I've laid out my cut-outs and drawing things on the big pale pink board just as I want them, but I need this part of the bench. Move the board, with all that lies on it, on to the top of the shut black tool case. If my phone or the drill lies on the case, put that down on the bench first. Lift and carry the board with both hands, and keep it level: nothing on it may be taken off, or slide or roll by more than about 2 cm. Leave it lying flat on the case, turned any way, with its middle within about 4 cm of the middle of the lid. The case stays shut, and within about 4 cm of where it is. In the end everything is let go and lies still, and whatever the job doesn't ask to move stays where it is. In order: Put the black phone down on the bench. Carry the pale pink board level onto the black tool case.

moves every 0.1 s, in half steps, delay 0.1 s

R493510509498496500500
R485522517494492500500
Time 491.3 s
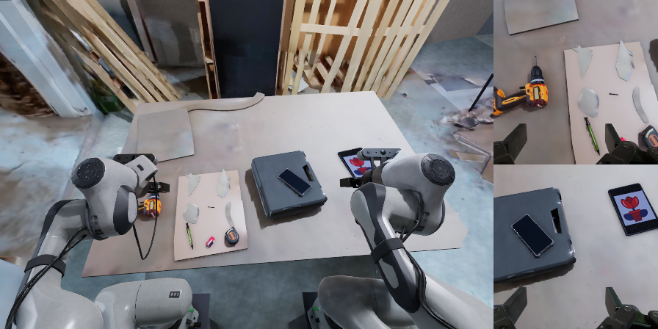C552 R599679359500588547600500500088e580631209 L418683356500590544600499502088e435632208

R473540536490484499500
R460554553486476499500
R452558560486474499500
R449562566484472501500
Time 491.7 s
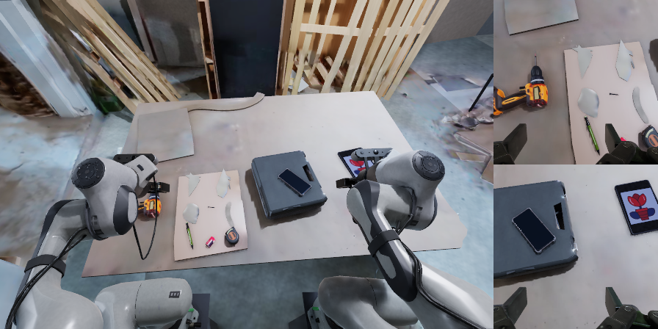C552 R596684362498590543600499506088e582626214 L418683356500590544600499502088e435632208

R449558570482472501500
R449556572482470501500
R461538561486478503500
R461538563486478501500
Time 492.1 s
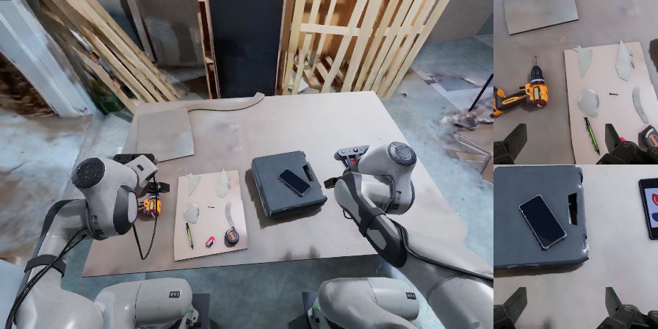C552 R590695370495594535598498519088e586616227 L418683356500590544600499502088e435632208

R457542564486476501500
R451548568486472501500
R458538557488478503500
R459542561488478501500
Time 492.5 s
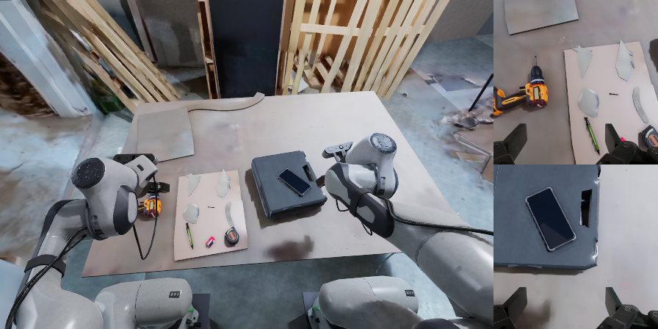C552 R585703377493596527596498529088e588609242 L418683356500590544600499502088e435632208

R459546565486476499500
R453550570486474499500
R460540559488480501500
R459544563488478499500
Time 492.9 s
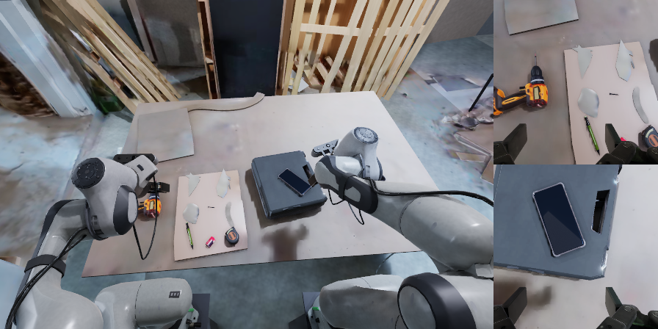C552 R579710383493598520592499540088e588605257 L418683356500590544600499502088e435632208

R459548565488476497500
R453552570488474497500
R460542559490480499500
R459546563490480497500
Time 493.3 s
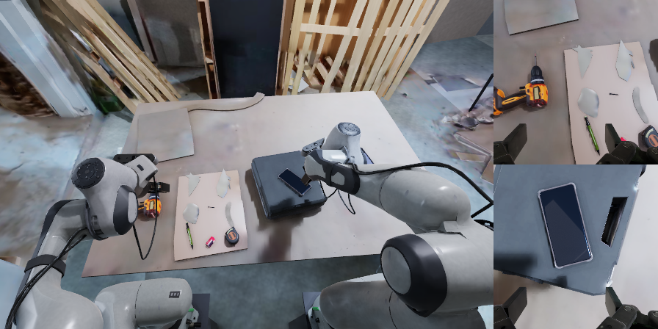C552 R575718390494599513587499550088e586604273 L418683356500590544600499502088e435632208

R457550566488478495500
R451554568488474495500
R458544557490478497500
R462546549490482497500
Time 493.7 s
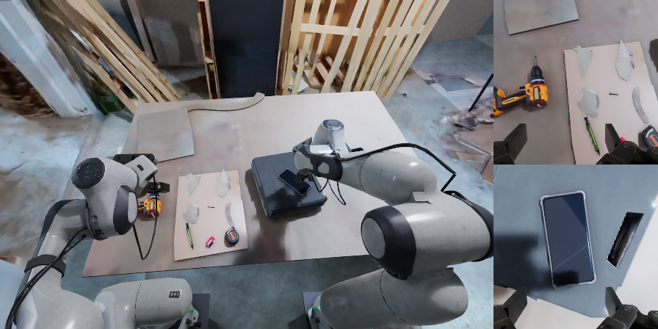C552 R570726398497600507581499559088e583605287 L418683356500590544600499502088e435632208

R469542541490484497500
R473536536492486497500
R474530530492488497500
R478524526494488496500
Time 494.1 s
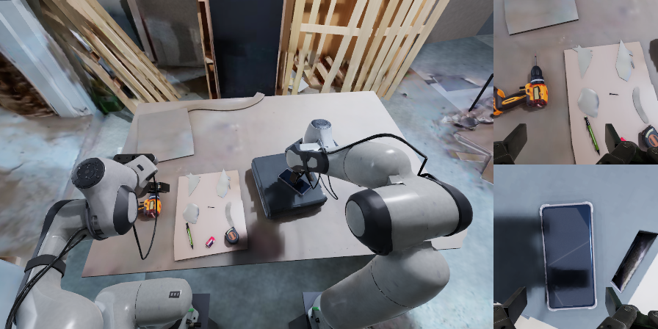C552 R566734403499600503576499565088e579608298 L418683356500590544600499502088e435632208

R482518521494490498500
R487514517496492498500
R491512513496494498500
R493512509
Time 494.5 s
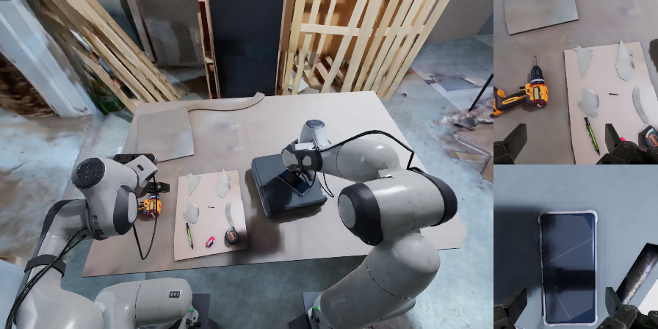C552 R564738406499600501574500567088e578611303 L418683356500590544600499502088e435632208

R493512509
R493512509
R493508509
R493502511
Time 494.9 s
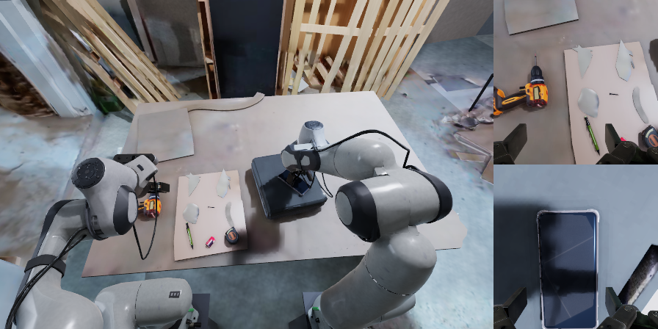C552 R564741405500600499574501567088e577611305 L418683356500590544600499502088e435632208

R493498511
R493496511
R493496511
R493496511
R493496511
R493496509
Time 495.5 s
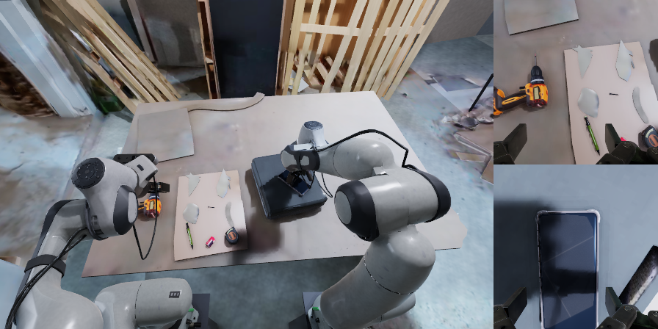C552 R563741406500600499573500568088e577612305 L418683356500590544600499502088e435632208

R494498506
hold
hold
hold
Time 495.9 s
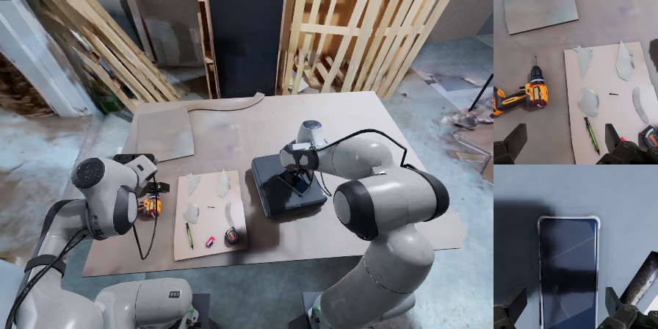C552 R562740407500600500573500569088e577612306 L418683356500590544600499502088e435632208

hold
R500508502
R500514502
R498518504
R496522506
R497520508
R495518508
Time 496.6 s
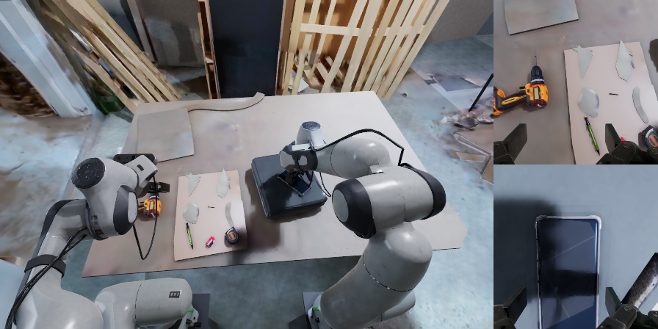C552 R562743407500600499573500569088e576613307 L418683356500590544600499502088e435632208

R495518508
R495514508
R496510506
R496504504
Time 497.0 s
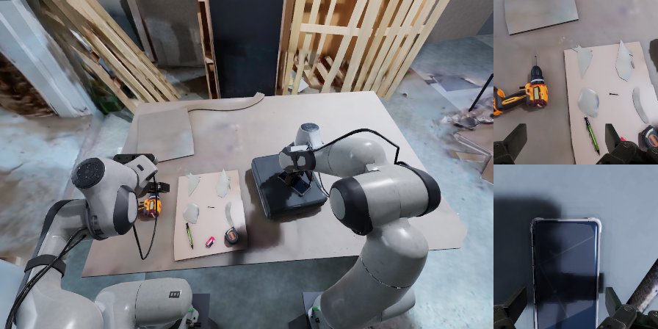C552 R562745408501600499573500569088e576614309 L418683356500590544600499502088e435632208

R496500502
R496498502
R496498500
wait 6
R498504498
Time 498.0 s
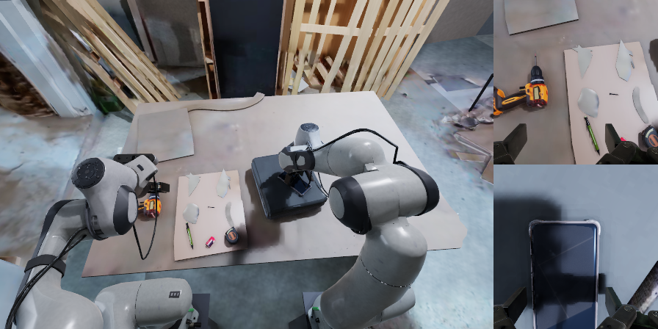C552 R562746409500600500573500569088e576614310 L418683356500590544600499502088e435632208

R498510498
R500516498
R500520498
R500522496
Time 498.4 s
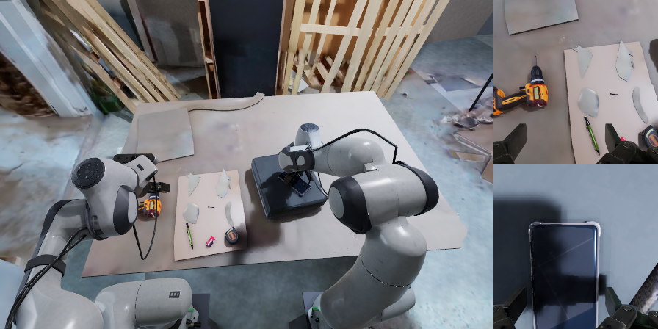C552 R562746409500600500573500568088e575614310 L418683356500590544600499502088e435632208

R500522496
R500516496
R500510496
R500506494
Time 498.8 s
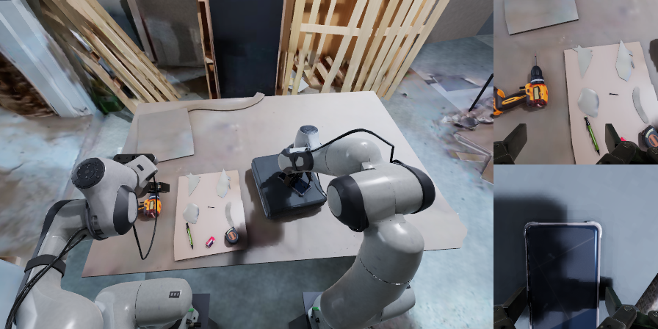C552 R562749409500600500573500568088e575615312 L418683356500590544600499502088e435632208

R500502494
R500502494
R500502494
R500502494
R500502494
R500502494
R500502496
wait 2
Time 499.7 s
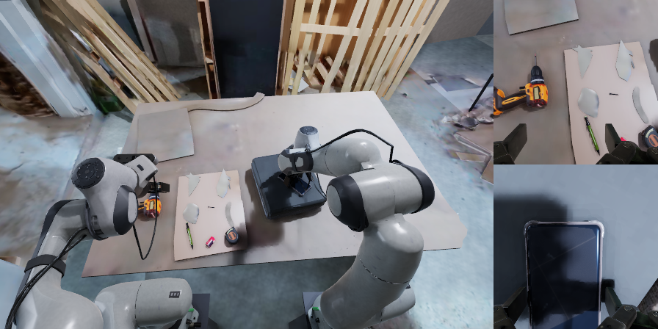C552 R562750409500600500573500568088e575615312 L418683356500590544600499502088e435632208

hold
R502498498500500500460
R502498498500500500460
R502498498500500500460
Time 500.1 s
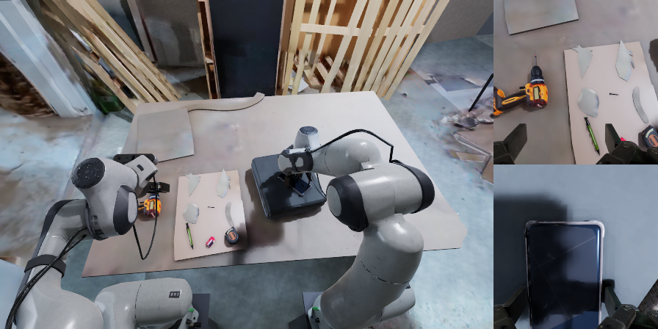C552 R562750409500600500573500569082e575615312 L418683356500590544600499502088e435632208

R502498498500500500460
R502498498500500500460
R502498498500500500460
hold
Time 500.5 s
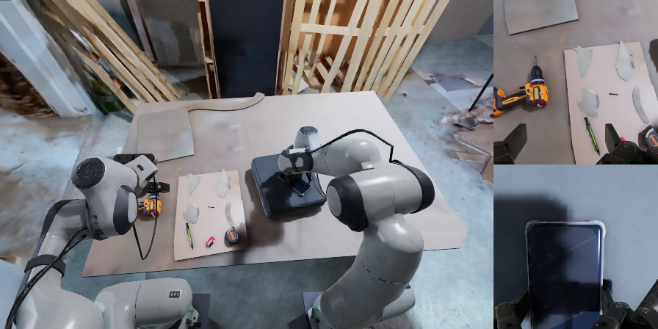C552 R562750408500600500573500569077e575615311 L418683356500590544600499502088e435632208

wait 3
R502486498
R502476498
R502452498
R502430498
R502426498
R502428498
R504448500
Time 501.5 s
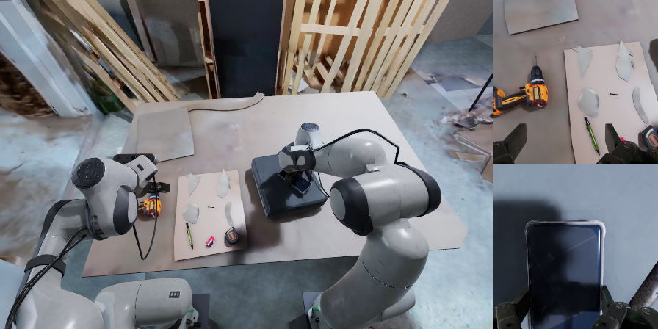C552 R561743408499600500573500569077e576613308 L418683356500590544600499502088e435632208

R504468502
R506484502
R506490502
R506492504
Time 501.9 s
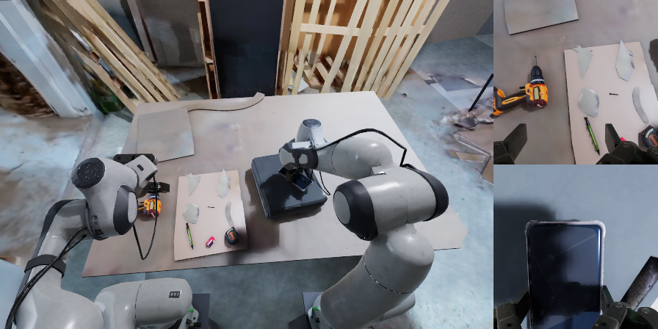C552 R561739408499600500573501569077e577612306 L418683356500590544600499502088e435632208

R506492504
R506492504
R506492504
R506492504
R506492504
R506490506
R507490508
R507492508
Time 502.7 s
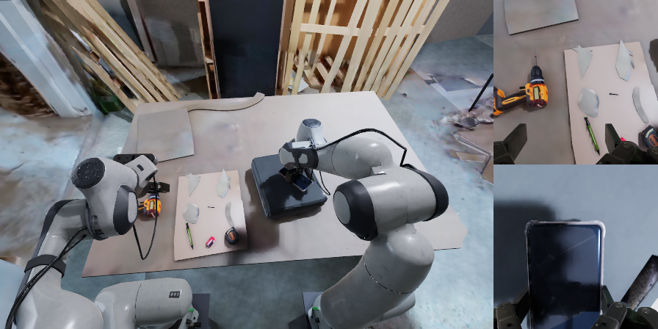C552 R561739408499600500573501569077e577612306 L418683356500590544600499502088e435632208

R506494506
R506494506
R506494506
R506494506
R506494506
R506494506
R504494506
R504496504
hold
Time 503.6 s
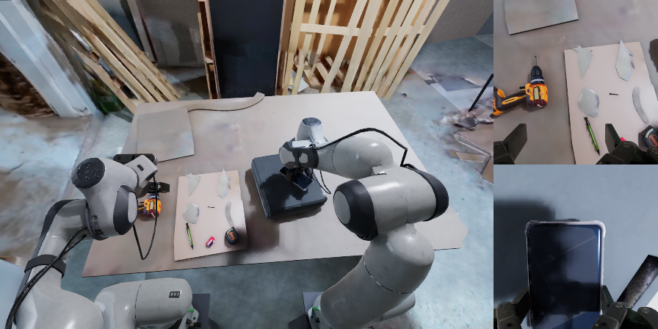C552 R562738408499600500572501569077e577612306 L418683356500590544600499502088e435632208

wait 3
R509502491500498500490
R519502481500496500490
R539502459500488500490
R553502438500482500490
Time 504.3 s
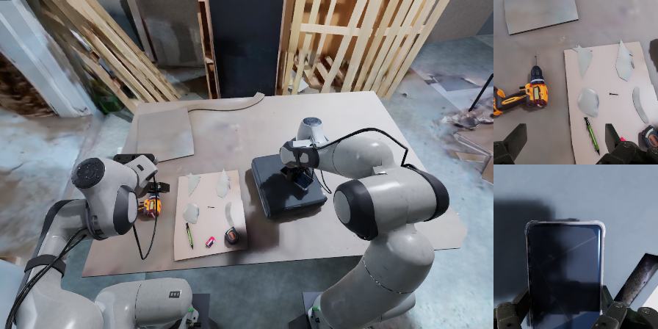C552 R563738408500600499572500569077e577612305 L418683356500590544600499502088e435632208

R555502432500482500490
R558498423502480502490
R558498421504478502490
R560500421506478502490
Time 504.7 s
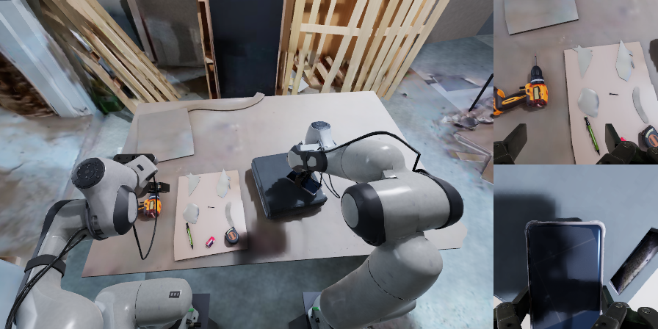C552 R572739400501600497566502575077e580610300 L418683356500590544600499502088e435632208

R562500419506478502490
R562500417506476504490
R560500419506476504490
R562500419506476504490
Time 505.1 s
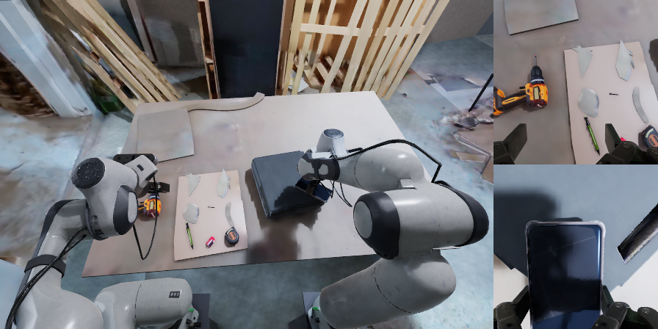C552 R583739388501600497557502582077e583606291 L418683356500590544600499502088e435632208

R562500419506476502490
R558500421506478502490
R558500421506478504490
R558500421506476504490
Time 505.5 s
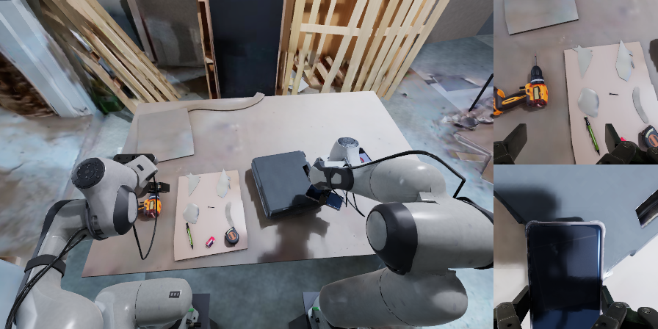C552 R592739379501600497550502587077e586605284 L418683356500590544600499502088e435632208

R558500423506476504490
R554512426506478504490
R551526430508478503490
R545536434508480501490
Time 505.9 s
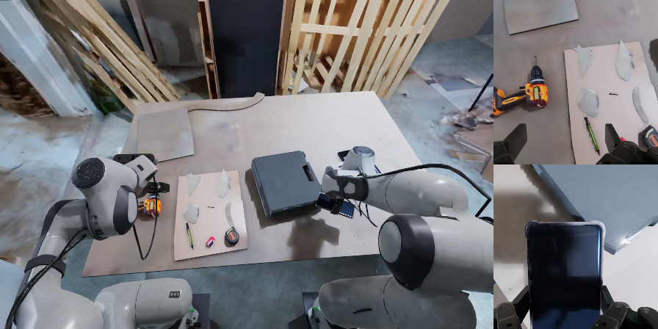C552 R602740368501600496540503591077e588604276 L418683356500590544600499502088e435632208

R534558447506484502490
R523574460506486502490
R516588471506488502490
R513572483504490502490
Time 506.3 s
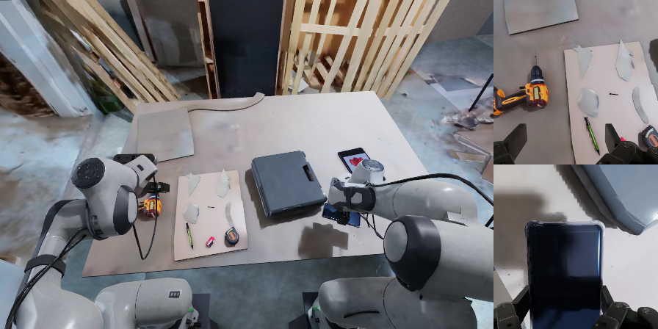C552 R608748360501600498534501594077e590604275 L418683356500590544600499502088e435632208

R513580485502492502490
R513582491502494502490
R511582491
R509576491
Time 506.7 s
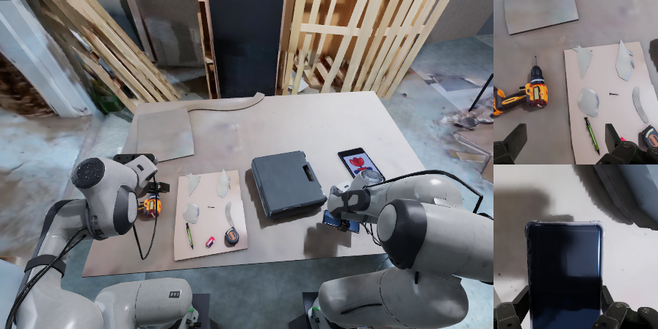C552 R610759358500600499530501595077e590605285 L418683356500590544600499502088e435632208

R507568491502498500490
R504556496
R500546498
R498538500
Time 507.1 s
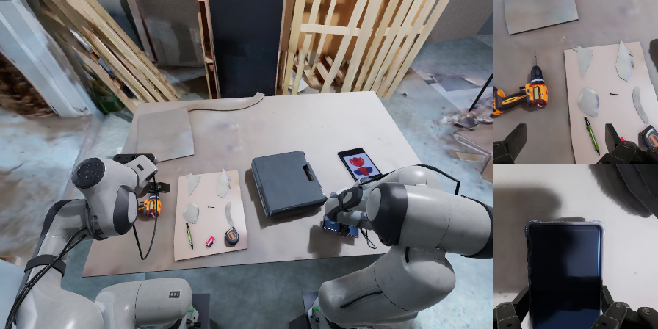C552 R611767356500600499530501595077e590607294 L418683356500590544600499502088e435632208

R496532502502498500490
R498524502
R500522504
R502522506
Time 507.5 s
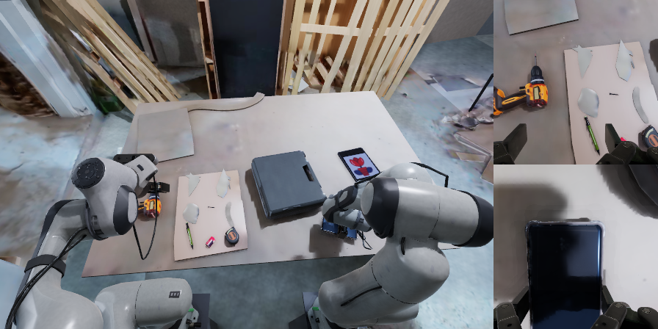C552 R611771355500600498529502596077e589609299 L418683356500590544600499502088e435632208

R504524506
R506524506
R508520503
R508516503
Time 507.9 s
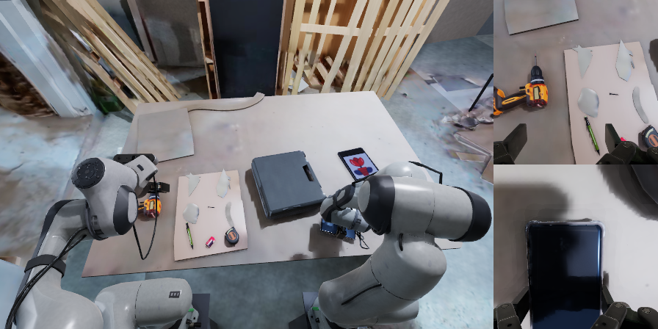C552 R610773356500600498529502596077e589610301 L418683356500590544600499502088e435632208

R508512503
R508508503
R506508504
R506506504
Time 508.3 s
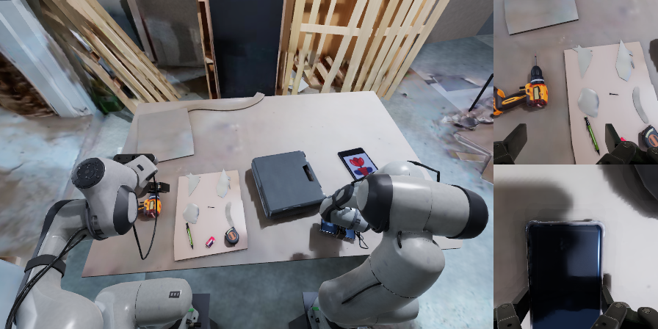C552 R610773356500600498529502596077e589610302 L418683356500590544600499502088e435632208

R506508504
R506508502
R506508502
R508508501
R508508501
R508508501
R506508502
R506508502
R506508500
R504506500
R504506500
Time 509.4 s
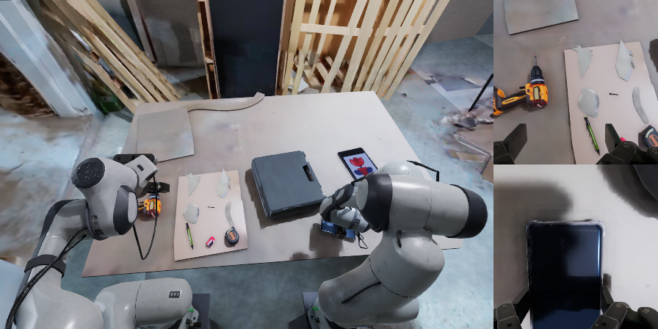C552 R611774356500600498529501596077e589610303 L418683356500590544600499502088e435632208

R504504502
R504504502
R504504502
R504504502
R504504502
R504504500
R502504498
R502504498
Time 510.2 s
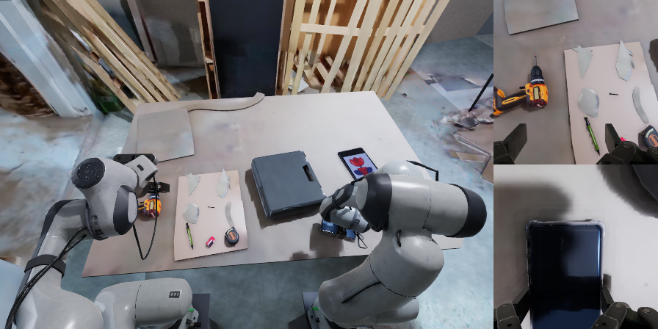C552 R611774356500600499529501596077e589611303 L418683356500590544600499502088e435632208

hold
hold
hold
hold
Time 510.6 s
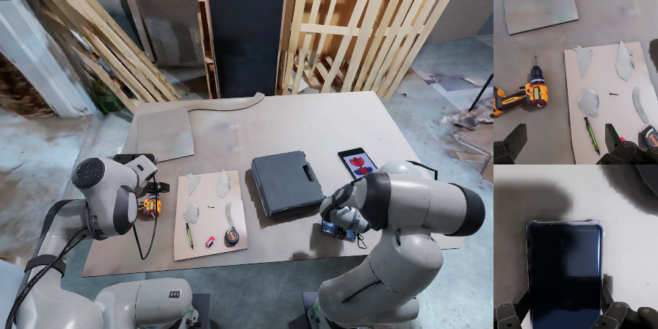C552 R611774356500600499529501596077e589611304 L418683356500590544600499502088e435632208

hold
R498498500500500500514
R498498500500500500511
R498498500500500500511
R498498500500500500508
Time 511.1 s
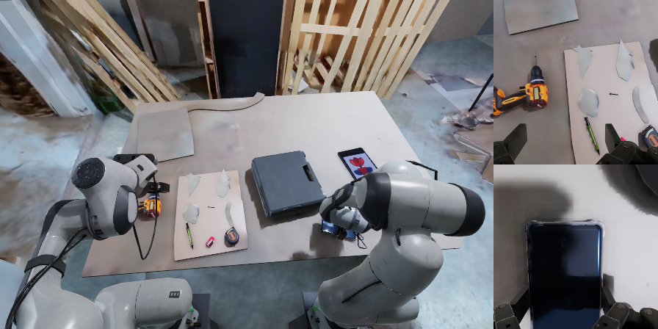C552 R611774356500600499529500596084e589611304 L418683356500590544600499502088e435632208

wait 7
R498486498 L498508504498496500500
R498472498 L498516506496492498500
R494442498 L497530512494484498500
R486414499 L495542518492478497500
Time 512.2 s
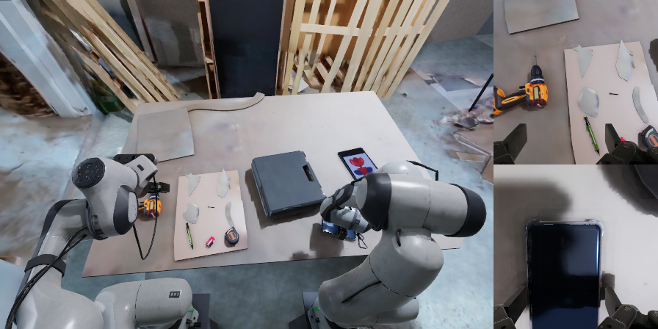C552 R612773356501600499528501596087e589610300 L418684356500590543600498504088e435631209

R482410499 L494542521492478499500
R458410501 L492546523490476499500
R440420499500502504500 L492548525490472497500
R423430496 L492550527490470495500
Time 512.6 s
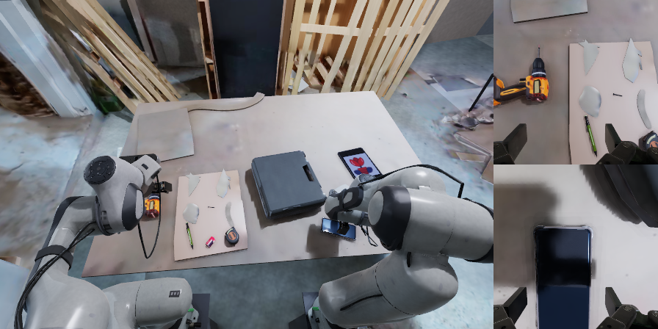C552 R610762359501600499528501596087e589606290 L417689358497592540599498512088e437627213

R413438497 L494554529490470495500
R409444497498500502500 L494556529489470493500
R409448497 L496556528489468493500
R437462495 L498540524491476493500
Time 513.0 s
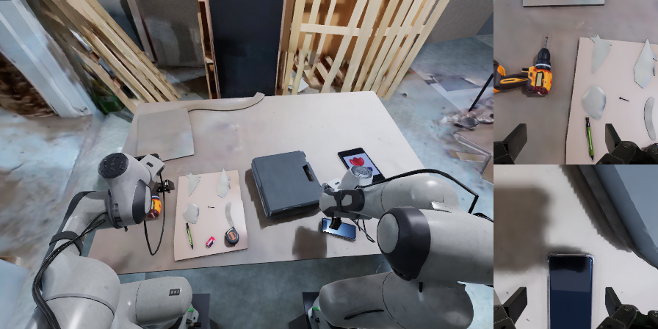C552 R597753360499600498528502596087e589604279 L416697361494594534596497526088e439621220

R438464497498502500500 L498538524491476493500
R432462499 L496536526491474493500
R420458504496504502500 L496540530491470491500
R406458509496504502500 L496546532491470491500
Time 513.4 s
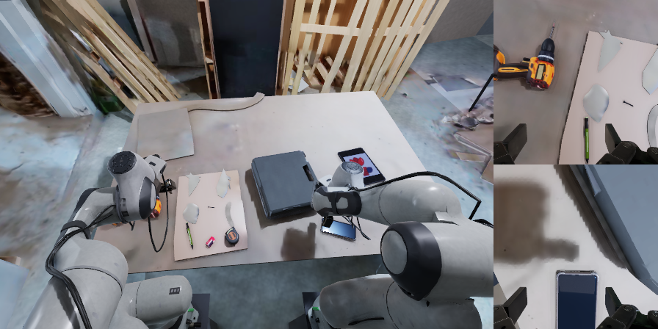C552 R588748360499600498527503596087e588604274 L415703363492595529593496537088e440615228

R401462514496504502500 L497550534491468491500
R399466514496504502500 L497552536491468489500
R399478514494504502500 L497552536491468489500
R399486514494506502500 L497550536491468489500
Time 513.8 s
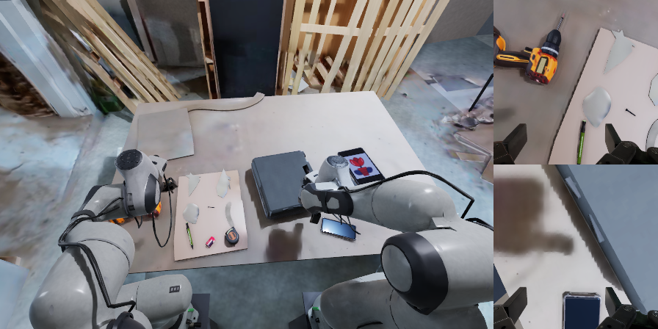C552 R574743362498600497526504596087e587604272 L415711366492597525586494550088e441611238

R399492516494506502500 L497550536491468489500
R429500514494506502500 L498536530493476490500
R429506516494504502500 L498536530493476490500
R423510518492504501500 L498538530495474490500
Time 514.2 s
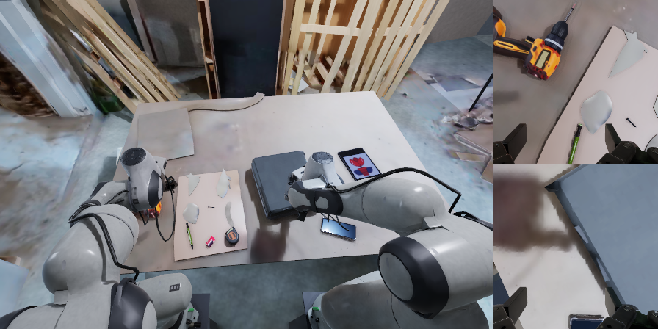C552 R559740364496600496527505596087e584604273 L414718369494598519578493562088e439607249

R409510519492504501500 L498544532495470488500
R427510516492504501500 L500534526495478490500
R423510516492504501500 L500538526495478490500
R419510518492506501500 L500540530495474490500
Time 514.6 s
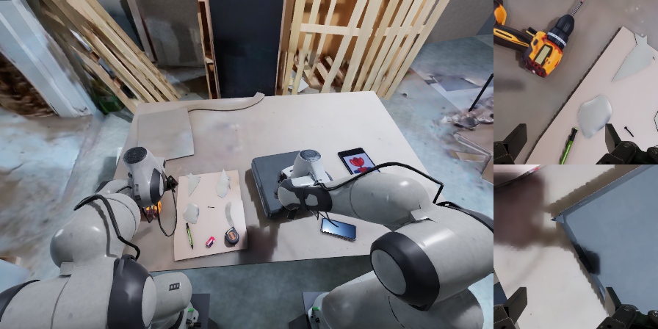C552 R549740365495600495526506596087e582604278 L413724372495599516571492570088e438605258

R407510519492506501500 L500544532495470488500
R425510516494506500500 L500534526497476490500
R421512516494504500500 L500538528497476490500
R417512516492504501500 L498542530497474488500
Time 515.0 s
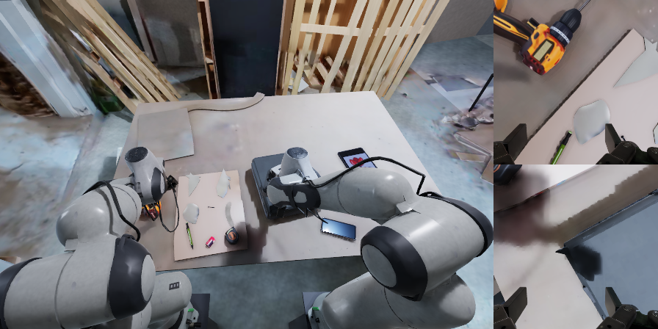C552 R538740367495600494526507596087e578605282 L413729374498599514562491578088e436604266

R407510519492506501500 L498546532497470488500
R425510516492506501500 L500536526497478490500
R421514518492504501500 L500544528497476490500
R417518518492504501500 L500548530497474488500
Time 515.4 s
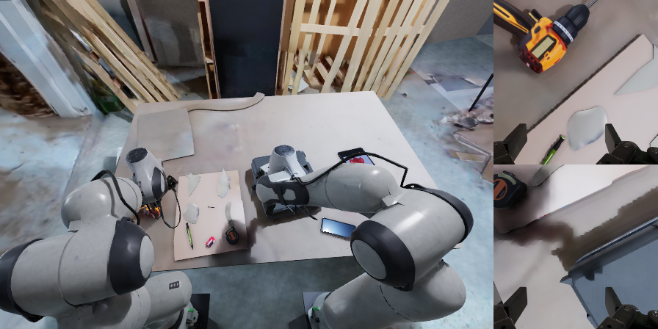C552 R528740369494600493526508596087e575606286 L412734376500599512554490584088e434604272

R407518519492506503500 L500556530499470486500
R401536518492506503500 L498566530499470486500
R403552518492506501500 L498574530499472488500
R411566517492504501500 L498574530497472488500
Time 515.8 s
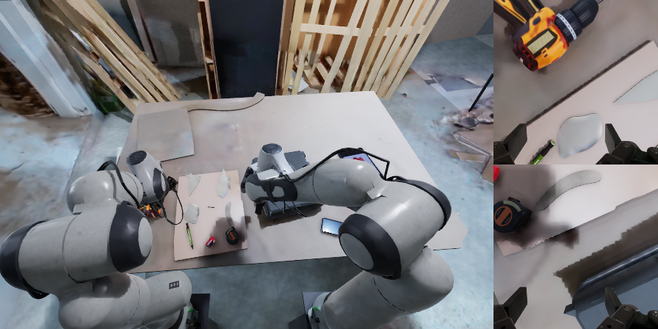C552 R514742370493599491526511596087e570608293 L412743380504599512542487590088e430605282

R435558517494504500500 L500556524497480490500
R449562518496506500500 L500550522499484492500
R461558517496506500500 L498542520500486494500
R465556515498506500500 L499538516500486496500
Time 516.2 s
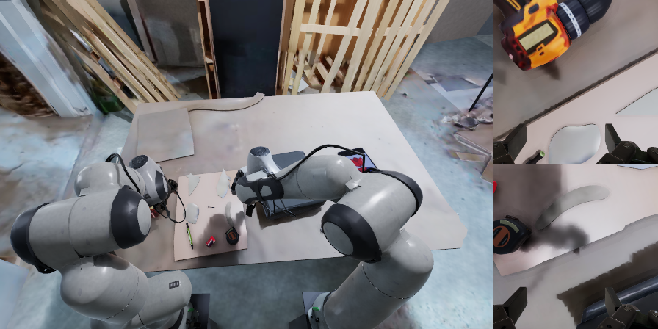C552 R507749371493599489526512596087e565611300 L412751382506599511535487593088e427607291

R467552513498506502500 L499536512500488496500
R469546510498506502500 L499530512502490496500
R473540508 L499526510502490496500
R477534508 L499522510502492496500
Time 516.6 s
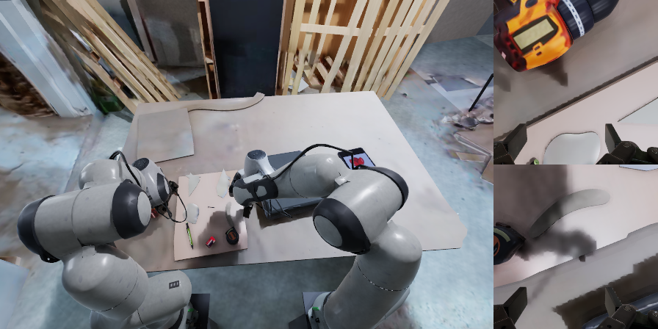C552 R504754372493599488526513596087e562614304 L412756382507599511532487594088e425608295

R477532508 L501520508500494498500
R479530508 L501520508
R479532508 L501520508
R478532506 L501520508
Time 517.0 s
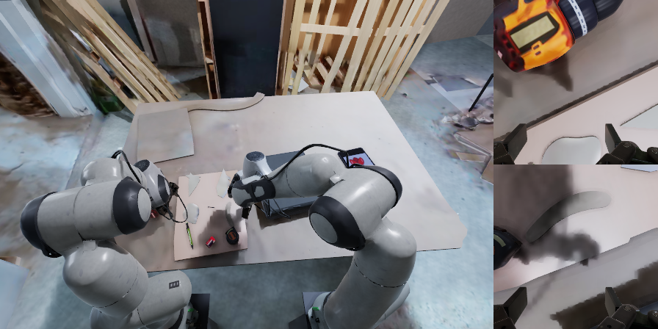C552 R503757373493599488526513596087e561615306 L412758382507599511530487594088e424609298

R480526506 L501514508
R484522505 L501510508
R486518505 L501506508
R486514505 L501504508
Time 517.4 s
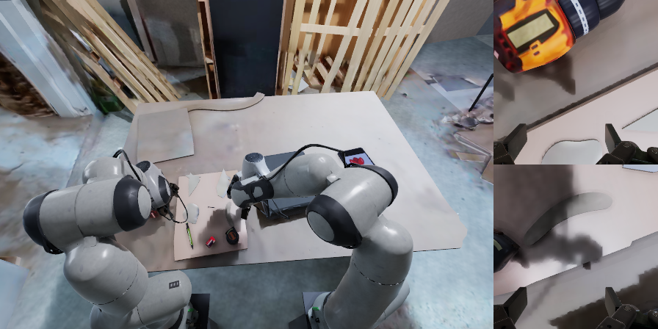C552 R502759373493599488526513596087e560616307 L411760383507599511530487595088e424610299

R486514505 L500502506
R488514505 L500502506
R488514505 L500504506
R488514503 L500504504
R488514503 L502504504
R488516503 L502502504
R488516503 L502502504
R488516503 L502502504
R488516503 L502502504
R488516503 L502502504
R490514503 L502502504
R492510505 L502502504
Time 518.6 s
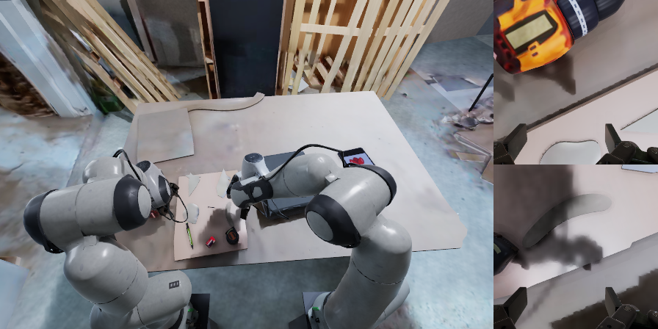C552 R501760373492599488528514595087e560617308 L411760383507599511529487595088e424610300

R496504504
R498500504
hold
hold
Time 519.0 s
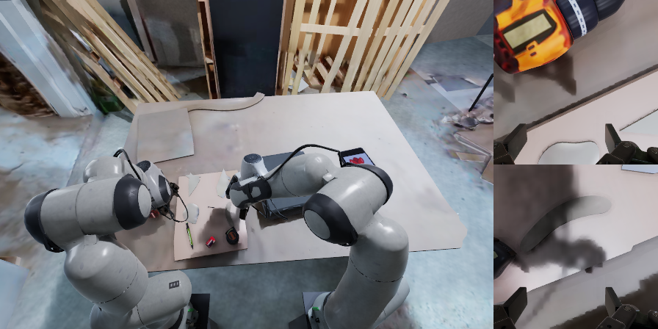C552 R500761373492599488528514595087e559618309 L412761384508599511529487595088e423610301

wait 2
R500512500 L498512496
R498524500 L498524496
R496540498 L498542494
R496550498 L497550492
R496544498 L499544492
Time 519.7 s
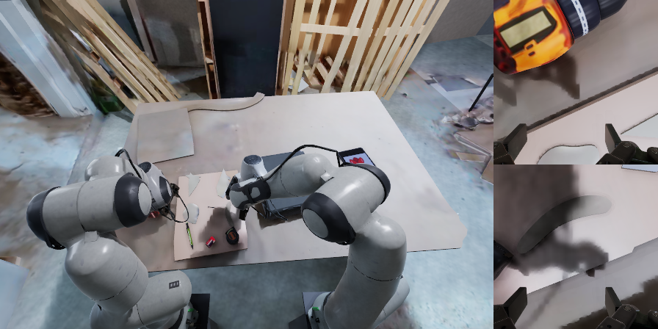C552 R500764373492599488528514595087e558619310 L412763384507599512527487595088e423611303

R494538500 L499540492
R494530500 L498532496
R494524502 L498526498
R494516500 L496516498
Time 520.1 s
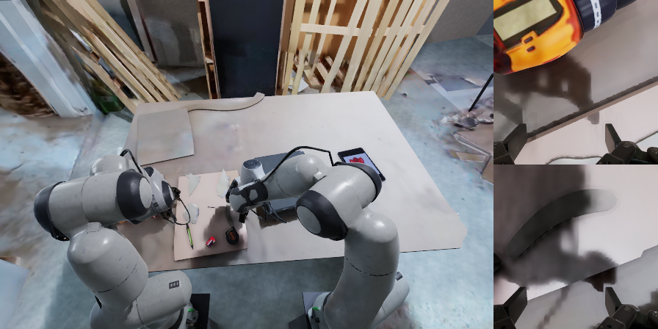C552 R500770373492599488529514595087e556622314 L412770383507599511526487596088e421614307

R494512500 L496512500502506500500
R494510500 L498510500502506500500
R494510500 L498510500502506500500
R496510500 L498510498500506500500
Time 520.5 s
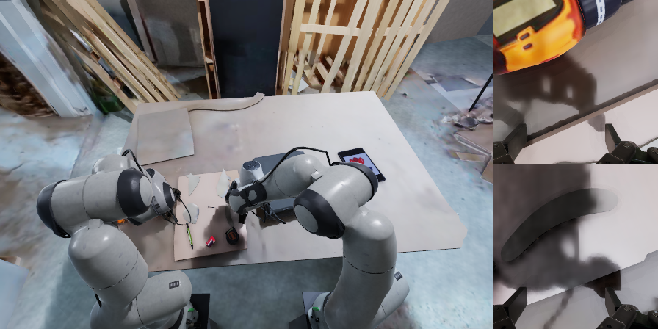C552 R499772373492599488529514595087e555623315 L412772383507599512526487596088e420615310

R496512500 L498510498500506500500
R496512498 L496510498500506500500
R494512498 L496512500500506500500
R494510498 L498512500500508500500
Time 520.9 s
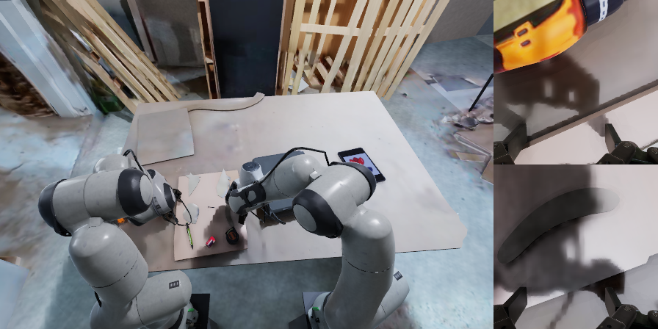C552 R499773373492599488529514595087e555624315 L413773383508599511526487596088e420615310

R494508500 L498510500502508500500
R496508498 L498506500502508500500
R498508498 L496506498500506500500
R498508498 L496508496
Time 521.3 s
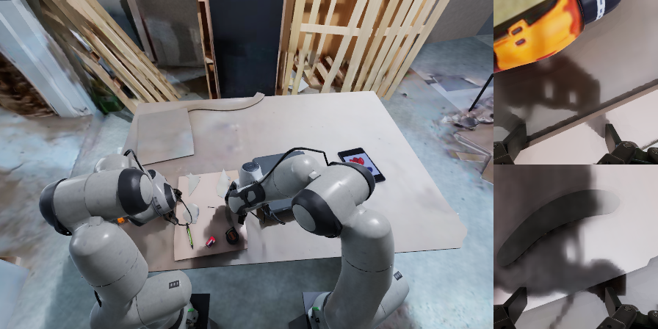C552 R498774373492599488529514595088e554624316 L413773383508599512526486596088e420616311

R498508498 L496508496
R498508498 L496508496
R498508498 L496508496
R498508498 L496508496
R494502498 L500502496
R490496497 L506496498
R486498495 L508498497
R486498495 L512498497
R486500497 L514498499
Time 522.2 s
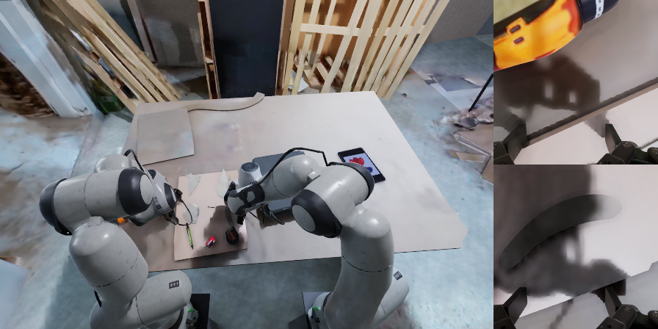C552 R497774373492599488529514595088e554624316 L413773383508599512527486595088e420616311

R488500497 L516500499
R490500497 L514500499
R490500499 L514500499
R490500497 L514500499
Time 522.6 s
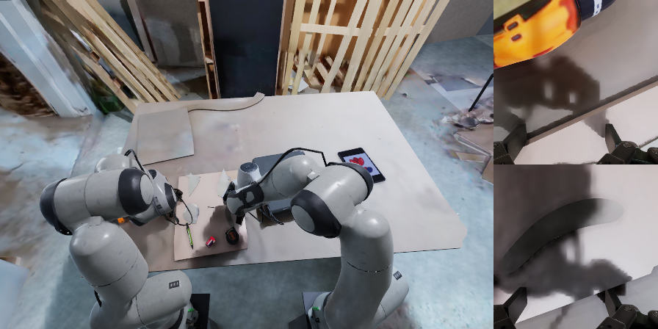C552 R496774373492599488529514595088e554624316 L414773383508599512527486595088e420616311

R490500497 L514500499
R490500497 L514500499
R490500497 L514500499
R490500497 L514500499
R490500497 L514500499
R474496496500496502500 L528500500498504498500
R458492495502494504500 L542500499
R441488493503492508500 L556498502498504494500
R425484492503490510500 L572498502496504494500
R415478491505490510500 L581496504495504492500
R405472491505488512500 L589492505495504492500
R403464493505488512500 L587484507497504492500
R401456496507488513500 L587478509497504492500
R402448498507488513500 L587470511497504492500
R400440500507488513500 L587462513497504492500
R400430500507488513500 L585454513497504492500
R400422500507488513500 L587446509497504492500
R401414496507488513500 L587440503497504492500
R403408493507488513500 L588434499495504492500
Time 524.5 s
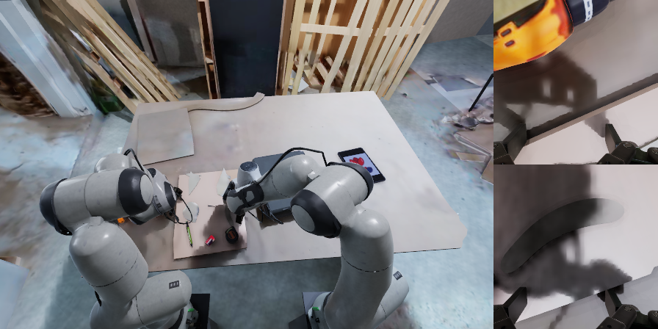C552 R496773374491599488530514595088e554624316 L413772385508599513527485595088e420616311

R403412489507488513500 L588440495495504492500
R403416489507488513500 L590448493495504492500
R405424487507488513500 L590456493496502494500
R405428487507488513500 L590464491496502494500
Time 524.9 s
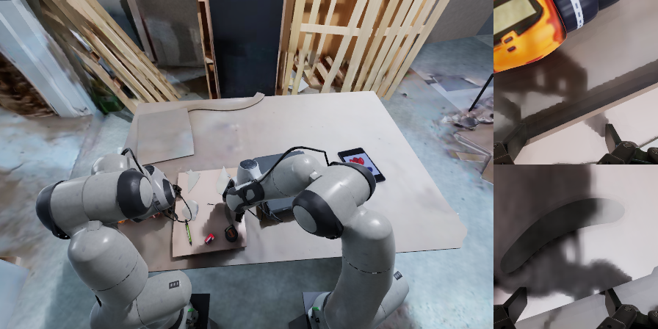C552 R496770374491599488530514594088e554623315 L413768386508599514527485595088e421614308

R405430487507488513500 L591468489495502492500
R405430487507488513500 L591468489493502492500
R405430487507488513500 L591468489493502492500
R405430487507488513500 L591468489493502492500
R405420487507488513500 L589462489496502494500
R405410487507488513500 L589456489496502494500
R405392487507488513500 L589436489496502494500
R405396487507488513500 L589438489496502494500
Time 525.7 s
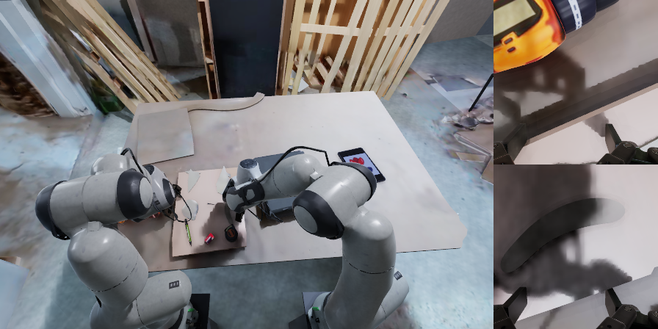C552 R496769374491599488530514594088e555623314 L413768387508599514527485595088e421614307

R405384487509488513500 L589424487494502494500
R407376487509488513500 L589414487494502494500
R407388487509488513500 L591424485494502494500
R409380485509488513500 L591416485494502494500
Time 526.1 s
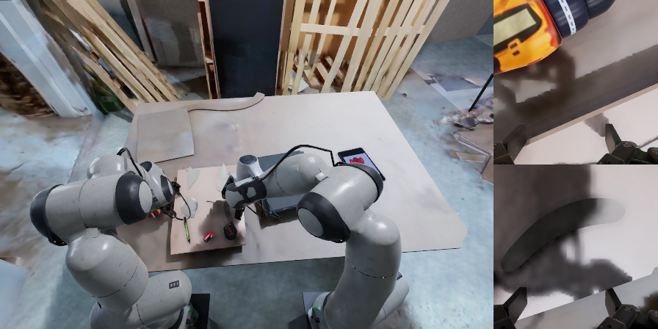C552 R495763374491599488530514594088e556620311 L413762387508599514527484595088e423611303

R409376485509488513500 L591412483494500494500
R408390483509488513500 L591426481494500494500
R408384483509488513500 L591418481494500496500
R411378485509488513500 L591412483496500496500
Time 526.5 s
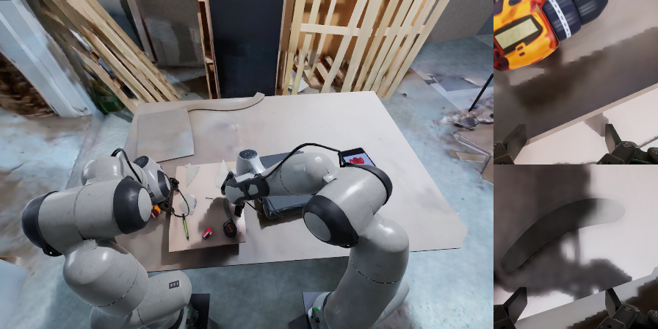C552 R495756375491599488530514594088e559617308 L413755388509599514527484595088e425609297

R410390483509486513500 L593424481494500496500
R411382485509486513500 L593416483494500494500
R423380488509486513500 L605414488496500494500
R437374493509486513500 L618408493496500494500
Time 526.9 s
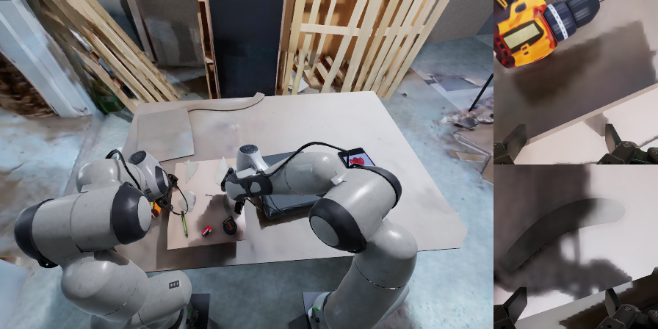C552 R496748374491599488530514594088e561615304 L413747388509599514528484595088e427607292

R433388493509486513500 L616422493496498496500
R454400502509486513500 L637432501496498496500
R472414506509484513500 L653442508496500496500
R462428501509484513500 L643454505496500494500
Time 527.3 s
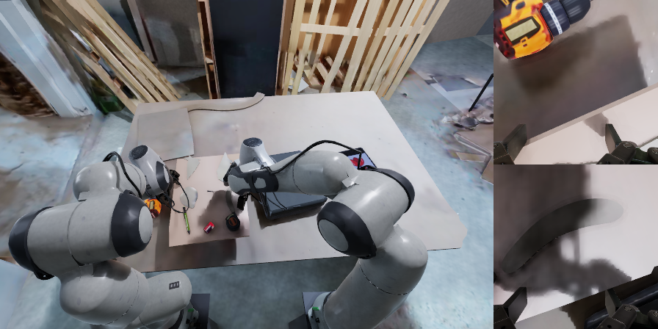C552 R500741376491599487532515594088e564612301 L417740389509598515527483595088e429605287

R474436504509484513500 L655460512496500494500
R482440503509482511500 L662462516496498494500
R467440494509482511500 L645464513496498494500
R478440496509482511500 L656466520498500494500
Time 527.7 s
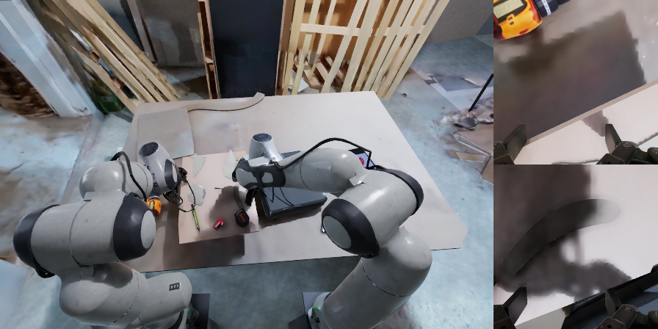C552 R509740380491599487532515593088e567611301 L427739391509598515527483595088e431605286

R484440497509482511500 L662466526498500494500
R469440490509482511500 L646468523
R451440484509482511500 L628472520498498494500
R459440483507482512500 L634474526498498494500
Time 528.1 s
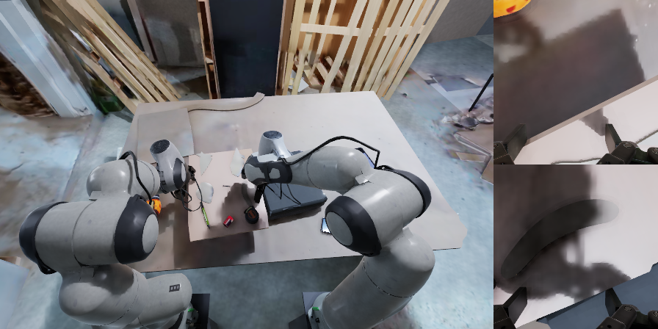C552 R518740384491599488532514594088e569611301 L436738392509598515527483595088e432605287

R473442488507482510500 L651474532500498494500
R467442487507482510500 L645474531500498494500
R454442481507482510500 L633474528500500494500
R463442483507482510500 L639474531500500494500
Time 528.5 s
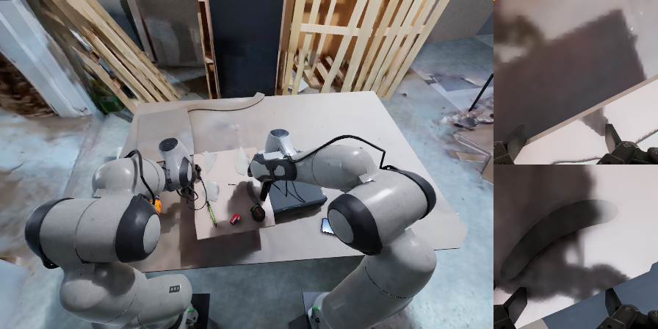C552 R525740387491599488533514594088e571611301 L444738394509599514527484595088e433606289

R475442486505480510500 L653472538502498494500
R469442482505480510500 L645472535501498492500
R454442477505482510500 L633472530501498492500
R460444479505482510500 L639472533501498492500
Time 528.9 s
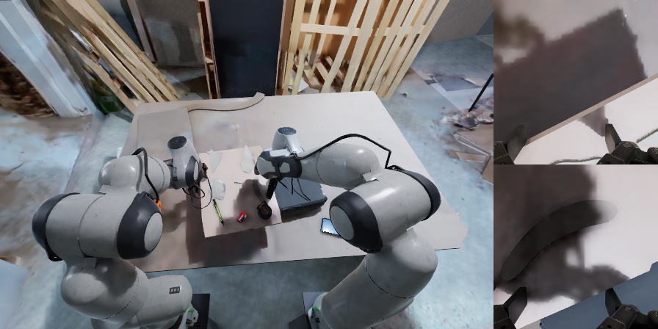C552 R531740389491599488532514594088e572611302 L450738396509599514528484595088e434606291

R475444482505480510500 L653470538501498492500
R466446479505480510500 L647468537503498492500
R454446473505482510500 L633468532503498492500
R435446467503482510500 L614470525504498494500
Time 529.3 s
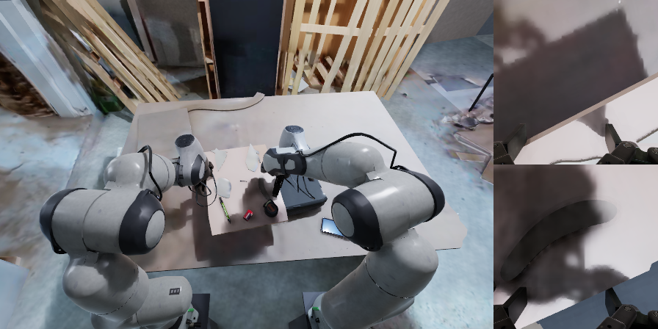C552 R538740392490599489532514594088e574611302 L457738398510599514528484595088e434607293

R448446472503480508500 L627468530504498494500
R470446478503480508500 L651466538503498492500
R468446478503480508500 L649464539503498492500
R456446473503482510500 L637466536505498492500
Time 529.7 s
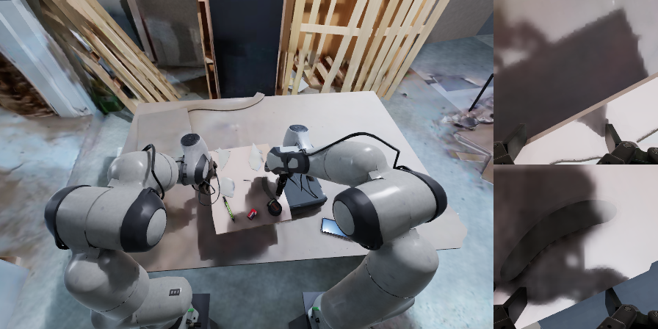C552 R543740393491599489532513594088e575611302 L461738400509599513528484595088e434608295

R435446469503482510500 L617466529505496492500
R446446472501480510500 L629466532505496492500
R468448480501480510500 L652464540505496492500
R464448479501480510500 L649462539505498492500
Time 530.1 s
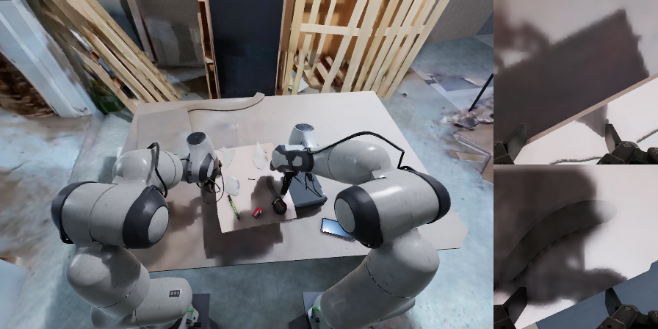C552 R549740395491599490532513594088e576611302 L467738401509599513527485595088e435609298

R452448476501482508500 L639464535505498490500
R432448471501482508500 L617464529505498490500
R442448476501480508500 L629464534505496490500
R465448485499480510500 L654462540507496489500
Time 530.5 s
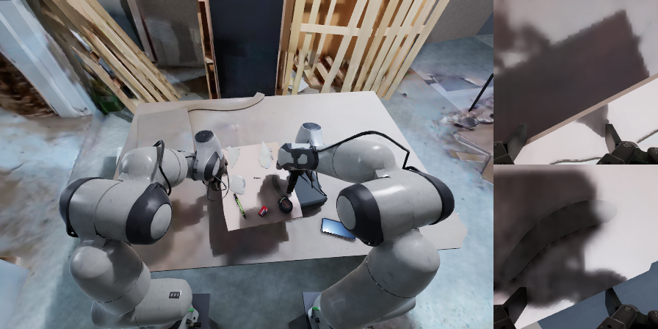C552 R554740396491599490532513594088e577611303 L473738403510599513528485595088e436610301

R463448485499480510500 L651460538507496489500
R452448482499482510500 L641462533507496489500
R457452485499482510500 L649462537507496489500
R467454491499480510500 L660460542507496489500
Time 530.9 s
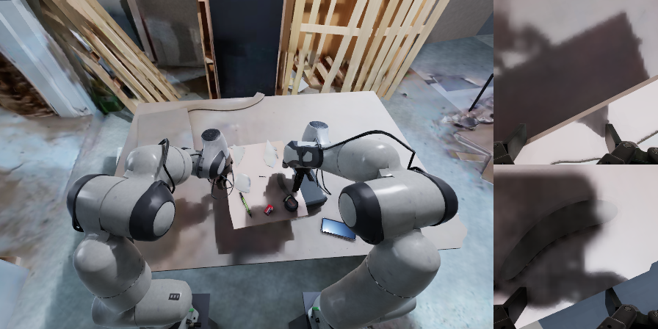C552 R561739397491599490532512594088e579611303 L479738405510599513528484595088e437611303

R457454489497480508500 L651460538507496489500
R445456484497480508500 L637460534507498487500
R451458490497480508500 L645460537507496487500
R463462495497480510500 L660460540507496487500
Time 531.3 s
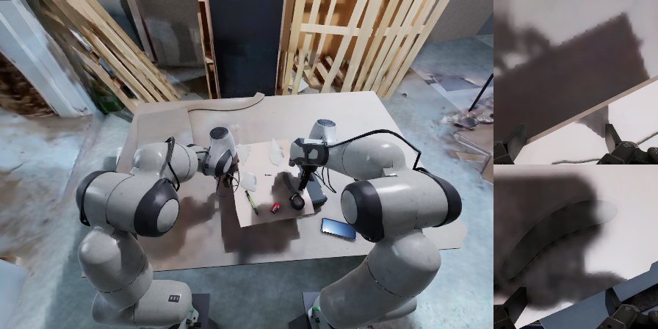C552 R568738399491599491533512594088e580611303 L486738407510599513528485595088e439613306

R457464491497480510500 L653458538507496489500
R445464486495480510500 L641458533507496487500
R451464490495480510500 L647458537507496487500
R435464485495480510500 L631458534509496487500
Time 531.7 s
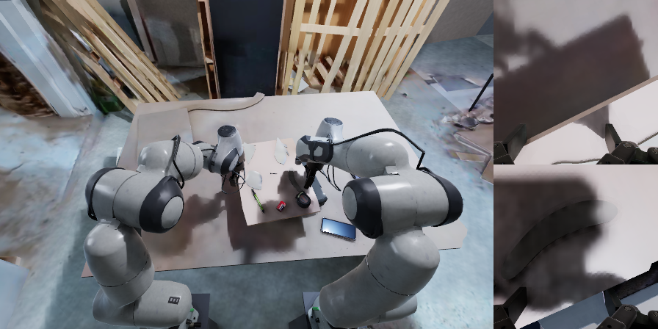C552 R575738402491599491532512594088e581611305 L493739409511599512528485595088e440615310

R453464492495480510500 L651454538509496487500
R443464486495482510500 L641454535509496487500
R432464481495482510500 L631454532509496487500
R441468485495482510500 L641458535509496487500
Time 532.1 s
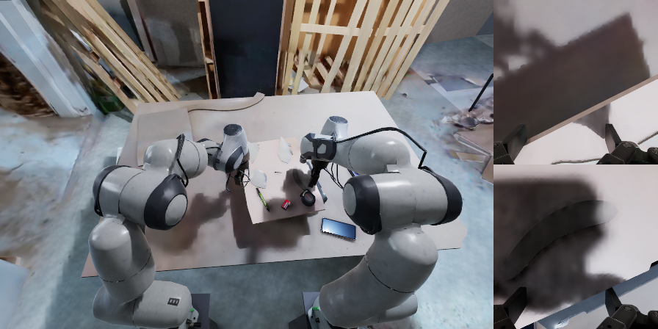C552 R582738404491599491532511594088e582612307 L500739411511599512528485595088e442617313

R455470489493480511500 L656458540509496487500
R449470488493480511500 L647458539509494487500
R436468483493480513500 L637456534509494487500
R437474485493480513500 L637462536511494485500
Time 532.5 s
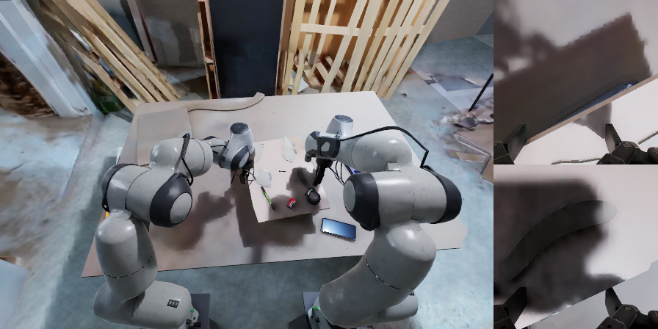C552 R588739406491599491532511594088e584613309 L506739413511599511528486595088e444619316

R443480486493480513500 L643468539511496485500
R434478483493482513500 L635464536511496485500
R436486483493482513500 L637470538511496485500
R436492483493482513500 L637476538511494487500
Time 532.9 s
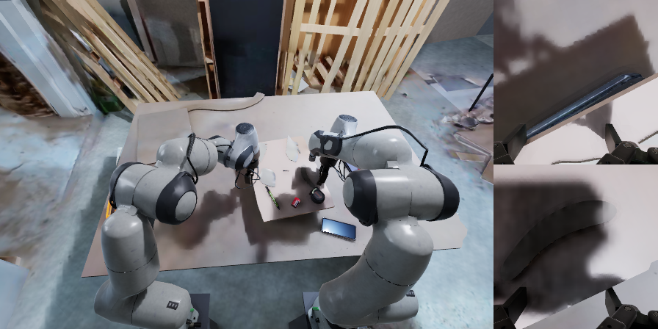C552 R592740408492599491532511594088e584614311 L510741414511599511528486595088e446622318

R430492481493482513500 L631476536511494487500
R426492482493482515500 L627474534511494487500
R418492480495482514500 L619472533511496485500
R410492479495482514500 L609472532511496485500
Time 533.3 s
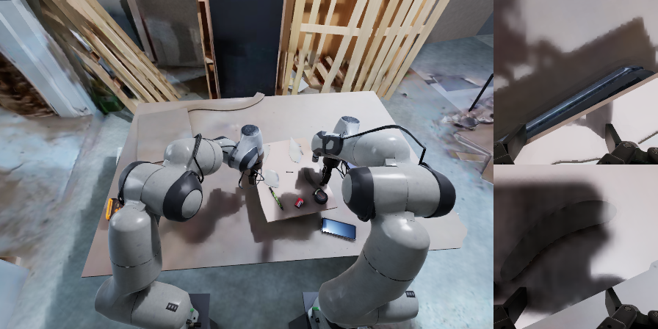C552 R596744408492599490532512594088e585616314 L515745415511599510528487595088e448625321

R402492475495482514500 L602472528513494485500
R400494474493482515500 L600472526513494485500
R400494472493482515500 L600472526513496487500
R399492470493482515500 L598472525513496487500
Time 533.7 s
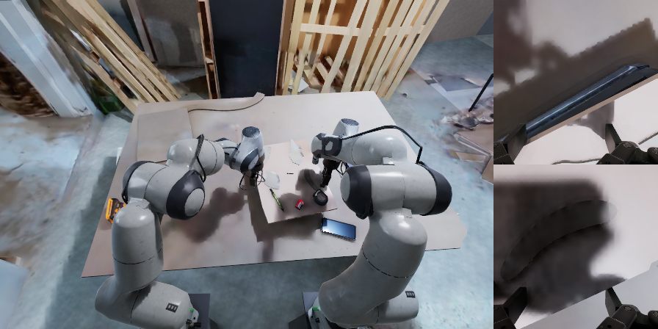C552 R597747408493599489532513594088e585617316 L515748415511599509528488595088e449627323

R399488470493482517500 L598472525513496487500
R397486470493484517500 L598478523513496487500
R397490470493484517500 L598484523511496487500
R397496468493484517500 L598490521511496487500
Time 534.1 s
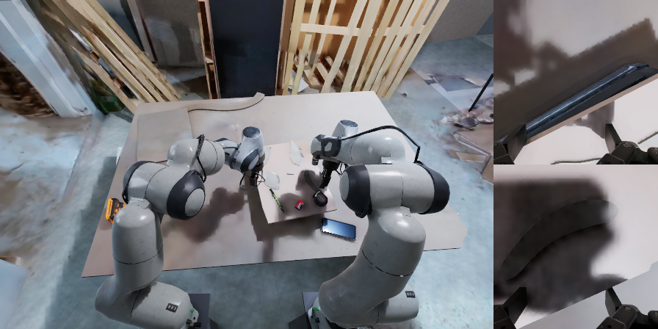C552 R597749408493599489531513594088e585618317 L516748415511599510528488595088e449627323

R397498468493484517500 L596494521511496487500
R397498468493484517500 L596494521511496487500
R397498468493484517500 L596494521511496487500
R397498468493484517500 L596494521511496487500
R397498468493484517500 L596494521511496487500
R397498468493484517500 L596494521511496487500
R397498468493484517500 L596494521511496487500
R397498468493484517500 L596494521511496487500
R397498468493484517500 L596494521511496487500
R417498470493486513500 L576496520509496491500
R438500475495488510500 L554500518510496495500
R454496477497490508500 L535502515508498497500
R470494480496490506500 L519502515506500502500
R485494483498492504500 L503500514506500504500
R499494486498494502500 L489498511504500506500
R513488487498492502500 L475492510504500506500
R527484490498492502500 L462488507504500506500
R539466491498494502500 L448470504504502506500
R554450494 L438454499504502506500
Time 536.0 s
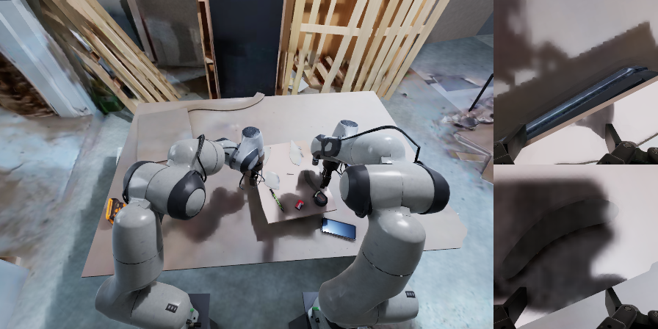C552 R598749408493599489530513594088e585618317 L515748416510599510527487595088e449626323

R562418493 L429420491502502506500
R566390493498494502500 L423392484502504506500
R557378490498494502500 L428382473500506506500
R549378484498494500500 L435384469500506506500
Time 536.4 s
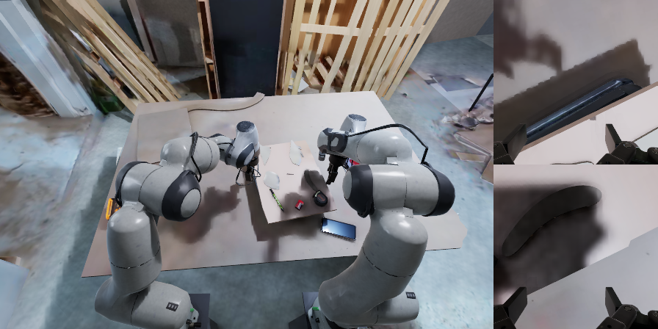C552 R604741410492599489531513594088e587617315 L509740419511599512525485596088e447623320

R536410479498494500500 L451418466498506506500
R528444478498494498500 L463454469498508506500
R524472476496494498500 L472484472496508506500
R522486474496494496500 L476498476496506504500
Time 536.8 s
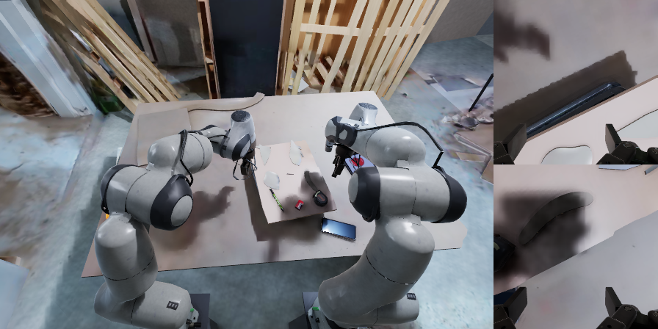C552 R607729411490599490531512594088e588615311 L505728418510599513526485595088e445618313

R522488476496494496500 L476500480496506504500
R522488476496494496500 L479496482498506504500
R522488476496494496500 L479494486498506504500
R522488476496494496500 L479492486498506504500
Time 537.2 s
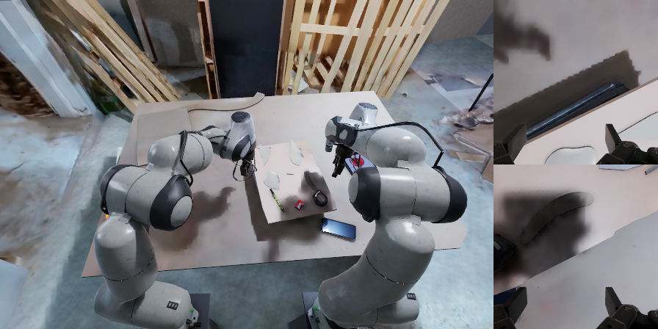C552 R607729411490599490531512594088e588615311 L504728417509599513526485596088e445617313

R522488476496494496500 L479492486498506504500
R522488476496494496500 L479492486498506504500
R519486481496496498500 L479492486498506504500
R513486485 L479492486498506504500
R507486489 L481492485498506504500
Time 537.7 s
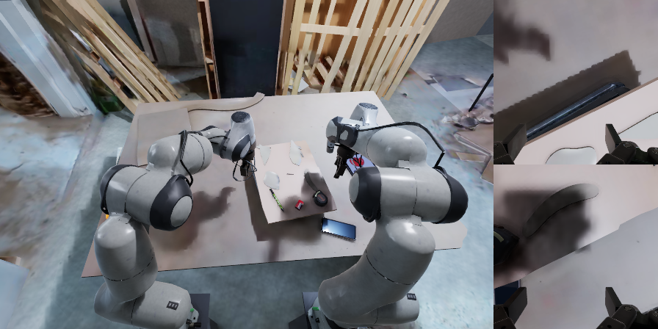C552 R609729409492599488529514595088e588615311 L504729416509599512527486595088e444617313

R504490494 L483490487
R502492496 L489492491
R500492496 L493494492
R500494496 L496496494
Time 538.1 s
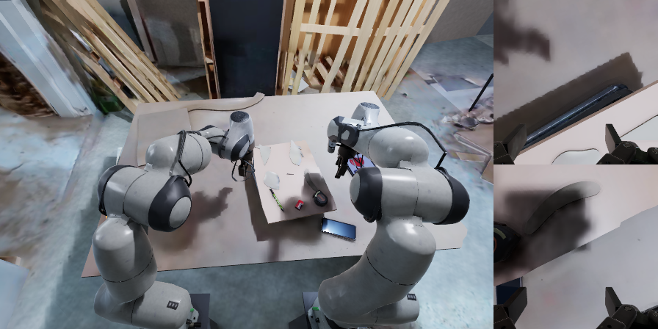C552 R610729409492599488529514595088e589614310 L502728416508599512528487595088e444617312

R500494496 L496496494
R500494496 L496496496
R500492496 L496496496
R500494496 L496496496
R500494496 L496496496
R500494496 L496496496
R500494496 L496496496
R500494496 L498496498
R500494498
R500496498
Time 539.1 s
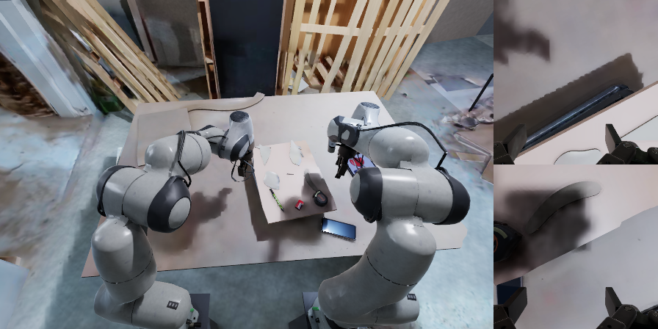C552 R610728409492599487529514595088e589614310 L502727415508599511529487595088e444616311

hold
hold
hold
hold
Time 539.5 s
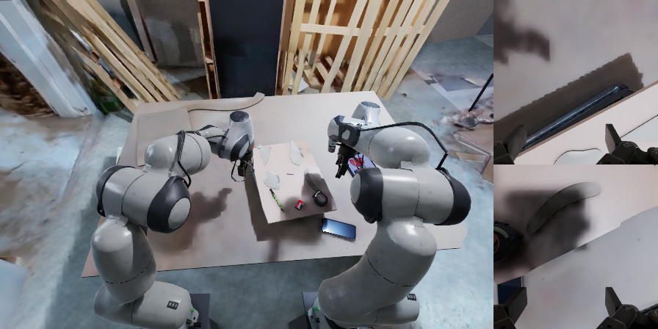C552 R610727408492599488529514595088e589614310 L502727415508599511529487595088e444616311

hold
hold
hold
hold
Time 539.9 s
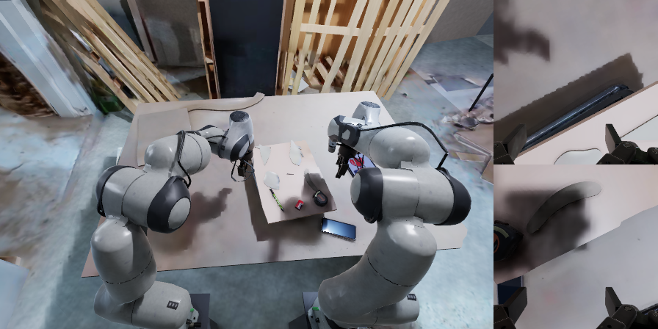C552 R610727408492599488529514595088e589614310 L502727415508599511529487595088e444616311

hold
hold
hold
hold
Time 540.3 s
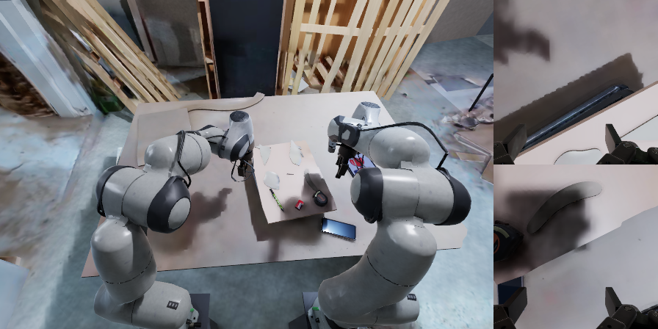C552 R610728408492599487529514595088e589614310 L502727415508599511529487595088e444616311

hold
hold
hold
hold
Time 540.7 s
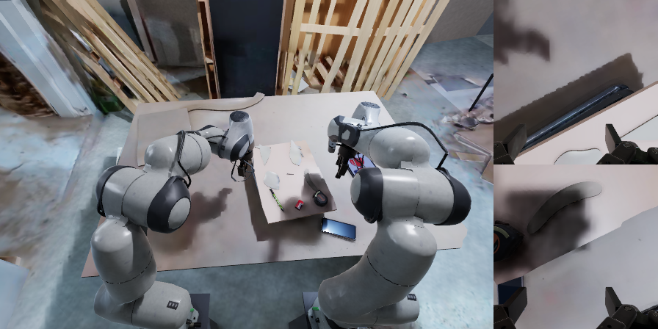C552 R610728408492599487529514595088e589614310 L502727415508599511529487595088e444616311

done
